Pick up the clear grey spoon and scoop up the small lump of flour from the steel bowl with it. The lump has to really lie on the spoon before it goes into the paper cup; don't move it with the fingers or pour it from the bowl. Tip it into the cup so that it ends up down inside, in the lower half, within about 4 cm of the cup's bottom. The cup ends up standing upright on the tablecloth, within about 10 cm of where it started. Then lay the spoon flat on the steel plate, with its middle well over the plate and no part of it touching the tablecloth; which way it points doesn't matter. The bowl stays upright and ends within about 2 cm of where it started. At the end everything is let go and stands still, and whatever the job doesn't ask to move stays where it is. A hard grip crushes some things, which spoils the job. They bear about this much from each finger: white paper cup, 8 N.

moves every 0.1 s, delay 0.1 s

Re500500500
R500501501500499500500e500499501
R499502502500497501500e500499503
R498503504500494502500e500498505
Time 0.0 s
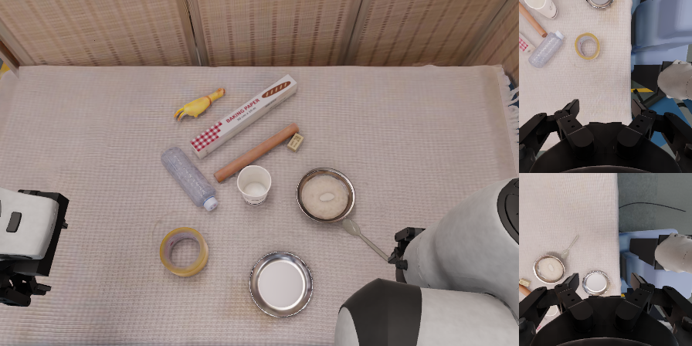C567 R550650266500600496491496401085e536561151 L423646279501600499493500400085e412563161

R497504506501491502500e500497507
R496506509501489503500e500496510
R495508511501487504500e500494513
R494510513501486505500e500493516
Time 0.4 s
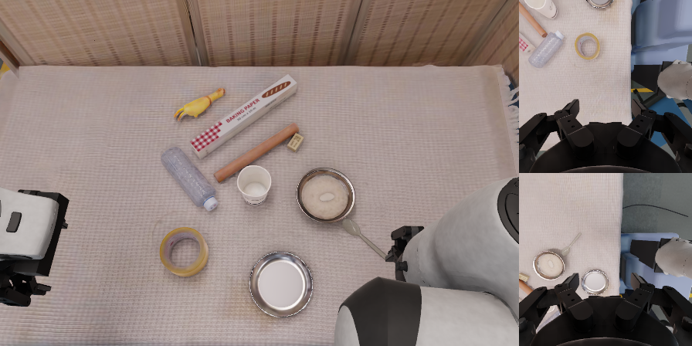C567 R549650267499600497498497400085e537561151 L423646279501600499493500400085e412563161

R494511514501484506500e499493518
R494512516502482506500e499492520
R495512517502481506500e499492522
R496513518503479506500e498492523
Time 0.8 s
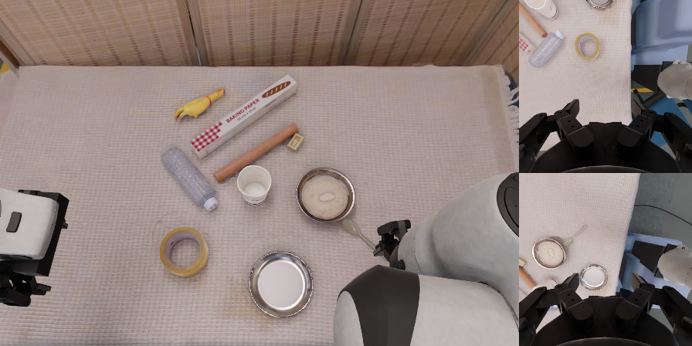C567 R547653270495600498514499401085e537560155 L423646279501600499493500400085e412563161

R496514519503478506500e498492525
R496515520504477506500e498491526
R496516521504476506500e499492528
R497517521505475505500e499492529
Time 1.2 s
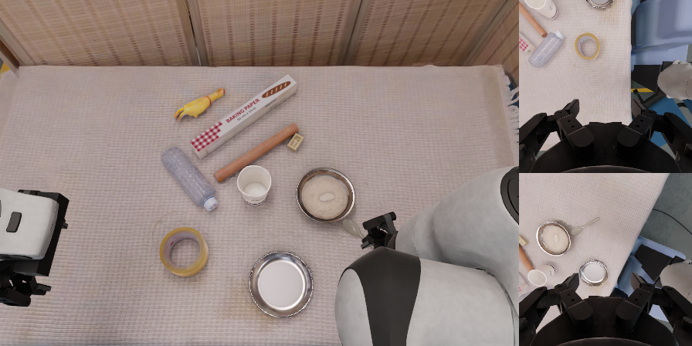C567 R546656275490599500536504407085e537558160 L423646279501600499493500400085e412563161

R497517522505475505500e500492530
R498518522506474505500e500493531
R498519523507473505500e501493532
R500520523507473505500e502494533
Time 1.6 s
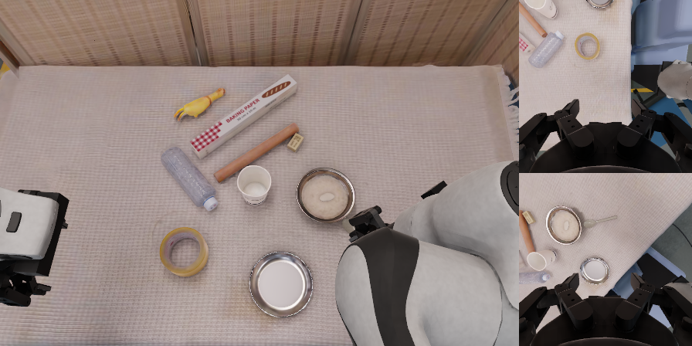C567 R544660280484599503558512419085e537556166 L423646279501600499493500400085e412563161

R501521523508473504500e502494534
R502522523508473504500e503495534
R502523523509472503500e503496535
R503523522509472502500e504497535
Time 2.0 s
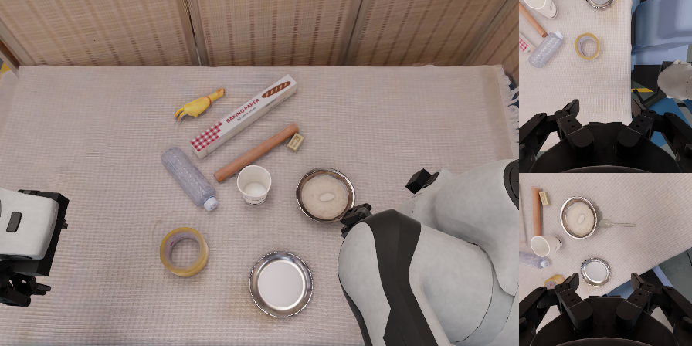C567 R544665286479598506577520439085e538555174 L423646279501600499493500400085e412563161

R504524522510473502500e504497535
R505525521510473501500e505498535
R506525521511473501500e505499535
R507526520511473500500e506500535
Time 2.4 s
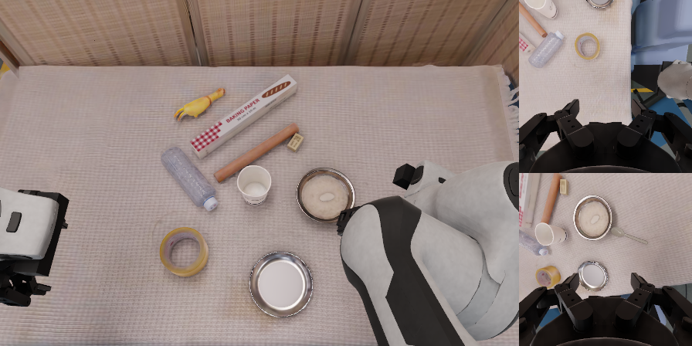C567 R545671291475596510590526465085e538554182 L423646279501600499493500400085e412563161

R508527519511474500500e507501535
R509527518510475499500e507502535
R509528517510475498500e508503535
R510528516510476497500e508504534
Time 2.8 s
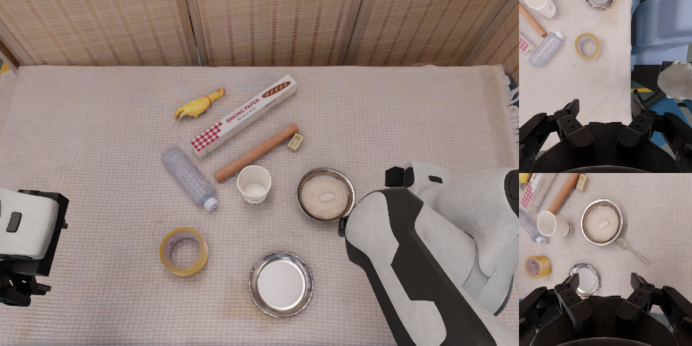C567 R547678295473595514596528493085e540554190 L423646279501600499493500400085e412563161

R510528515510476497500e508504533
R511528513510477497500e508505532
R512528512510478496500e509506531
R512528511509478496500e509506530
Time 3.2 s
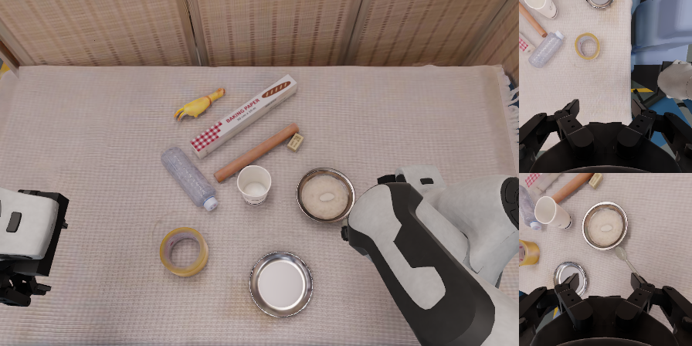C567 R550685298472595517595525519085e542555198 L423646279501600499493500400085e412563161

R512527509509479495500e509507529
R513527508508480495500e509507528
R514526507508481495500e509507527
R514526506507482495500e510508526
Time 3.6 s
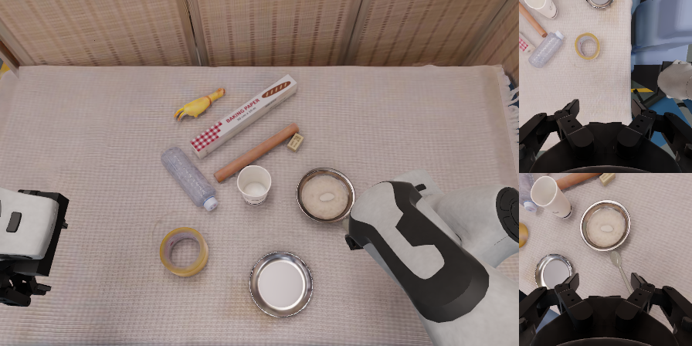C567 R552692300473594520590517540085e543556204 L423646279501600499493500400085e412563161

R514525505507483495500e510508525
R512524504506484495500e509508523
R510523504505485496500e509508522
R509521503505486496500e508508520
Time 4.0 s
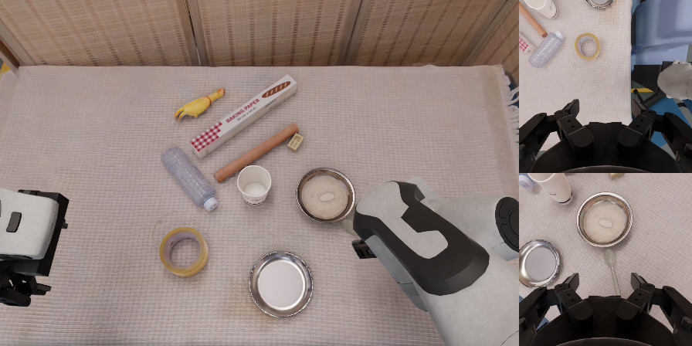C567 R556698300474594521582510556085e545558210 L423646279501600499493500400085e412563161

R509520503504488496500e507507519
R508518502504489496500e507507517
R508517502503490496500e506507515
R507515502503492497500e506506514
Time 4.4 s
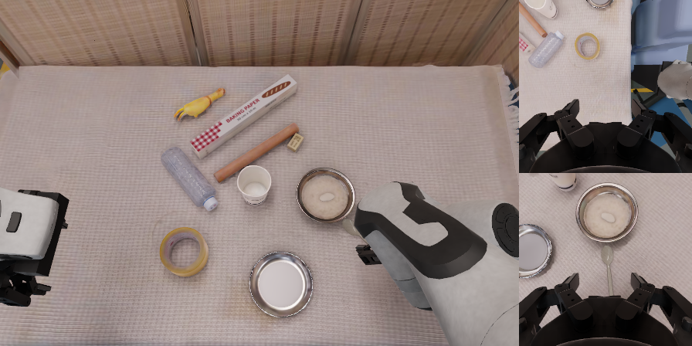C567 R559702300476595522575504566085e547559214 L423646279501600499493500400085e412563161

R506513502503493497500e505506512
R505511502502495498500e505505510
R503508502502496499500e504504508
R502506502e503503507
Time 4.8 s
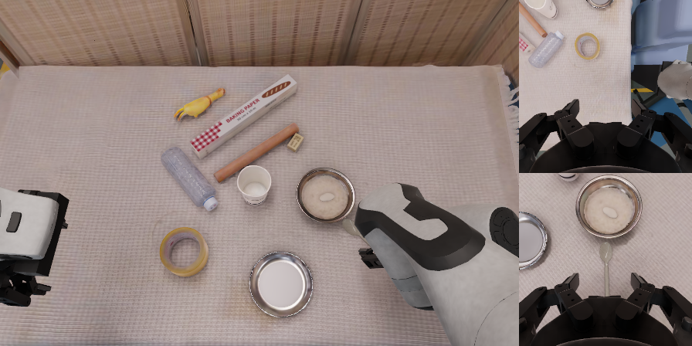C567 R560705300477595522571501571085e548560216 L423646279501600499493500400085e412563161

R502505502
R502505502
R502505502
R502505502
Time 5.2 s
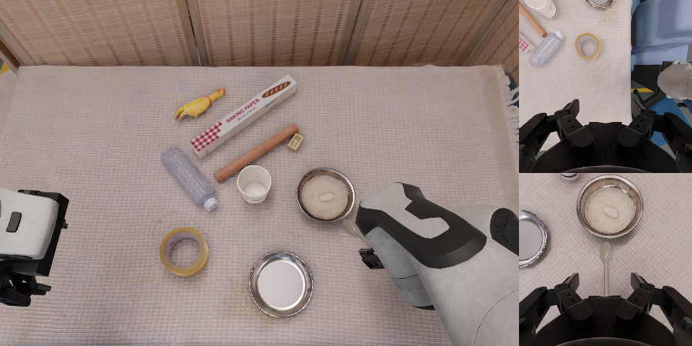C567 R560705300476595522570500572085e548560216 L423646279501600499493500400085e412563161

R502505502
R502505502
R501505502
R501503501
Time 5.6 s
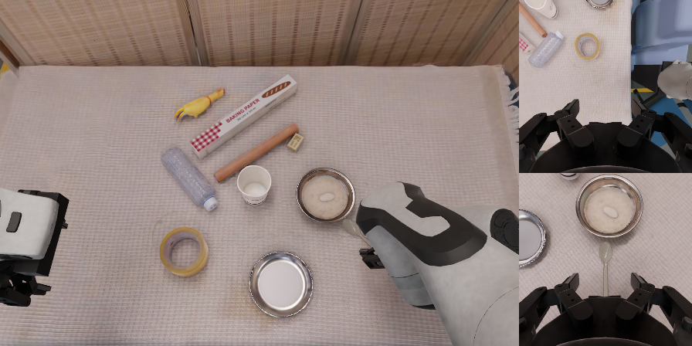C567 R560705300476594523570500572085e548561217 L423646279501600499493500400085e412563161

hold
hold
hold
hold
R499503500500500500481
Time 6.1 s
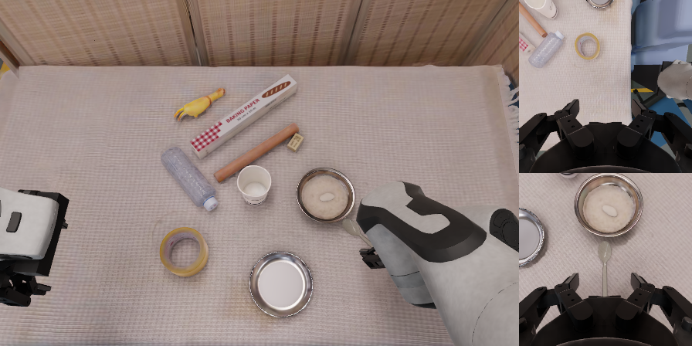C567 R561706301476594523569500572085e548561218 L423646279501600499493500400085e412563161

R498506500500500500481
R498507500500500500485
R498509501500500500476
R499510501500500500482
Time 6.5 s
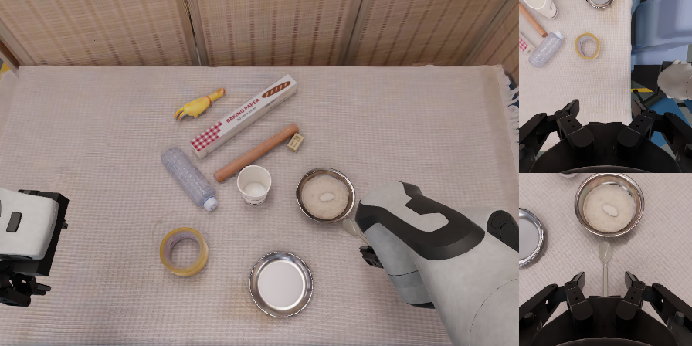C567 R560707300476594523570500572064e548562218 L423646279501600499493500400085e412563161

R499509501500500500485
R500509501499500500483
R500509502500500500488
R500508502500500500492
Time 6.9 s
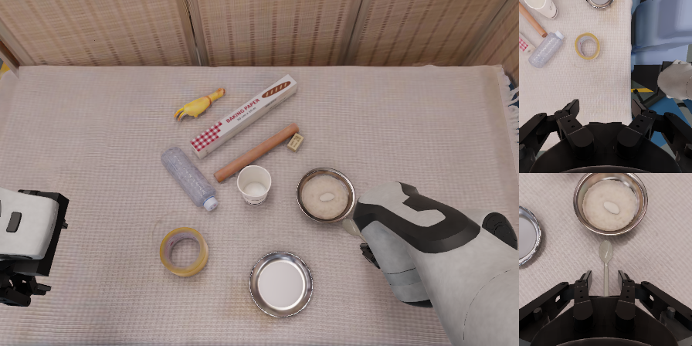C567 R560710300476594523570500572039e549563221 L423646279501600499493500400085e412563161

R499509502
R500510501
R500509501e510505506
R500509501500499500495e512505506
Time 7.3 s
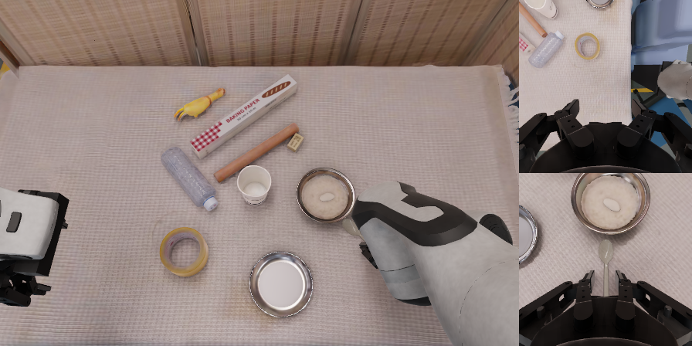C567 R560712301476594523570500572035e550564223 L423646279501600499493500400085e412563161

R501509501500499500495
R502509501
R501508501
R500507501
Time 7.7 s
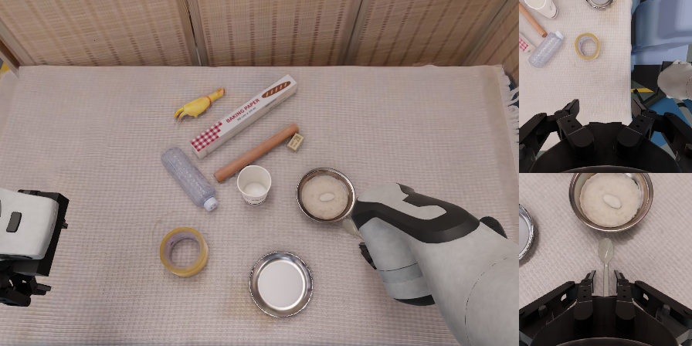C567 R560715301476594523570500572030e553565224 L423646279501600499493500400085e412563161

R500507501
R500506501e511504503
R501506501e513504503
R501507500
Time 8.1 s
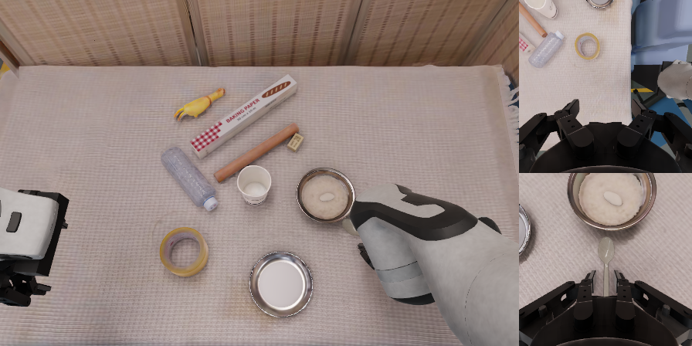C567 R559716301476594523569500572030e554566225 L423646279501600499493500400085e412563161

R502507499
R502508499
R500500500500500500500
hold
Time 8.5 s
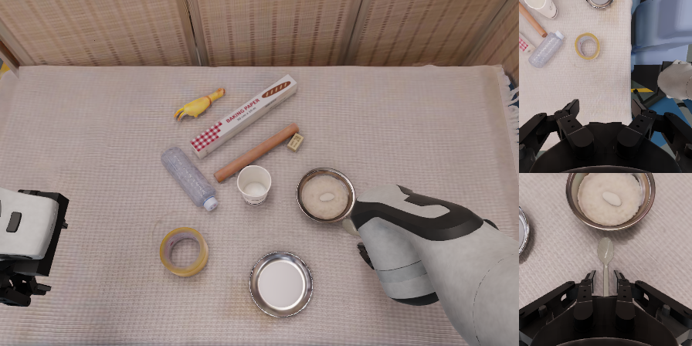C567 R559717301476594524570500571030e556566225 L423646279501600499493500400085e412563161

hold
hold
hold
R501501499500500500496
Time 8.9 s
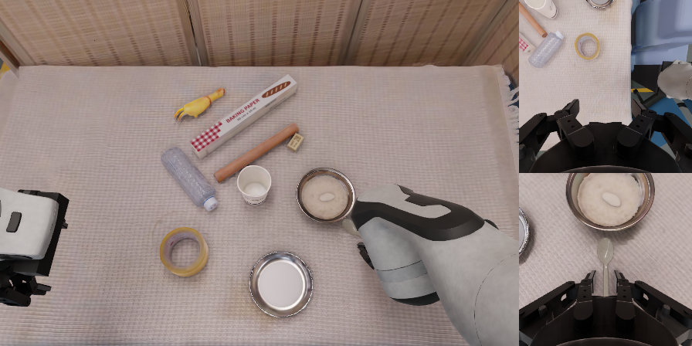C567 R559716301476594524570500571030e556566225 L423646279501600499493500400085e412563161

hold
R501501499500500500471
R501501499500500500474
R500501498499500500478
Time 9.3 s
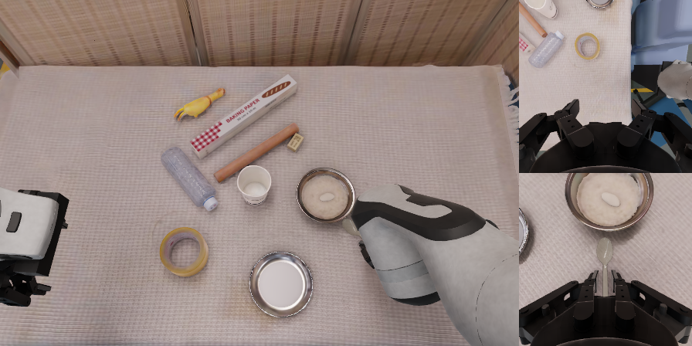C567 R560716301476594524570500571017e557567225 L423646279501600499493500400085e412563161

R499501498499499500488
R499501498499499500493
R499501498499499500493
R499501498499499500493
R499501498
R499501498
R499501498
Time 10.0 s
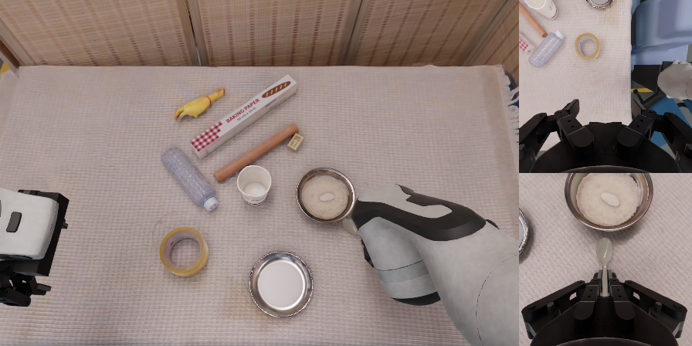C567 R560716301476594524570499571008e557567225 L423646279501600499493500400085e412563161

R499501498
R503494494
R507486490
R509465487
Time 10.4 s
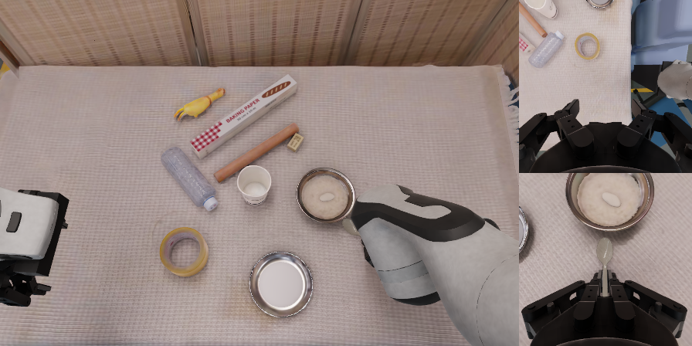C567 R560716301476594524569499572008e556566224 L423646279501600499493500400085e412563161

R510443485e471470446
R506423487
R502411488
R500431487
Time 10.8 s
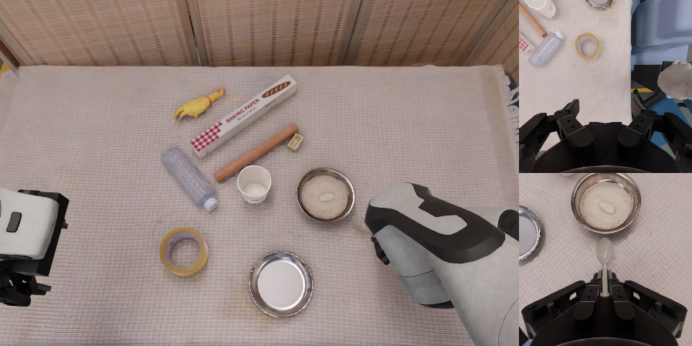C567 R563704301475594523569501573008e552561216 L423646279501600499493500400085e412563161

R499455486
R498479485
R499494486
R500498489
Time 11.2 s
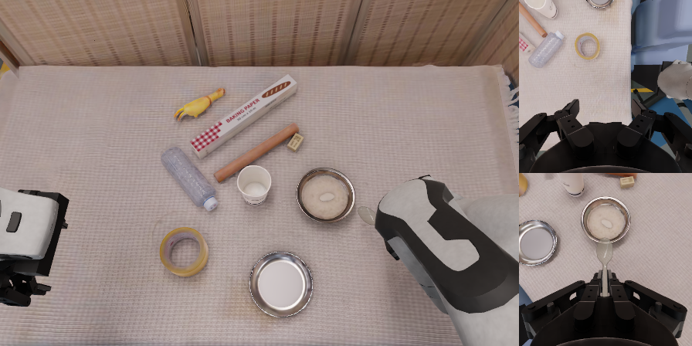C567 R563691300476594524569499572008e545556204 L423646279501600499493500400085e412563161

R500498492
R501496494
R501495495
R501495495
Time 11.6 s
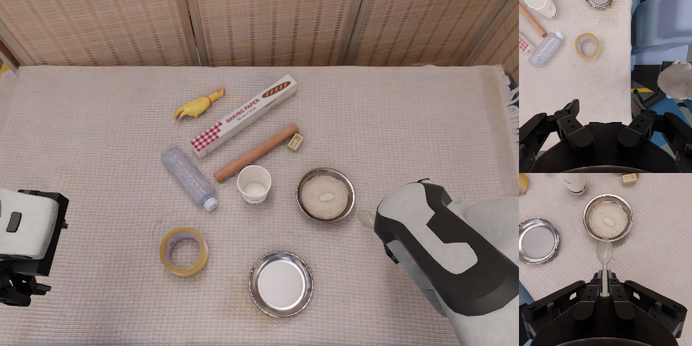C567 R563691299476594524569500572008e545556204 L423646279501600499493500400085e412563161

R501495495
R501495495
R501495495
R501495495
R500495496
R500496497
R499498499
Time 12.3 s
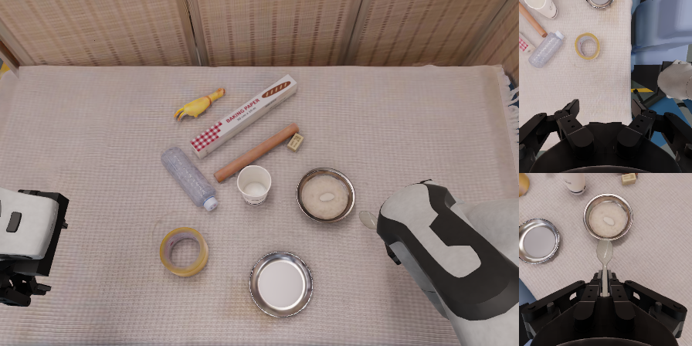C567 R563690298475594524570500572008e544556203 L423646279501600499493500400085e412563161

hold
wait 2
R498500501e500500501
R494499504499501502493e501501502
R488499509497501504493e503501505
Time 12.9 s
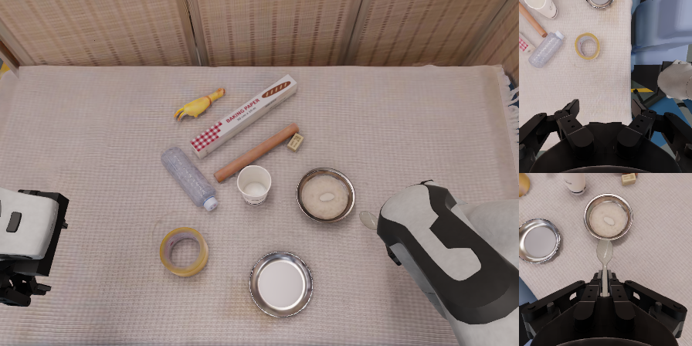C567 R563690297475594523570500571008e544556202 L423646279501600499493500400085e412563161

R481497514495502505493e504502509
R474495522493502507493e507504514
R468495527490503508493e509505520
R464497530488504508493e511507526
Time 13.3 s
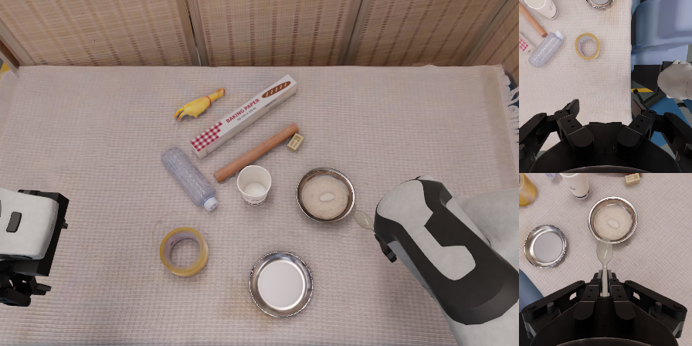C567 R558689298472594518571508570008e544556203 L423646279501600499493500400085e412563161

R462499531485505507493e513510532
R463501530482505506493e513512536
R466503528480506504493e512514540
R470504526478508502493e510516543
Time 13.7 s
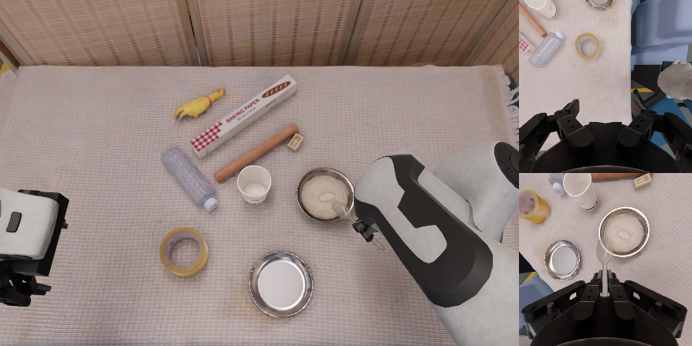C567 R547686302468595504574523563008e545557207 L423646279501600499493500400085e412563161

R474505523477509498493e508517545
R478506521476509494493e504519546
R483506519476510490493e501520546
R487506518477511487493e498522546
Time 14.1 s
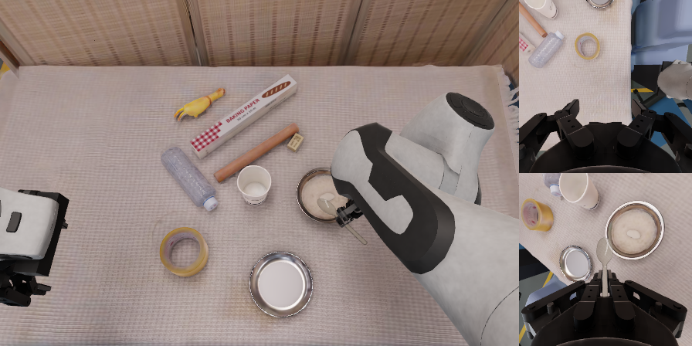C567 R540685304471594484580533549008e545560215 L423646279501600499493500400085e412563161

R491506518478511484493e495522545
R494506517480511482493e493523544
R497505517482511480493e490523542
R499505517485510479493e489523539
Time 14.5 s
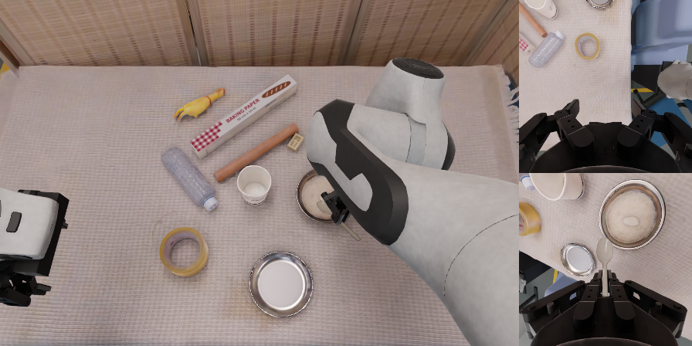C567 R538684305485593465591526532008e544564223 L423646279501600500493500400085e412563161

R500504517487509480493e488522536
R500503517490508481493e488521532
R499503516492507484493e488520529
R498504515494505487493e489517525
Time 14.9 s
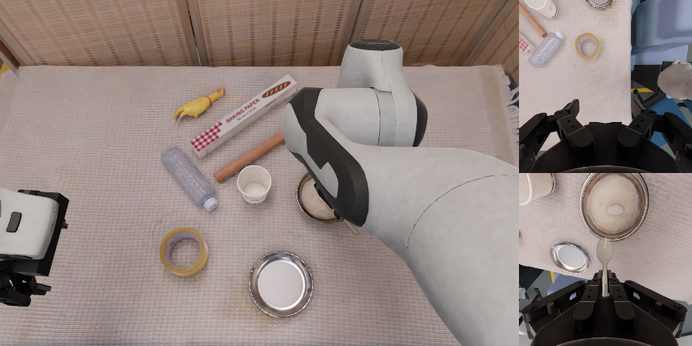C567 R540683306502589455598509520008e541567230 L423646279501600500493500400085e412563161

R496505514496503492493e491515521
R495507513498501496493e494512517
R494508511
R494508510
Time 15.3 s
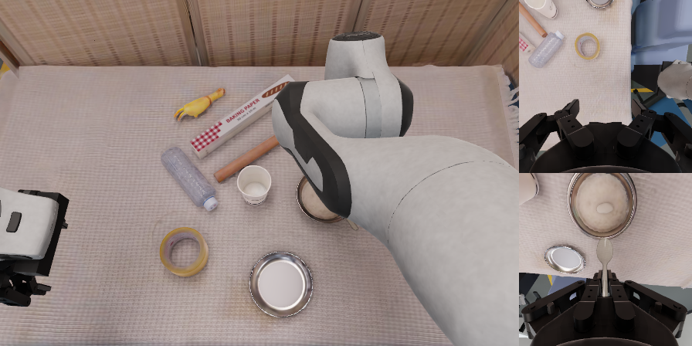C567 R541682307508587452599499515008e539569233 L423646279501600500493500400085e412563161

R493508509
R492508509
R492508509
R492508509
R493507508
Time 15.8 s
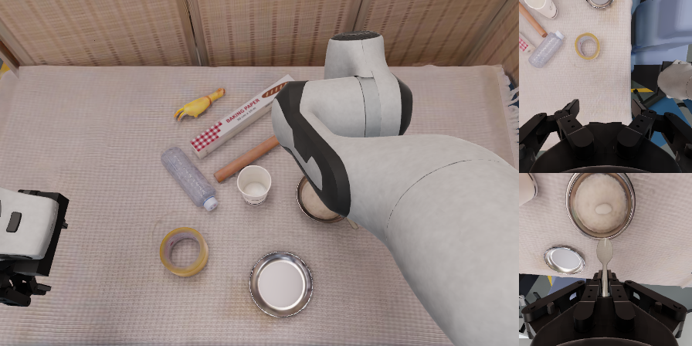C567 R541683308508587451599499515008e539570233 L423646279501600500493500400085e412563161

R495506506
R497503504
hold
hold
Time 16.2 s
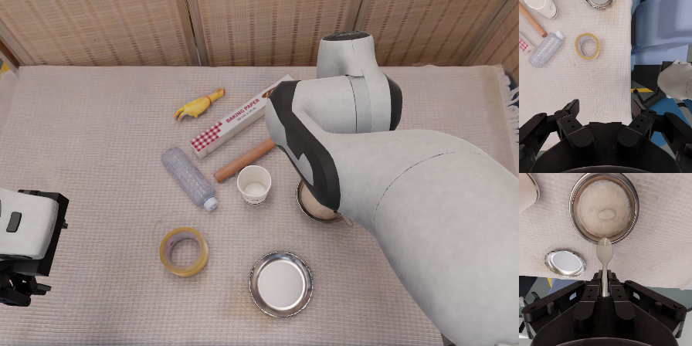C567 R540685310509587451599499516008e538572236 L423646279501600500493500400085e412563161

R499498499
R499498499
R499498498
R499498498
R499498498
R499498498
R499498498
R498498498
R498498498
R498498498
R498498498
R498498498
R498498498
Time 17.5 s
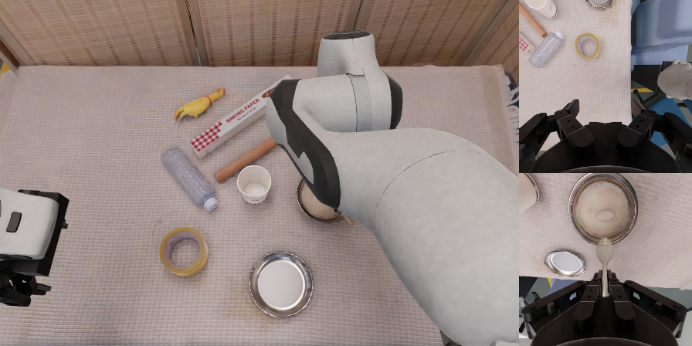C567 R540685310509587451599499516008e538572236 L423646279501600500493500400085e412563161

R499498498
hold
hold
hold
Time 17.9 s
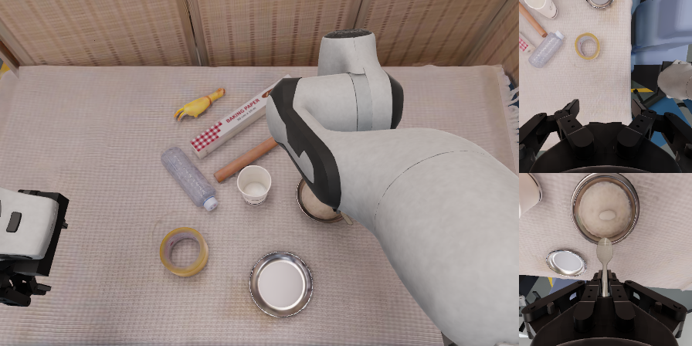C567 R539684310508587451599500516008e538572236 L423646279501600500493500400085e412563161

R500501498
R500502498
R500502498
hold
hold
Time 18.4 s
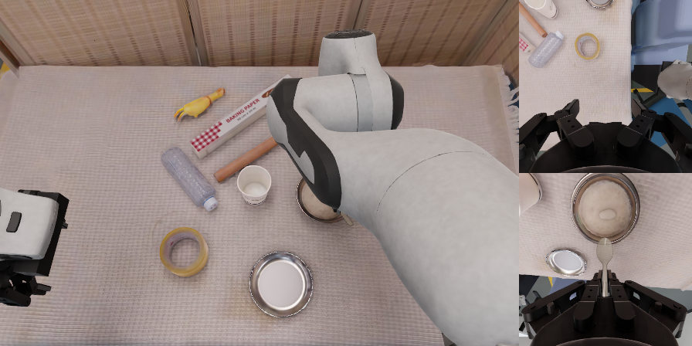C567 R540684310508587451599500516008e538571235 L423646279501600500493500400085e412563161

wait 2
R503512501500499500493
R505522501500498500493
R505522502
R506528504501498499493
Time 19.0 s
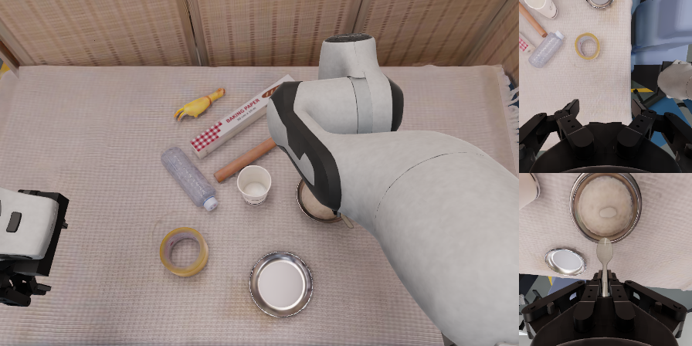C567 R540686308508586450599500517008e538572236 L423646279501600500493500400085e412563161

R506529506501497499493
R505527506
R505525507
R505522507
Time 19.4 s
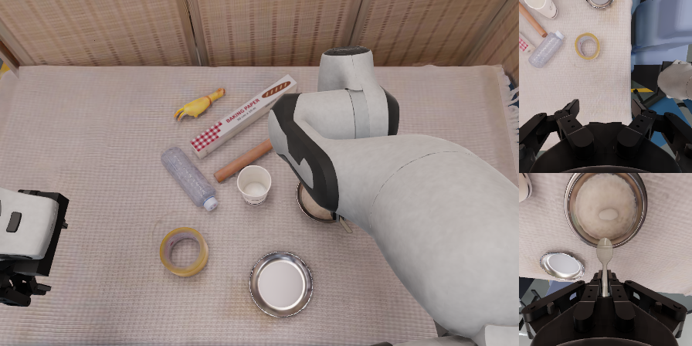C567 R540692308508586450598501518008e538573238 L423646279501600500493500400085e412563161

R505520508
R505517507
R505515508
R505515508
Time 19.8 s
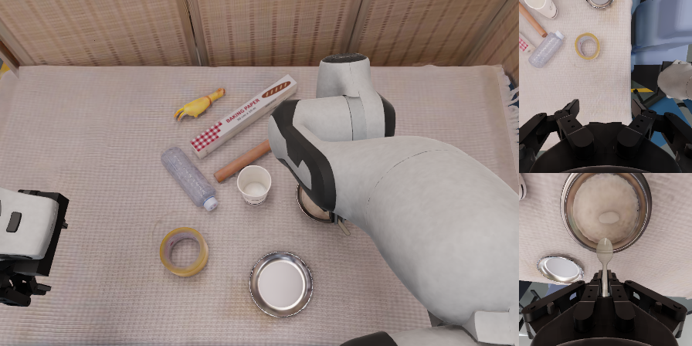C567 R540695308508586450598501518008e538575239 L423646279501600500493500400085e412563161

R505514509
R505514510
R505513511
R504512512
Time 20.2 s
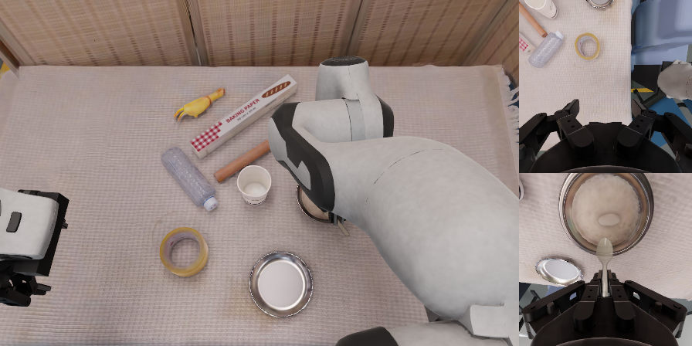C567 R540697308508586450598501518008e538575240 L423646279501600500493500400085e412563161

R505510512
R505509512
R505508512
R505508512
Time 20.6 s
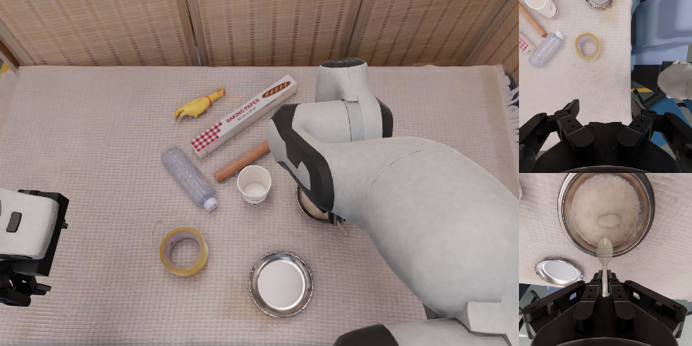C567 R540698308508586450598501518008e538576240 L423646279501600500493500400085e412563161

R505508512
R505507510
R503505507
R502503504
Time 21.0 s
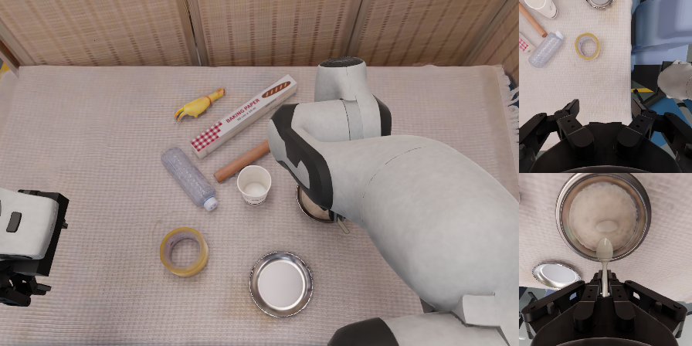C567 R541699310509587451598500519008e538577241 L423646279501600500493500400085e412563161

R501502502
R501502501
R501502501
R501502501
R500503501
R500504501
R500504501
R500504500
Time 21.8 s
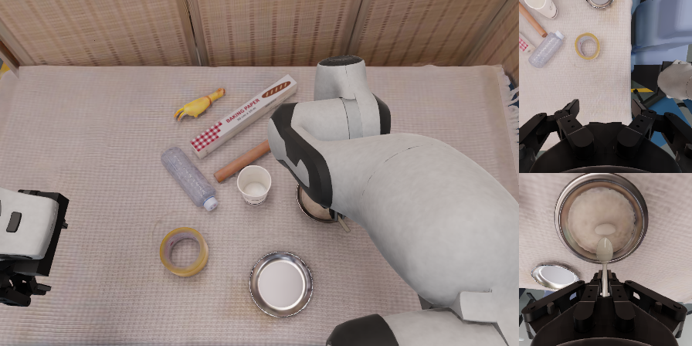C567 R541700311510587451598500520008e538577242 L423646279501600500493500400085e412563161

R500504500
R500504500
R500504500
R500504500
R500504500
R499504500
R499504503
R499504506
R498504509
R497503511
R497502511
R496500511
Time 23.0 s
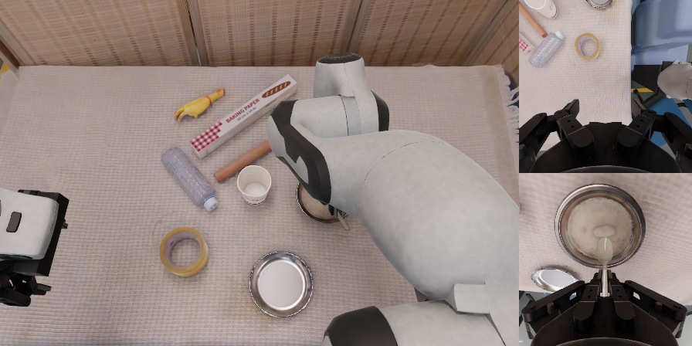C567 R541701314510587452598499520008e538579244 L423646279501600500493500400085e412563161

R496499510
R495498510
R495497506
R494496506
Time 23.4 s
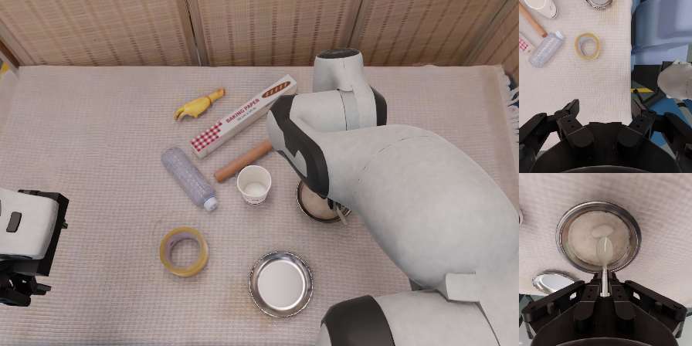C567 R541702317510587453598499520008e538581246 L423646279501600500493500400085e412563161

R494496506
R494496505
R494495505
R494495506
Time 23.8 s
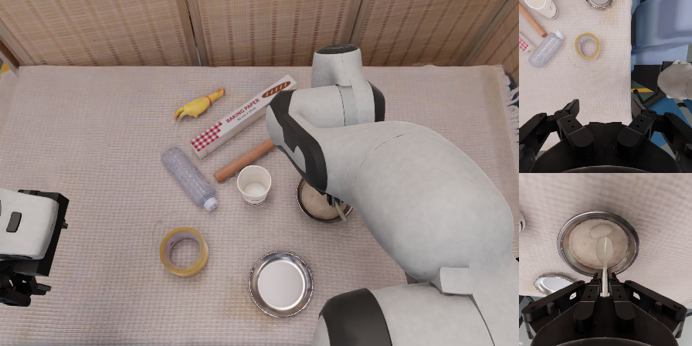C567 R541702320510587452598499520008e538583247 L423646279501600500493500400085e412563161

R494495505
R494495503
R494495501
R494495499
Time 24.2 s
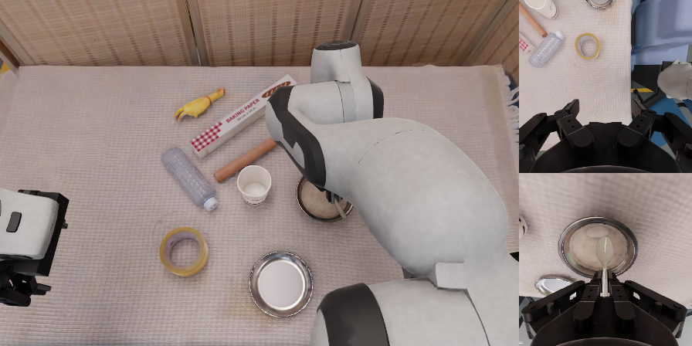C567 R541702321510587452598499520008e538584249 L423646279501600500493500400085e412563161

R494495499
R494495499
R494495498
R494495498
R494495498
R494495498
R494495498
R495495498
R496495499
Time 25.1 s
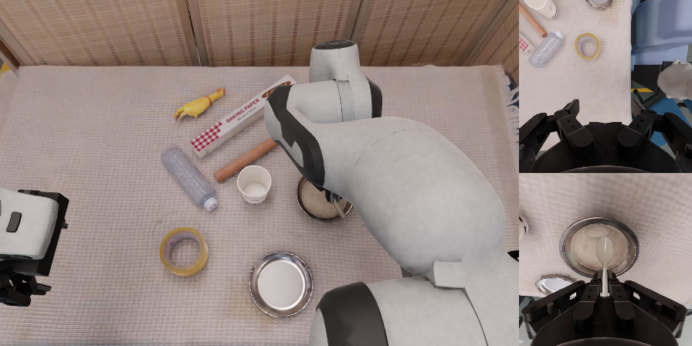C567 R540702321510587452598499520008e538585249 L423646279501600500493500400085e412563161

R498496499
R499497499
R500498499
R500498499
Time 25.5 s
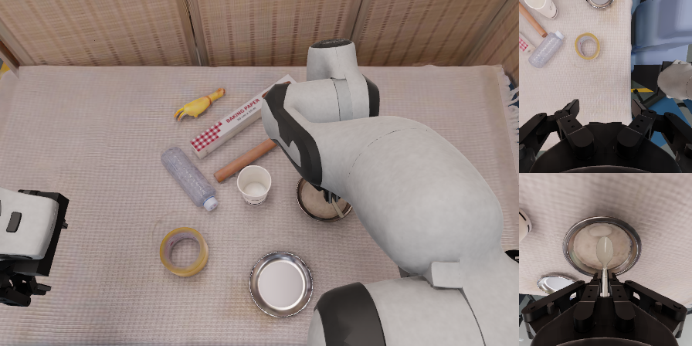C567 R539701321511587451598500521008e537585249 L423646279501600500493500400085e412563161

R500498499
R500498499
R500498499
R500498499
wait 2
R500497498
R500496497
R500494496498499500492
R499493496496498500492
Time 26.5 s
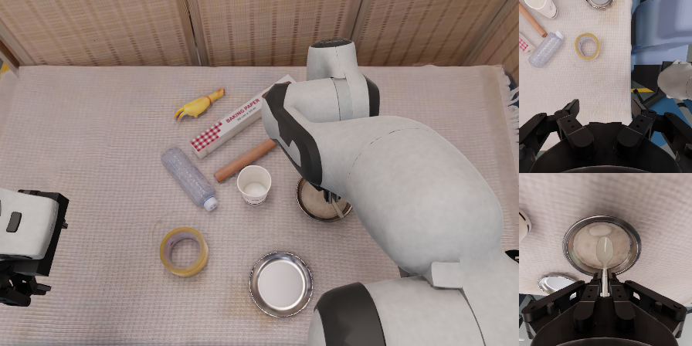C567 R539701321511586451598499520008e537585249 L423646279501600500493500400085e412563161

R498493497494496499492
R498494499493495499492
R498497501493493499492
R499499502493492498492
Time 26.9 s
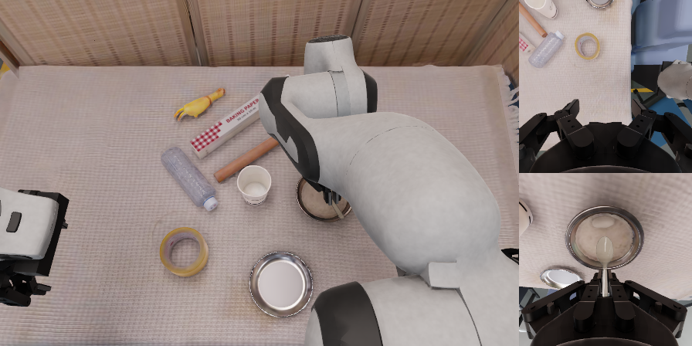C567 R538698319512583446598500521008e537586249 L423646279501600500493500400085e412563161

R501503503495493499492
R502506504496494500492
R504508505498495500492
R505508505499496500492
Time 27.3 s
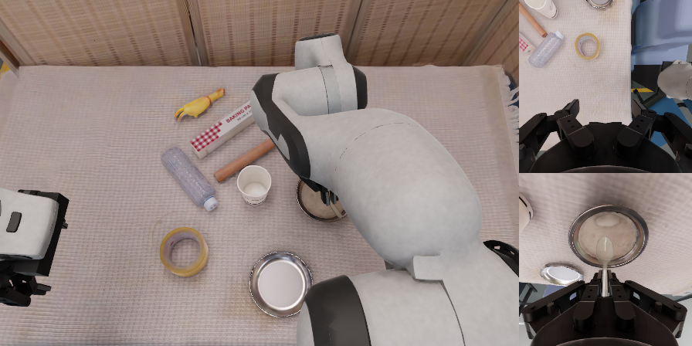C567 R537698319515580442597499523008e536588251 L423646279501600500493500400085e412563161

R505507506499496501492
R505506507499496501492
R505504506500496501492
R505503505500496501492
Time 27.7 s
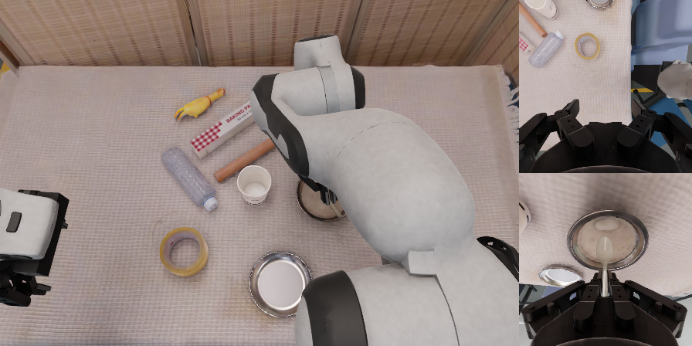C567 R537699320515580442597499524008e535590253 L423646279501600500493500400085e412563161

R505502503500496501492
R505502503500496501492
R505502502500496501492
R505502502500496501492
R505502502500496501492
R505502502500496501492
R505502502500496501492
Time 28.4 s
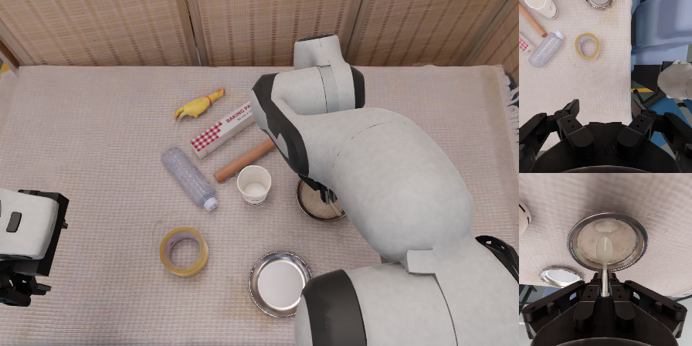C567 R537700320515580442597499524008e535591253 L423646279501600500493500400085e412563161

R505502502
R504502502
R502502502
R501502502
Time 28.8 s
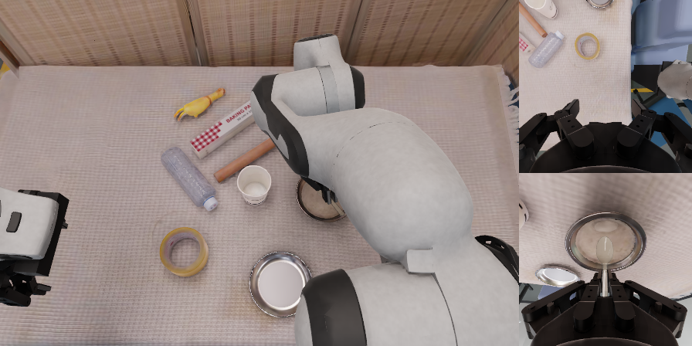C567 R538700320516580442596500527008e535591253 L423646279501600500493500400085e412563161

R501501502
R500501501
hold
R500502501
R500503502
R500503502
R500503502
R500502502
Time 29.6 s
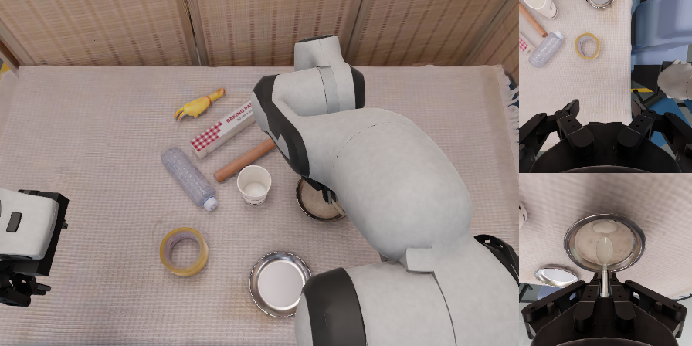C567 R539700321516580442596500527008e536591253 L423646279501600500493500400085e412563161

R500502501
R500502501
R500502501
R500502501
R500502501
R500502501
R500502501
R500502501
R500502501
R500502501
R499502501
R499502501
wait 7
R499502500
R499502502
R498502504
R498502506
R497502507
R497501507
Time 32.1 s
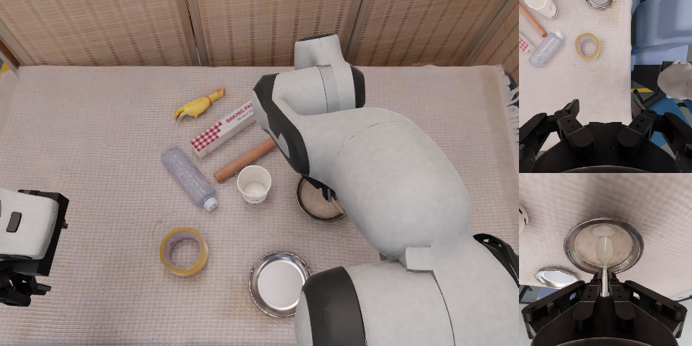C567 R539701322516580443596500527008e536592254 L423646279501600499493500400085e412563161

R496501507
R496500507
R495500506
R495499506
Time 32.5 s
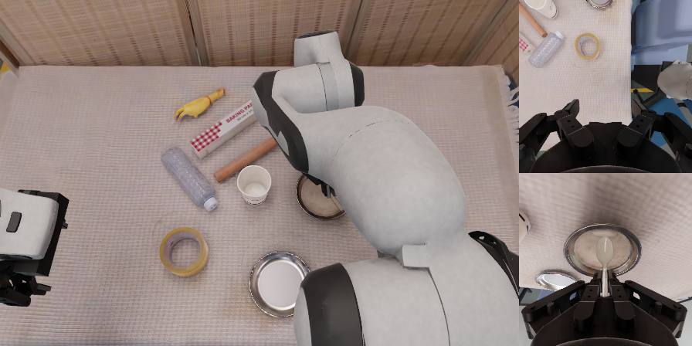C567 R538701325516581444596500527008e535594255 L423646279501600499493500400085e412563161

R494498505
R494498502497500499492
R495497500497500499492
R495497498497500499492
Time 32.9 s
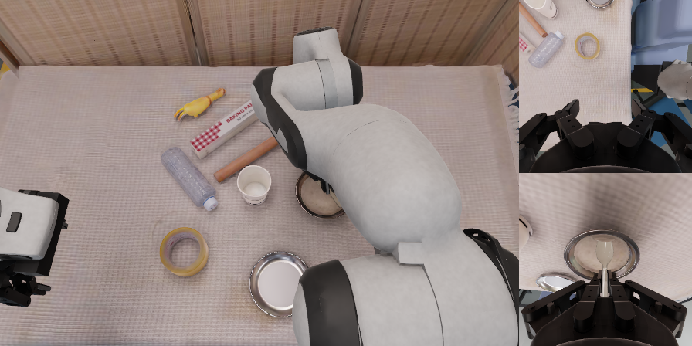C567 R538702327516581444596500527008e535596256 L423646279501600499493500400085e412563161

R495497497497500499492
R496496496497501499492
R496496496497501499492
R496496495497501499492
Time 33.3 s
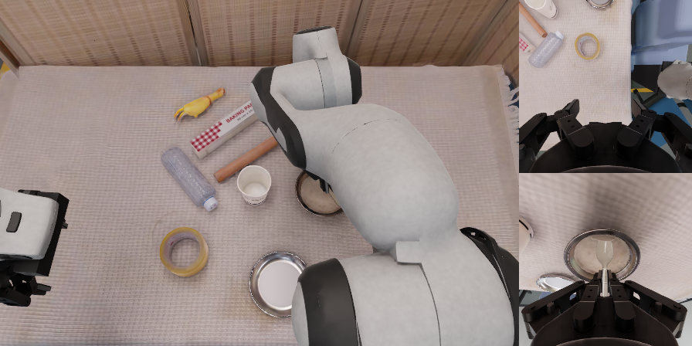C567 R538702328516581444596500527008e535597256 L423646279501600499493500400085e412563161

R496496495497501499492
R496496495497501499492
R496496495497501499492
R496496494497501499492
R496496494497501499492
R496496494497501499492
R496496494497501499492
R496496494497501499492
R496496494497501499492
R497497495
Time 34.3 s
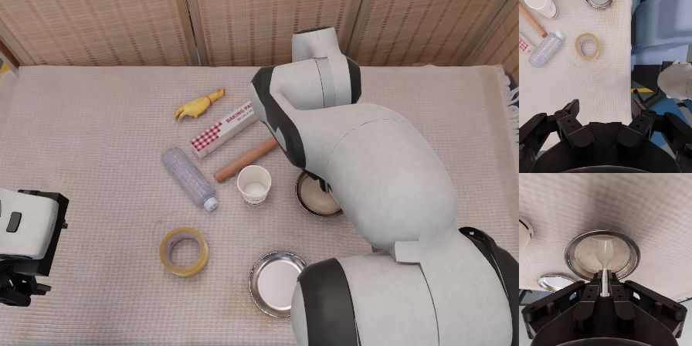C567 R538702327516581443596499527008e535597257 L423646279501600499493500400085e412563161

R498498498
R499498499
R499498499
R499498499
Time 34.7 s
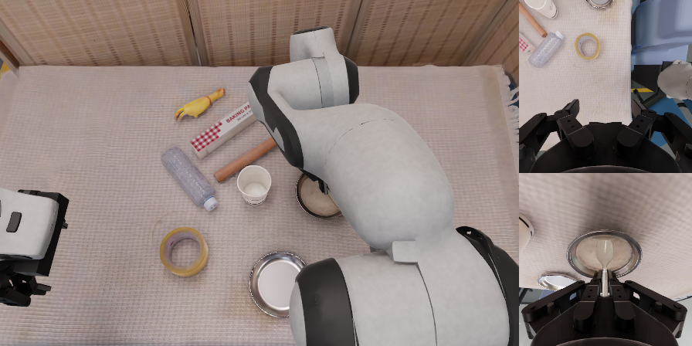C567 R537702326517580443596499527008e535597257 L423646279501600499493500400085e412563161

R499498499
R499498499
R499498499
R499498499
R499498500
R499498502
R499499503
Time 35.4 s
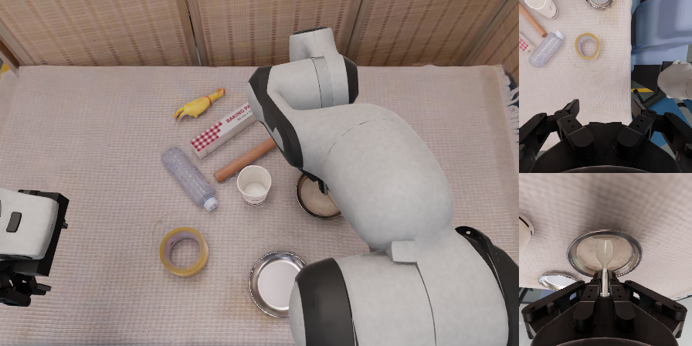C567 R537701326517580442596499527008e535597257 L423646279501600499493500400085e412563161

R499499504
R499499504
R499499504
R499499504
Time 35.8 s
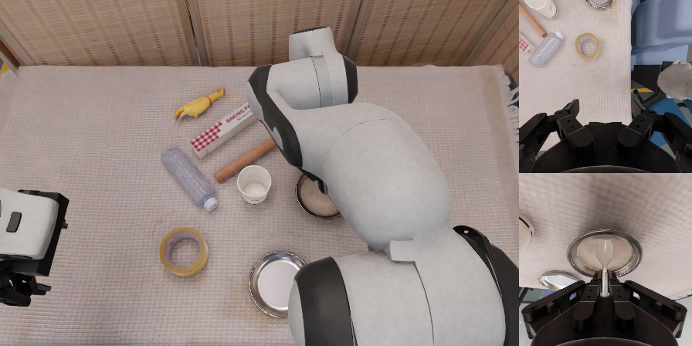C567 R537701326517579442596499527008e535598257 L423646279501600499493500400085e412563161

R499499503
R499499503
R499499503
R499499503
R499499503
R499499503
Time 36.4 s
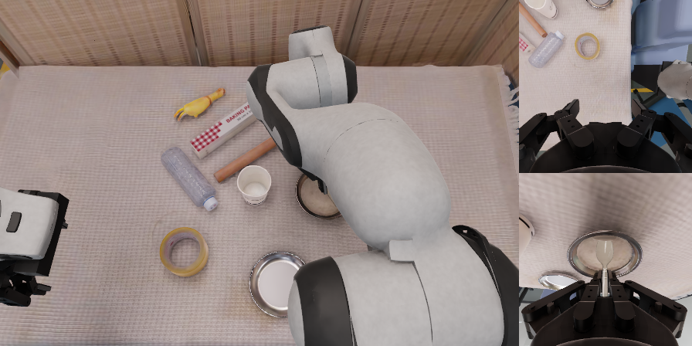C567 R537701327517579442596499527008e534598257 L423646279501600499493500400085e412563161

R500499502
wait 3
R500499501
R500498502
R500497502
R500496502
R500495502
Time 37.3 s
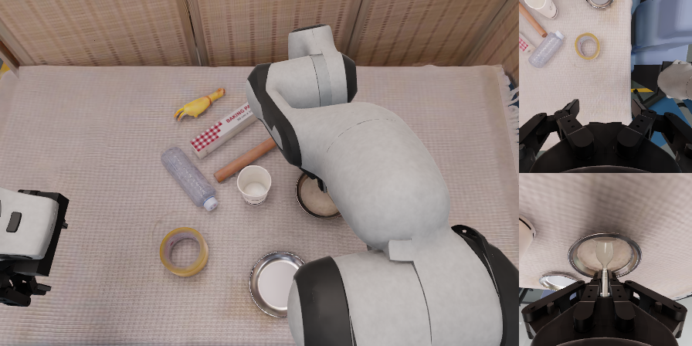C567 R537701327517580442596499527008e534599258 L423646279501600499493500400085e412563161

R500494501
R500495498
R500496495501500501492
R500496493502500502492
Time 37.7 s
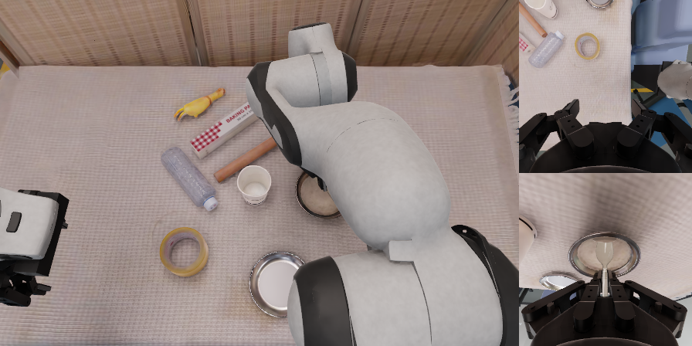C567 R537701328517580442596499527008e534598257 L423646279501600499493500400085e412563161

R500497491503500502492
R501497489505500502492
R501497487507500503492
R501497487508500503492
R502496486508500503492
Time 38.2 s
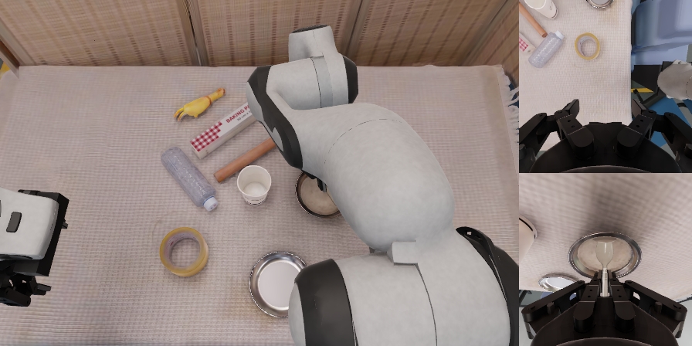C567 R537701328517582445596499527008e535596256 L423646279501600499493500400085e412563161

R502496486508500503492
R502496486508501503492
R502497486508501504492
R502497486508501504492
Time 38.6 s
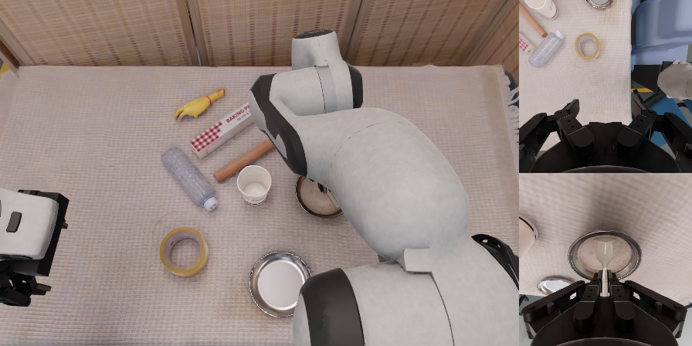C567 R537702327515586451596499528008e535591253 L423646279501600499493500400085e412563161

R502497486508500503492
R501497486508500503492
R501493485508500503492
R501490485508500504492
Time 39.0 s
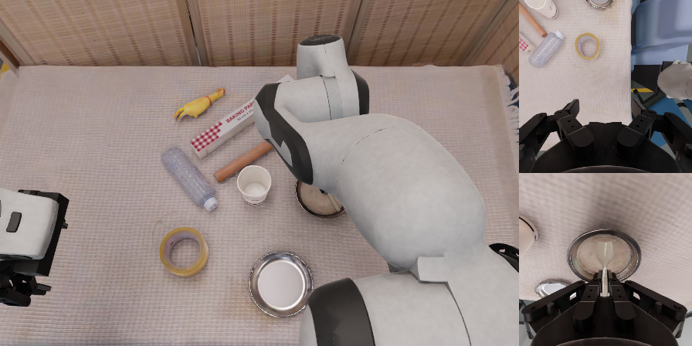C567 R537703327514589456596498527008e536586250 L423646279501600499493500400085e412563161

R501487484509500504492
R502486484509500504492
R502485482512500505492
R501484481514499505492
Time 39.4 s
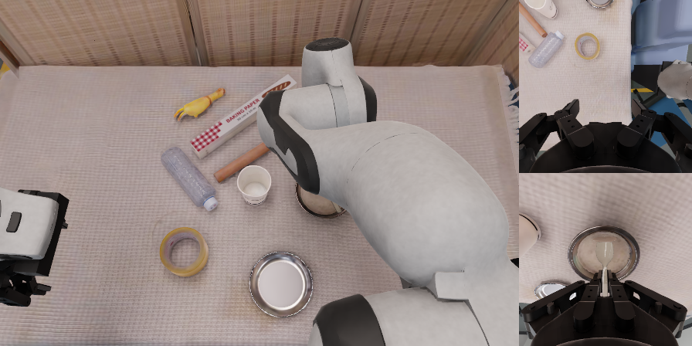C567 R537701326512592463596498526008e537581246 L423646279501600499493500400085e412563161

R501483480516499506492
R501482478517498506492
R501482478517498506492
R501483477517497506492
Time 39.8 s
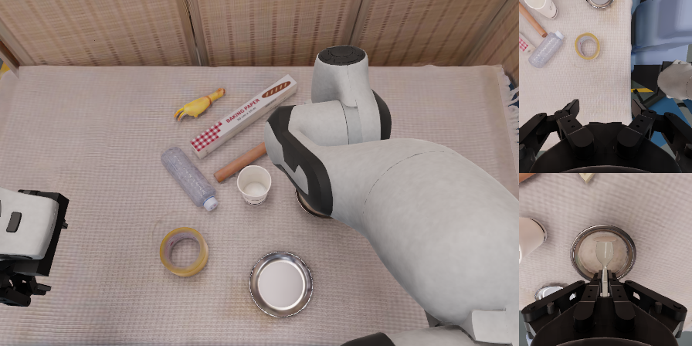C567 R538697326508597477597498525008e538574238 L423646279501600499493500400085e412563161

R501483478517497506492
R501484478517497506492
R501487479513497505492
R501491480508497503492
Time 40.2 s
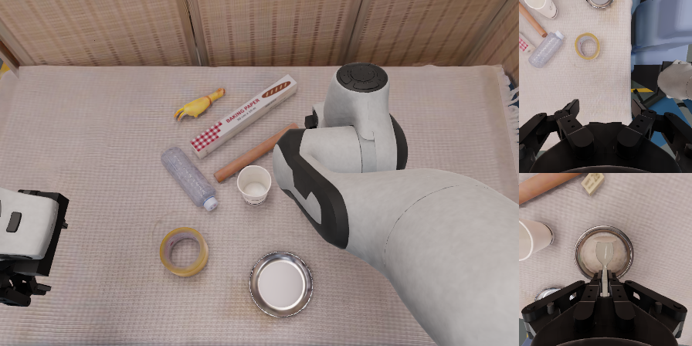C567 R538694325503600492597499524008e539567229 L423646279501600499493500400085e412563161

R500494483505497502492
R499496487503497501492
R499497489503497501492
R500497490502497501492
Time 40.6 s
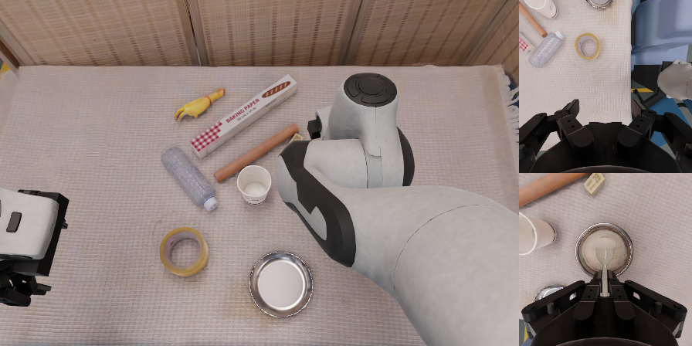C567 R538693323502600496597499524008e540565225 L423646279501600499493500400085e412563161

R500497490502497501492
R501497490502497501492
R501497490502497501492
R501497490502497501492
R501497490502497501492
R501497490502497501492
R500497490502497501492
R500498492
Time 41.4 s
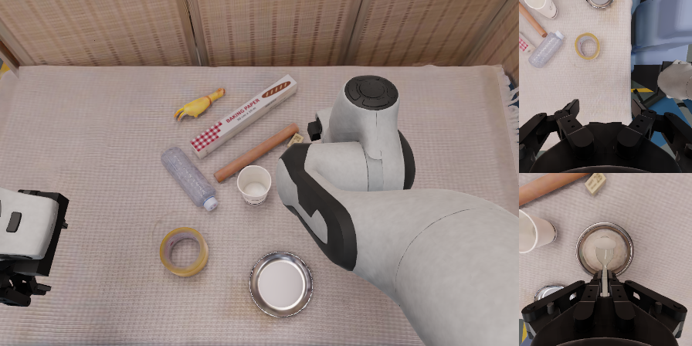C567 R538692322502600497597499526008e540564225 L423646279501600499493500400085e412563161

R500498494
R499499497
hold
hold
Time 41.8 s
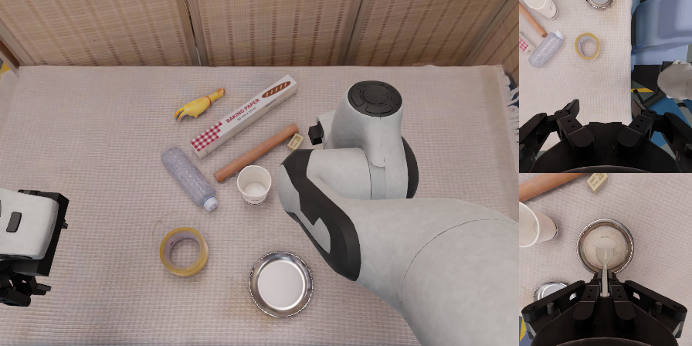C567 R538692320501600498596499527008e540563223 L423646279501600499493500400085e412563161

hold
hold
hold
hold
R487499499
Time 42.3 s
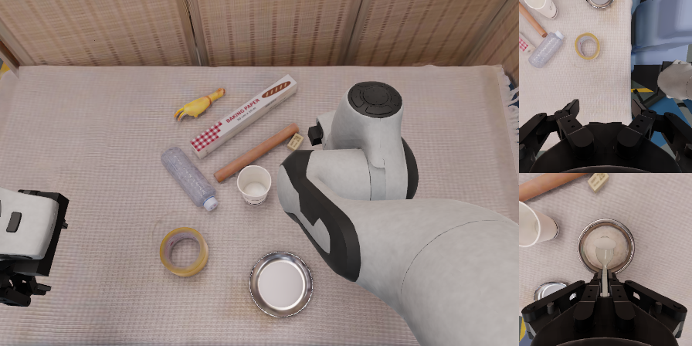C567 R538692320501600498596499527008e540563222 L423646279501600499493500400085e412563161

R474497498
R461496496
R453496495499502500492
R464498495
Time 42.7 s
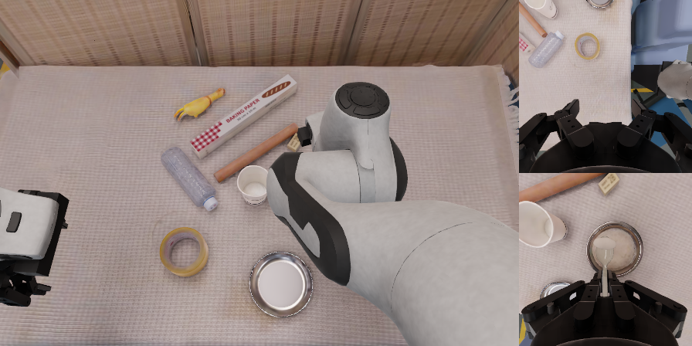C567 R532691320500600498596500529008e539563222 L423646279501600499493500400085e412563161

R463499494498503499492
R463500494498503498492
R470500495497503498492
R468500494497503498492
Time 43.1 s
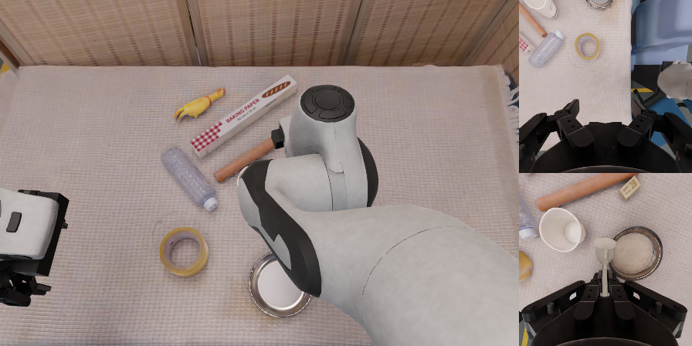C567 R520691318499600498596501529008e536563222 L423646279501600499493500400085e412563161

R469501495497503498492
R470501495497503498492
R478501497497503497492
R481501498497503497492
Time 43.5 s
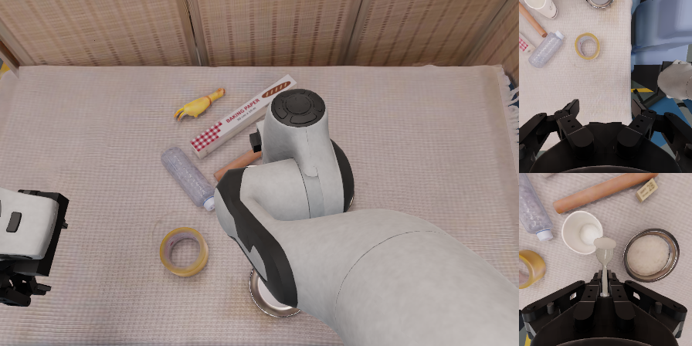C567 R510691317499600498596501529008e534563221 L423646279501600499493500400085e412563161

R485501499496503497492
R486501500496503497492
R487501501497503497492
R487501502497502497492
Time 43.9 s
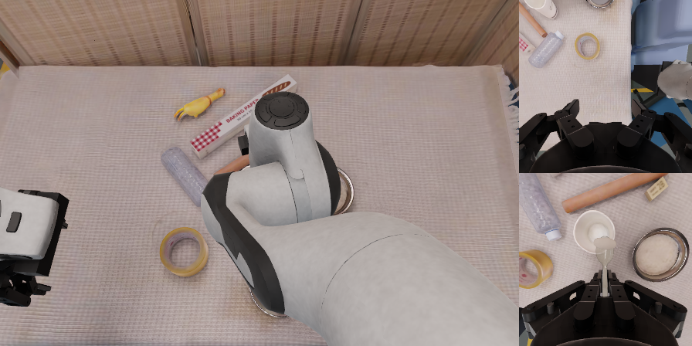C567 R506691315499600497596502529008e533563221 L423646279501600499493500400085e412563161

R488502502497502497492
R488502503497502497492
R488502503497503497492
R490502504497503497492
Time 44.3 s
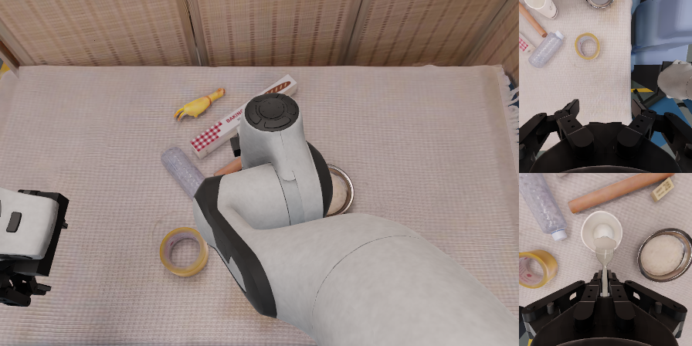C567 R503691314499600497596502529008e532563221 L423646279501600499493500400085e412563161

R493503504497503497492
R496503505497502497492
R498503505497502497492
R498503505497502497492
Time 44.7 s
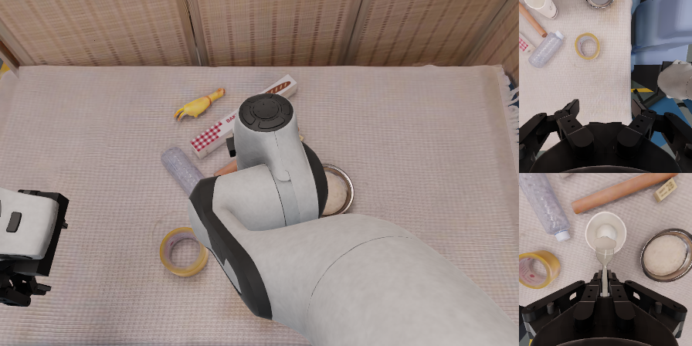C567 R501690314499600497596502529008e532563221 L423646279501600499493500400085e412563161

R498503505497502497492
R498503505497502497492
R498503505498502497492
R500503504499501497492
R502502503
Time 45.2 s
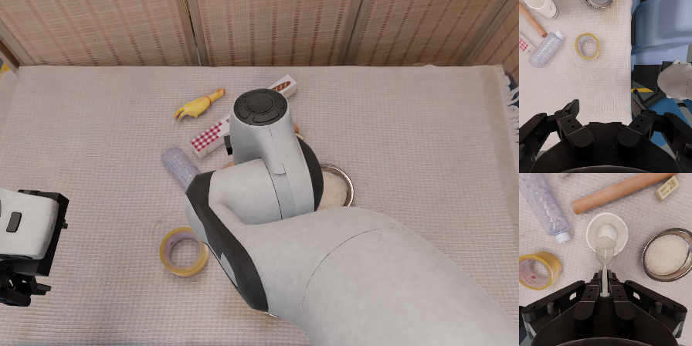C567 R500691315500600495596501527008e532564223 L423646279501600499493500400085e412563161

R503500501
R504499501
R504499501
R504499500
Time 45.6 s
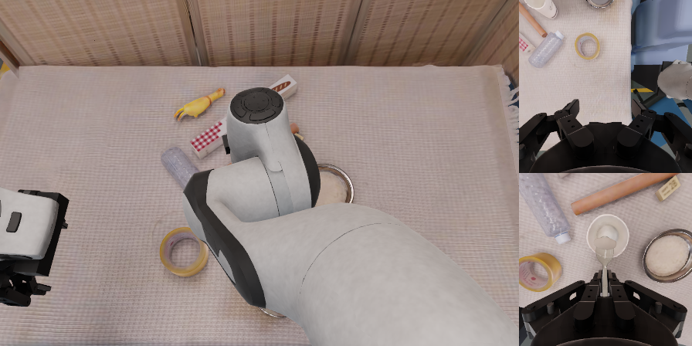C567 R500691315501600494596501527008e531564224 L423646279501600499493500400085e412563161

R504500500
R504500500
R504500500
R504499500
R504499500
R504499500
R503499500
R503499500
R503499500
R502499500
R502499500
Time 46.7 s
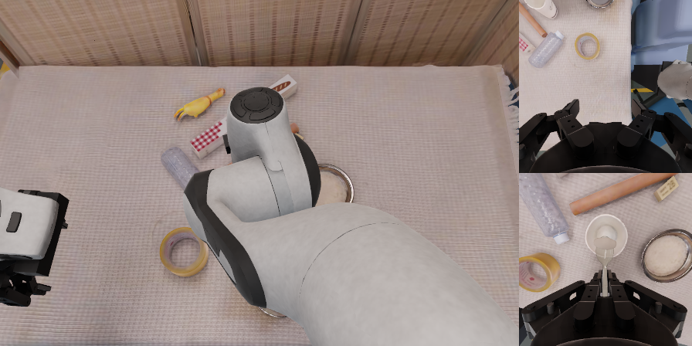C567 R500691315501600495596500527008e531564224 L423646279501600499493500400085e412563161

hold
hold
R501497500494500498492
R501495501489500497492
R499493505485500496492
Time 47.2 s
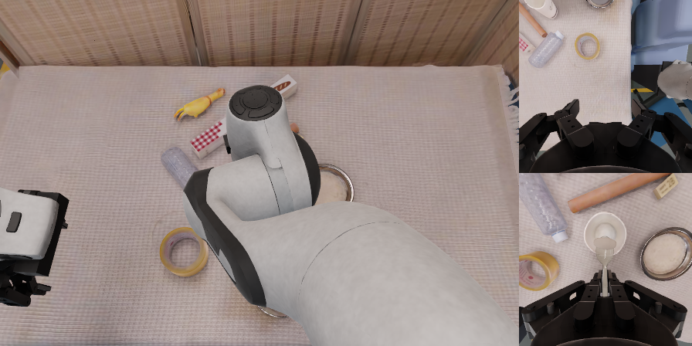C567 R501691314503600491596499527008e531565224 L423646279501600499493500400085e412563161

R498494509484500496492
R497496511483500496492
R497498512482500496492
R496499512482500497492
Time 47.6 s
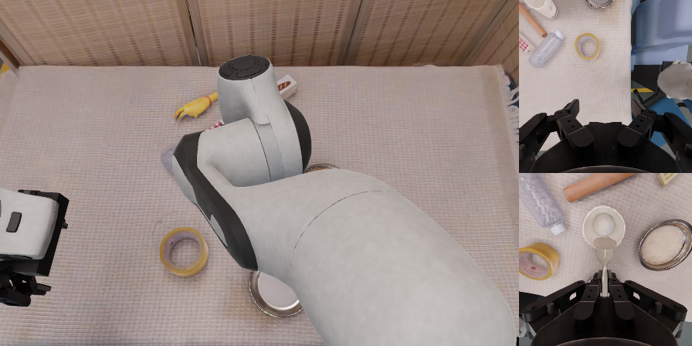C567 R502687314508596475596499527008e530568230 L423646279501600499493500400085e412563161

R496499513483500497492
R495499513483500497492
R494499513483500497492
R494499514483500497492
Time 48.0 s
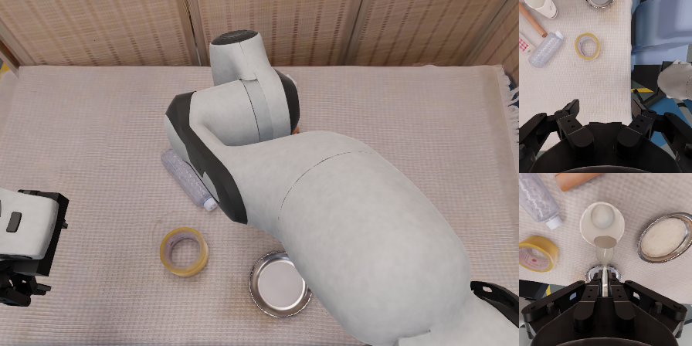C567 R502685315513590458596499527008e528576239 L423646279501600499493500400085e412563161

R493499515484500497492
R493500516484500497492
R493500516484500498492
R493501517483500498492
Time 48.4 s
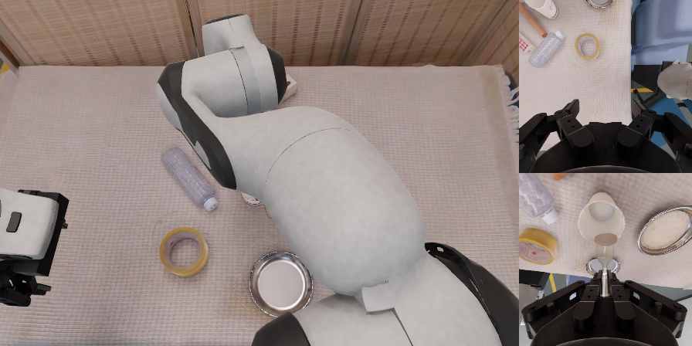C567 R501683316518580443596498526008e525587249 L423646279501600499493500400085e412563161

R493501517483500498492
R493504516489500500492
R494507515494499501492
R495506512498499503492
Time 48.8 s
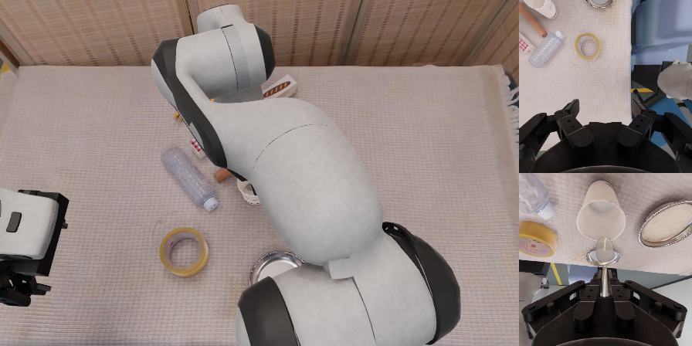C567 R501682318521569431596497526008e521603257 L423646279501600499493500400085e412563161

R496502509499499503492
R497500507500500503492
R497499506500499503492
R498500504500499503492
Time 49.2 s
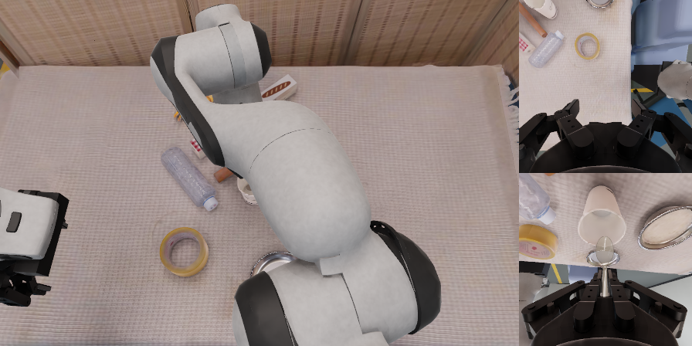C567 R500683320521568430596497526008e520609259 L423646279501600499493500400085e412563161

R498502504500499504492
R498502503500499504492
R498503503500499504492
R498502503500499504492
R498502503500499504492
R498502503500499504492
R498502503500499504492
R498502503500499504492
R498502503500499504492
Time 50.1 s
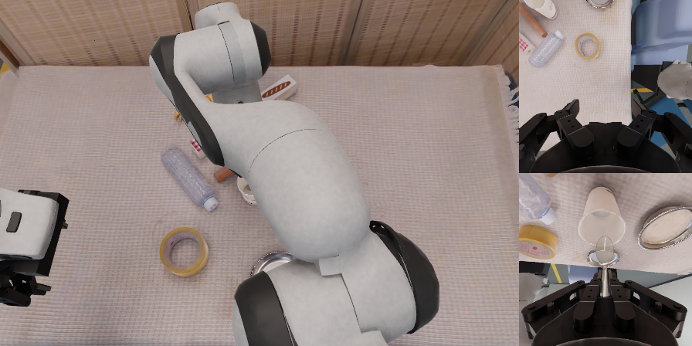C567 R500683320522568430596497527008e520609260 L423646279501600499493500400085e412563161

R498502502500499504492
R498502501500500503492
R499502501
R499501501
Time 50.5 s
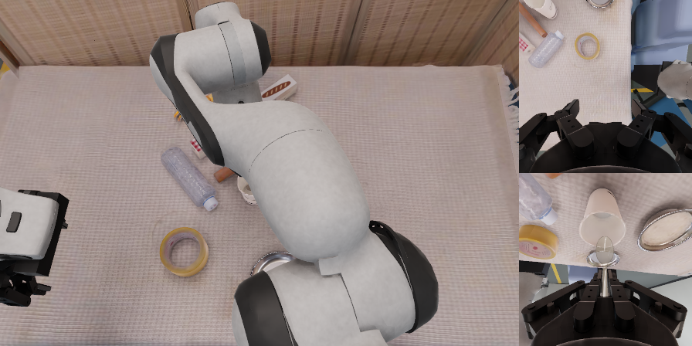C567 R500683321521569431596498527008e520610260 L423646279501600499493500400085e412563161

R499501501
R499501501
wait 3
R498501500
R498501500
R498501500
R498501500
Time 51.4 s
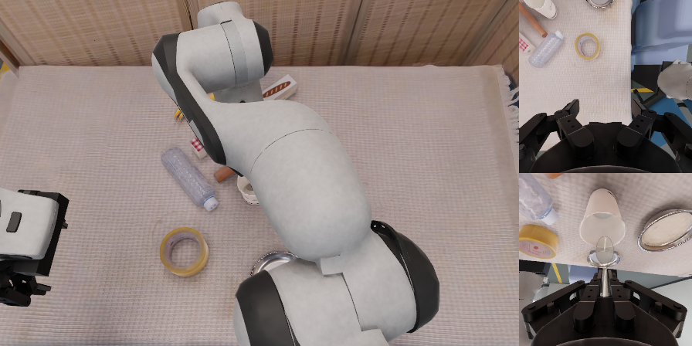C567 R500683321520569430596499527008e520610260 L423646279501600499493500400085e412563161

R498501500
R498501500
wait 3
R501495494505500501492
R502493490507500502492
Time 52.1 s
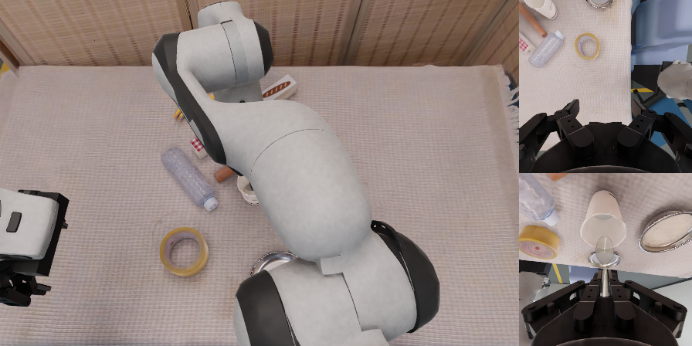C567 R499684321520570431596500527008e521608259 L423646279501600499493500400085e412563161

R505483478513499503492
R508479465515499504492
R510479460513499503492
R514483444514498503492
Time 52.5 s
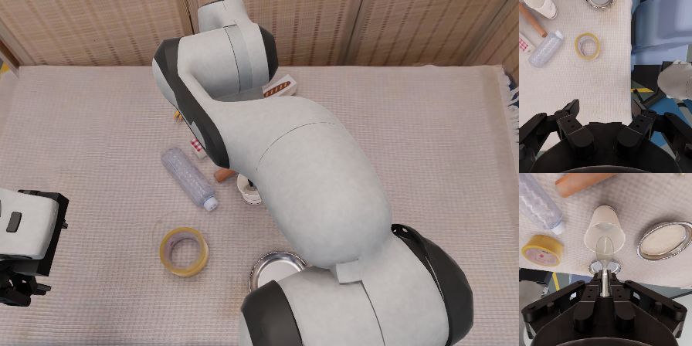C567 R499682323516580442596500527008e523596254 L423646279501600499493500400085e412563161

R518498431514498503492
R519508426516498504492
R519510430509498502492
R519515429506498501492
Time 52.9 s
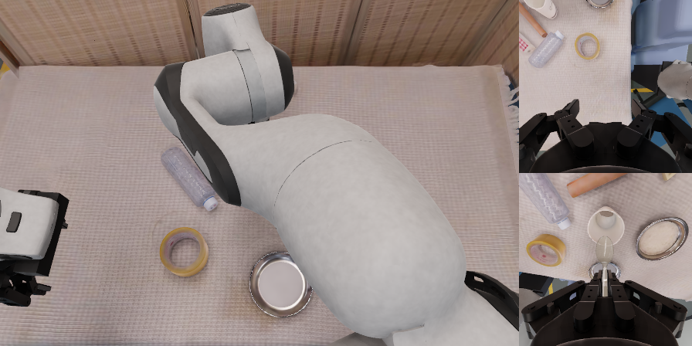C567 R500678316512590458596500528008e527576239 L423646279501600499493500400085e412563161

R518520434508498502492
R515519440513498503492
R515514444514498504492
R515514444515498504492
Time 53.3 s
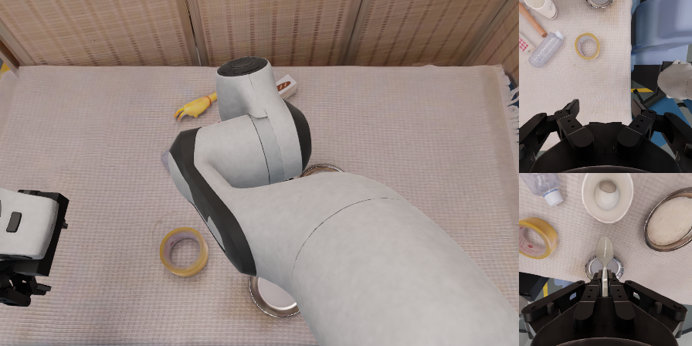C567 R504685302510593466596500529008e530565225 L423646279501600499493500400085e412563161

R515516444515498504492
R515519446514498504492
R515523448513498503492
R514524453512498503492
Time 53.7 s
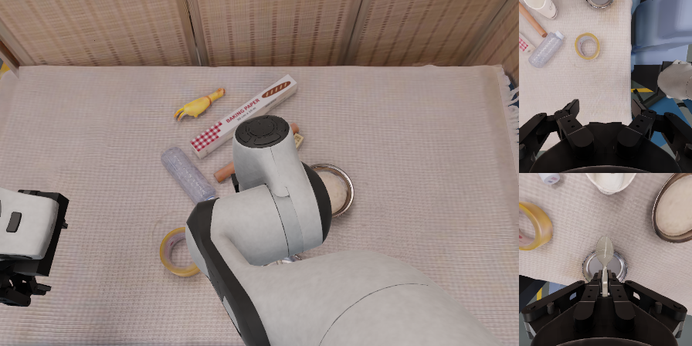C567 R507691291506598479595500530008e533559212 L423646279501600499493500400085e412563161

R512522459511498503492
R509516468508499502492
R507514476506499502492
R505512483505499501492
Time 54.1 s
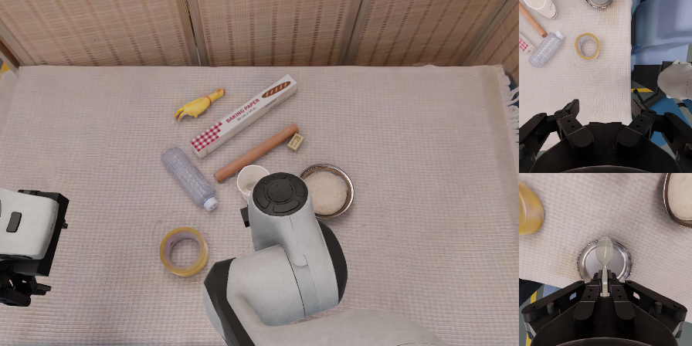C567 R510699282504599489595500531008e534557206 L423646279501600499493500400085e412563161

R504512487504499501492
R504511488504499501492
R503511489503499501492
R503511490
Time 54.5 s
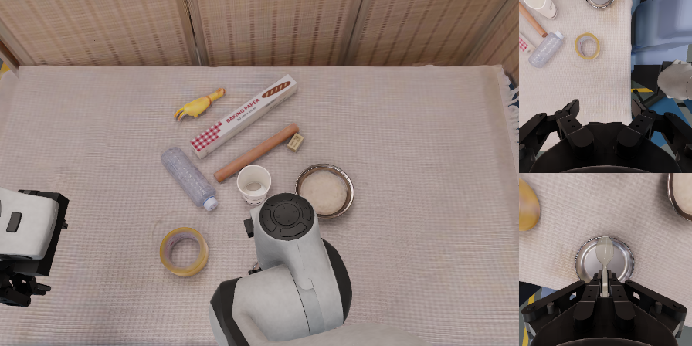C567 R510702279502600493595500531008e534557205 L423646279501600499493500400085e412563161

R503511491
R502512492502499500492
R502511492
R502509492
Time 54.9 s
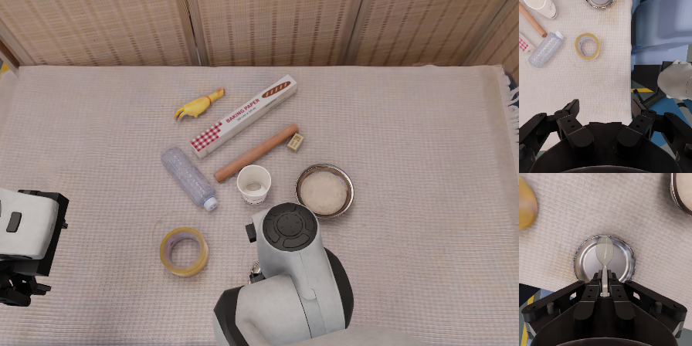C567 R511705279502600495595500530008e534557206 L423646279501600499493500400085e412563161

R502506493
R502504494
R502503494
R502502494
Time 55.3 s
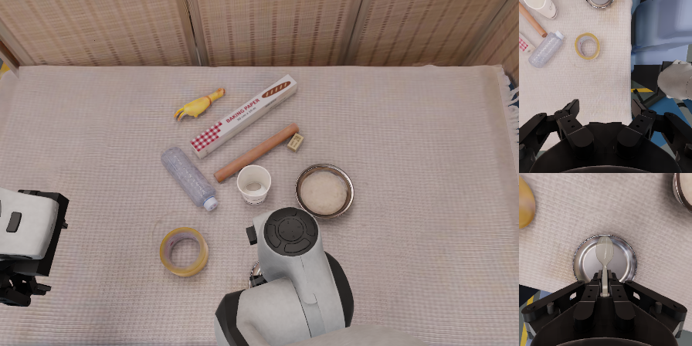C567 R511706278501600495595500531008e533557207 L423646279501600499493500400085e412563161

R502503494
R502503494
R502503494
R502503494
R502503494
R502502495
R502501496
R502500498
R502499500
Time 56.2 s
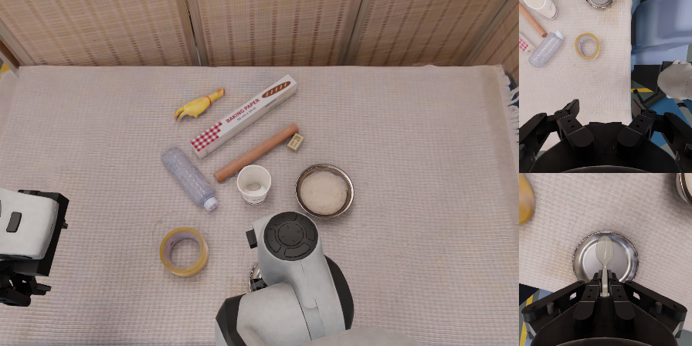C567 R511707277501600495595500531008e533557207 L423646279501600499493500400085e412563161

R502499500
R502499500
R502499500
R502499500
R502499500
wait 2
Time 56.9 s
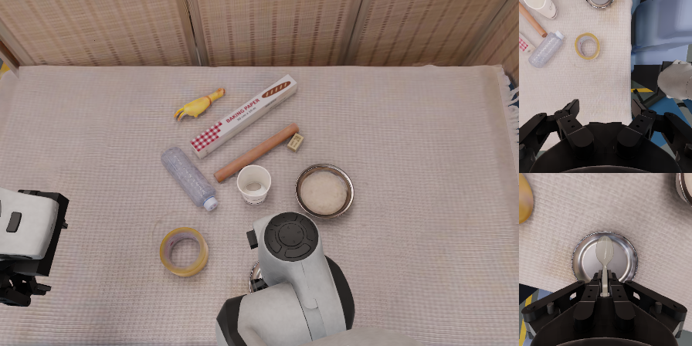C567 R511707277502600495595500532008e534557207 L423646279501600499493500400085e412563161

hold
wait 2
R499503500
R499506500
R499509499
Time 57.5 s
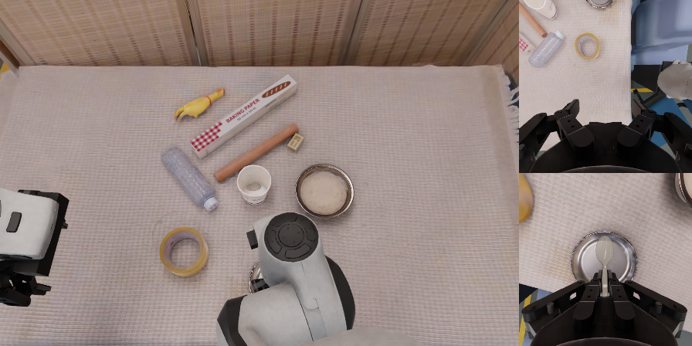C567 R511707277502600496595499532008e534557207 L423646279501600499493500400085e412563161

R499512500
R499514500
R499515501
R499514501
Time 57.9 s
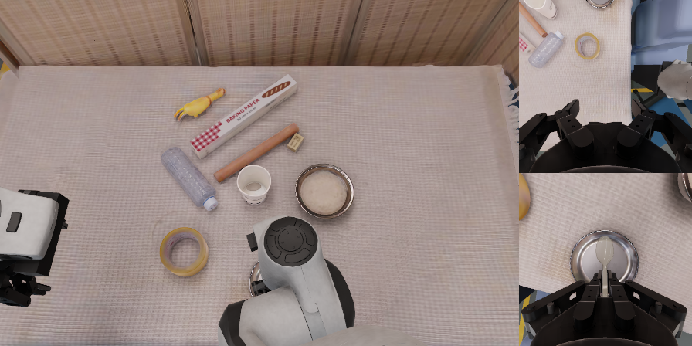C567 R511709276502600496595499532008e533558208 L423646279501600499493500400085e412563161

R500511501
R500508502
R500505503
R500504503
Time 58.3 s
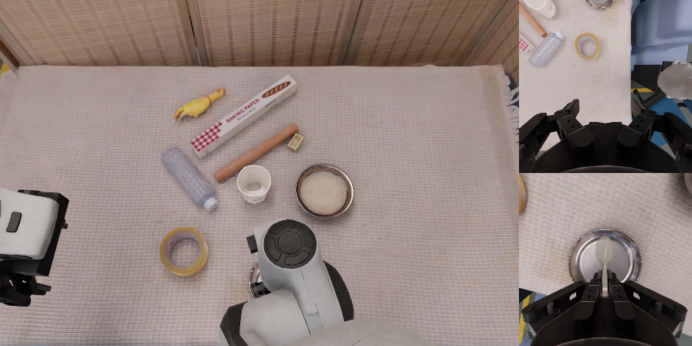C567 R511711276502600496595499532008e533558211 L423646279501600499493500400085e412563161

R500503503
R500503503
R500503503
R500503503
R500503503
R500503503
R500503503
R500502503
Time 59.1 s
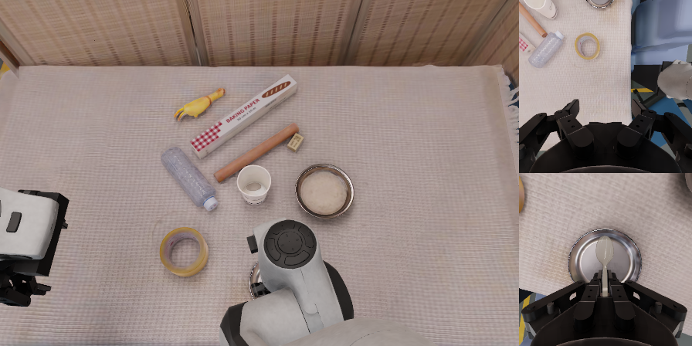C567 R511711276502600496595499532008e533558211 L423646279501600499493500400085e412563161

R500502503
R500501503
hold
hold
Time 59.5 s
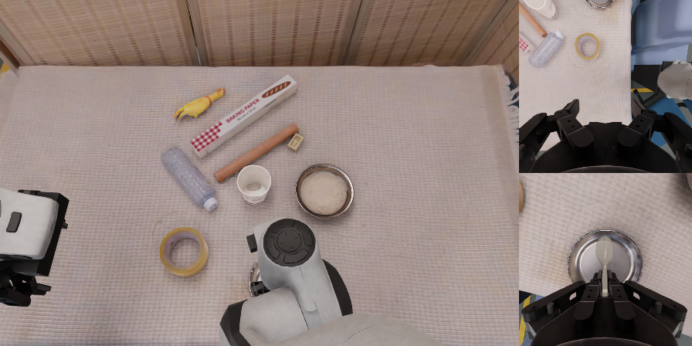C567 R511712276502600496595499531008e533559212 L423646279501600499493500400085e412563161

hold
hold
hold
R500499500500499500526
R500499499500499500526
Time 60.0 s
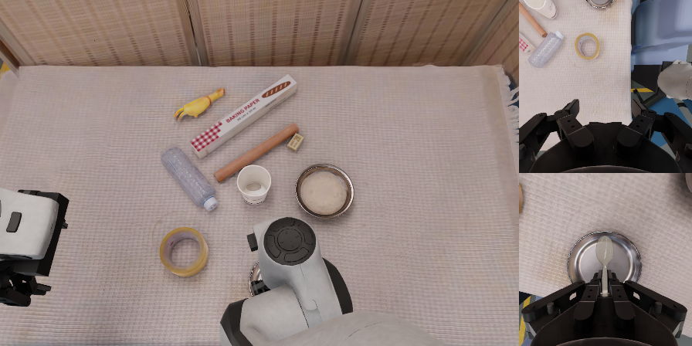C567 R511712277502600496595499531008e533559212 L423646279501600499493500400085e412563161

R500499499500499500525
R500499499500499500515
R500500499500499500506
hold
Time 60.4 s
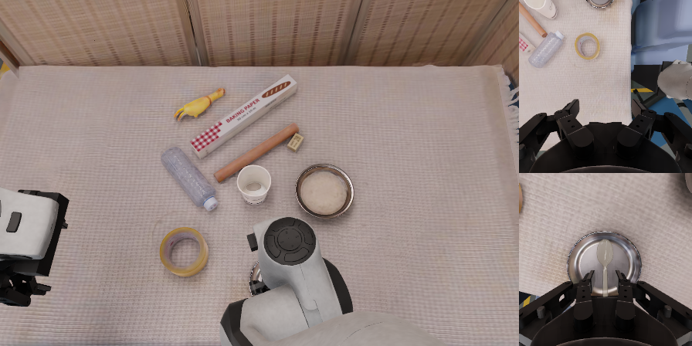C567 R511712277502600496595499531034e533559212 L423646279501600499493500400085e412563161

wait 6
R500486499500500500505
R500472499500500500505
R500448499499500500524
R499429498499500501521
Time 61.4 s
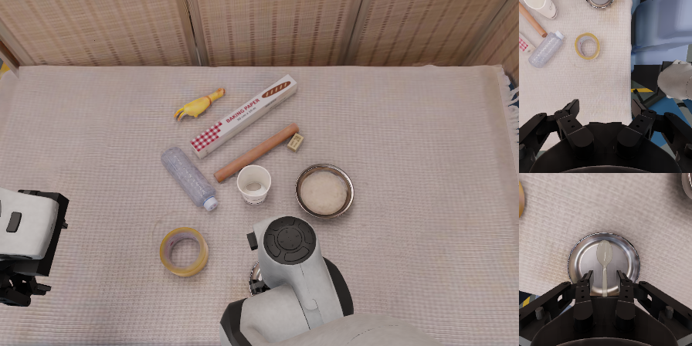C567 R511710278502600496595499532040e533558209 L423646279501600499493500400085e412563161

R498415497499500501540
R496409494500499502533
R495421491499499502524
R495435489499499502515
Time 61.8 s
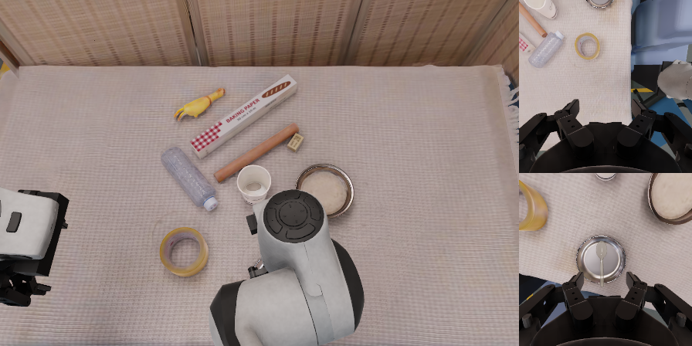C567 R512689280504600497595498531075e536554192 L423646279501600499493500400085e412563161

R495460488498500502505
R495480489498500502500
R494492490497500503500
R494497490497500503500
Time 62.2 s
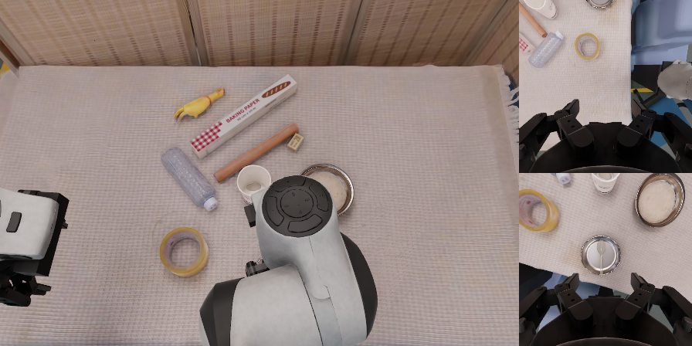C567 R512676280504600499595497532085e538554181 L423646279501600499493500400085e412563161

R494498490497500503500
R494498491497500503500
R494498491497500503500
R494498491497500503500
R494498491497500503500
R494498491497499503500
R496498492497499502500
R498497495
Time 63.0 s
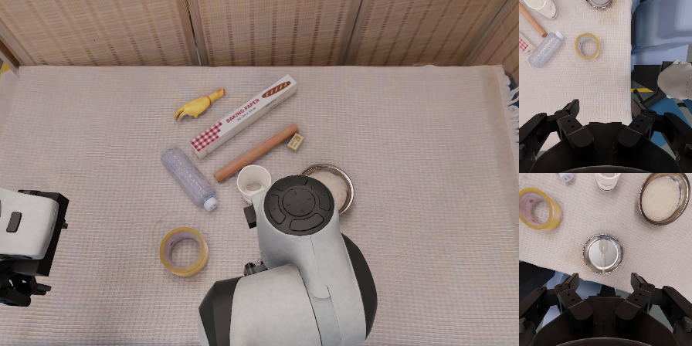C567 R511676278502600497595499532085e538554180 L423646279501600499493500400085e412563161

R498497496
R498496497
R498496498
R498496498
R498496498
R498496498
R498496498
R499496498
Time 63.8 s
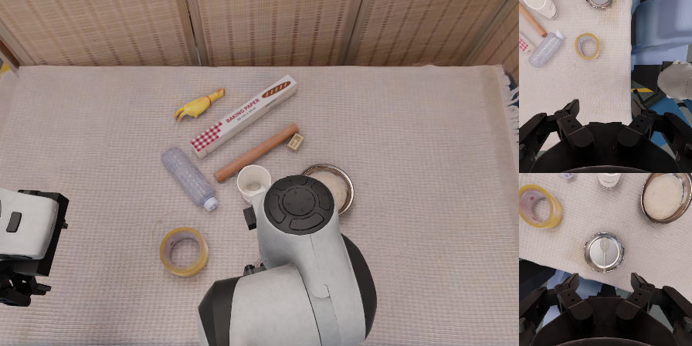C567 R511677277502600495595499532085e538554180 L423646279501600499493500400085e412563161

R499497499
R500498500
hold
hold
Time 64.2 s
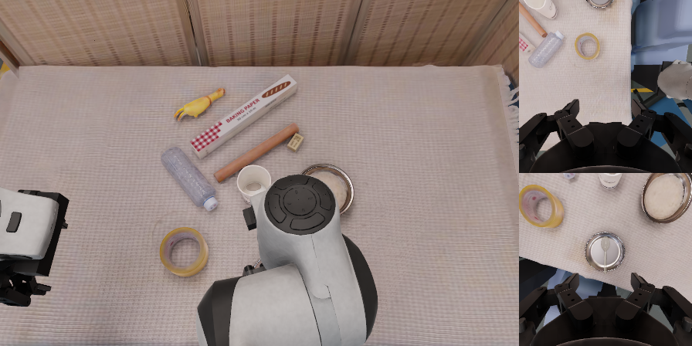C567 R511676277502600495595500532085e538554180 L423646279501600499493500400085e412563161

hold
hold
hold
hold
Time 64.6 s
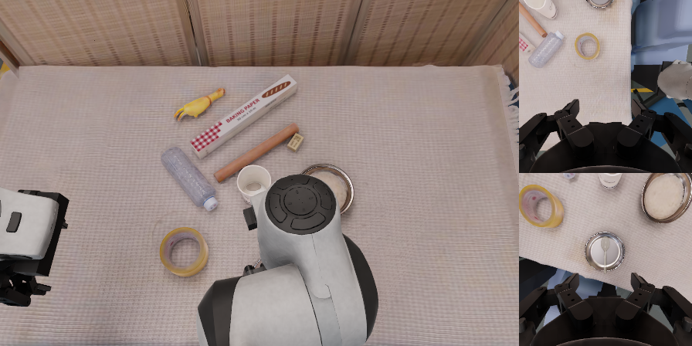C567 R511676277502600495595500532085e538554179 L423646279501600499493500400085e412563161

hold
hold
hold
hold
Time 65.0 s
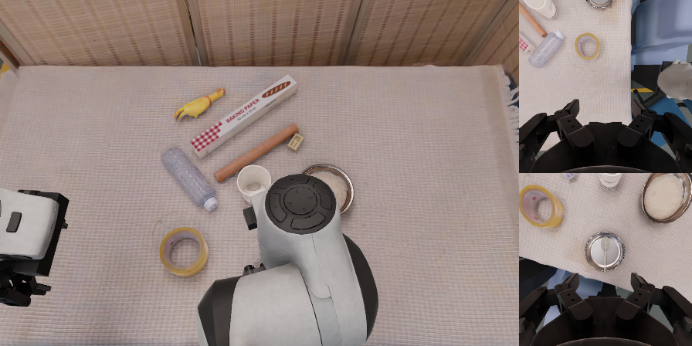C567 R511676277502600495595500532085e538554179 L423646279501600499493500400085e412563161

hold
hold
hold
hold
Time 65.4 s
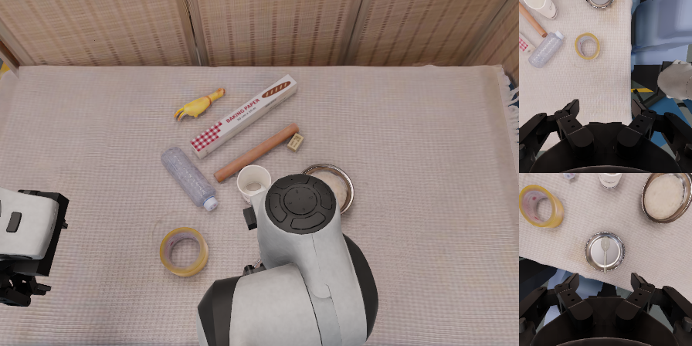C567 R511676277502600495595500532085e538554179 L423646279501600499493500400085e412563161

done
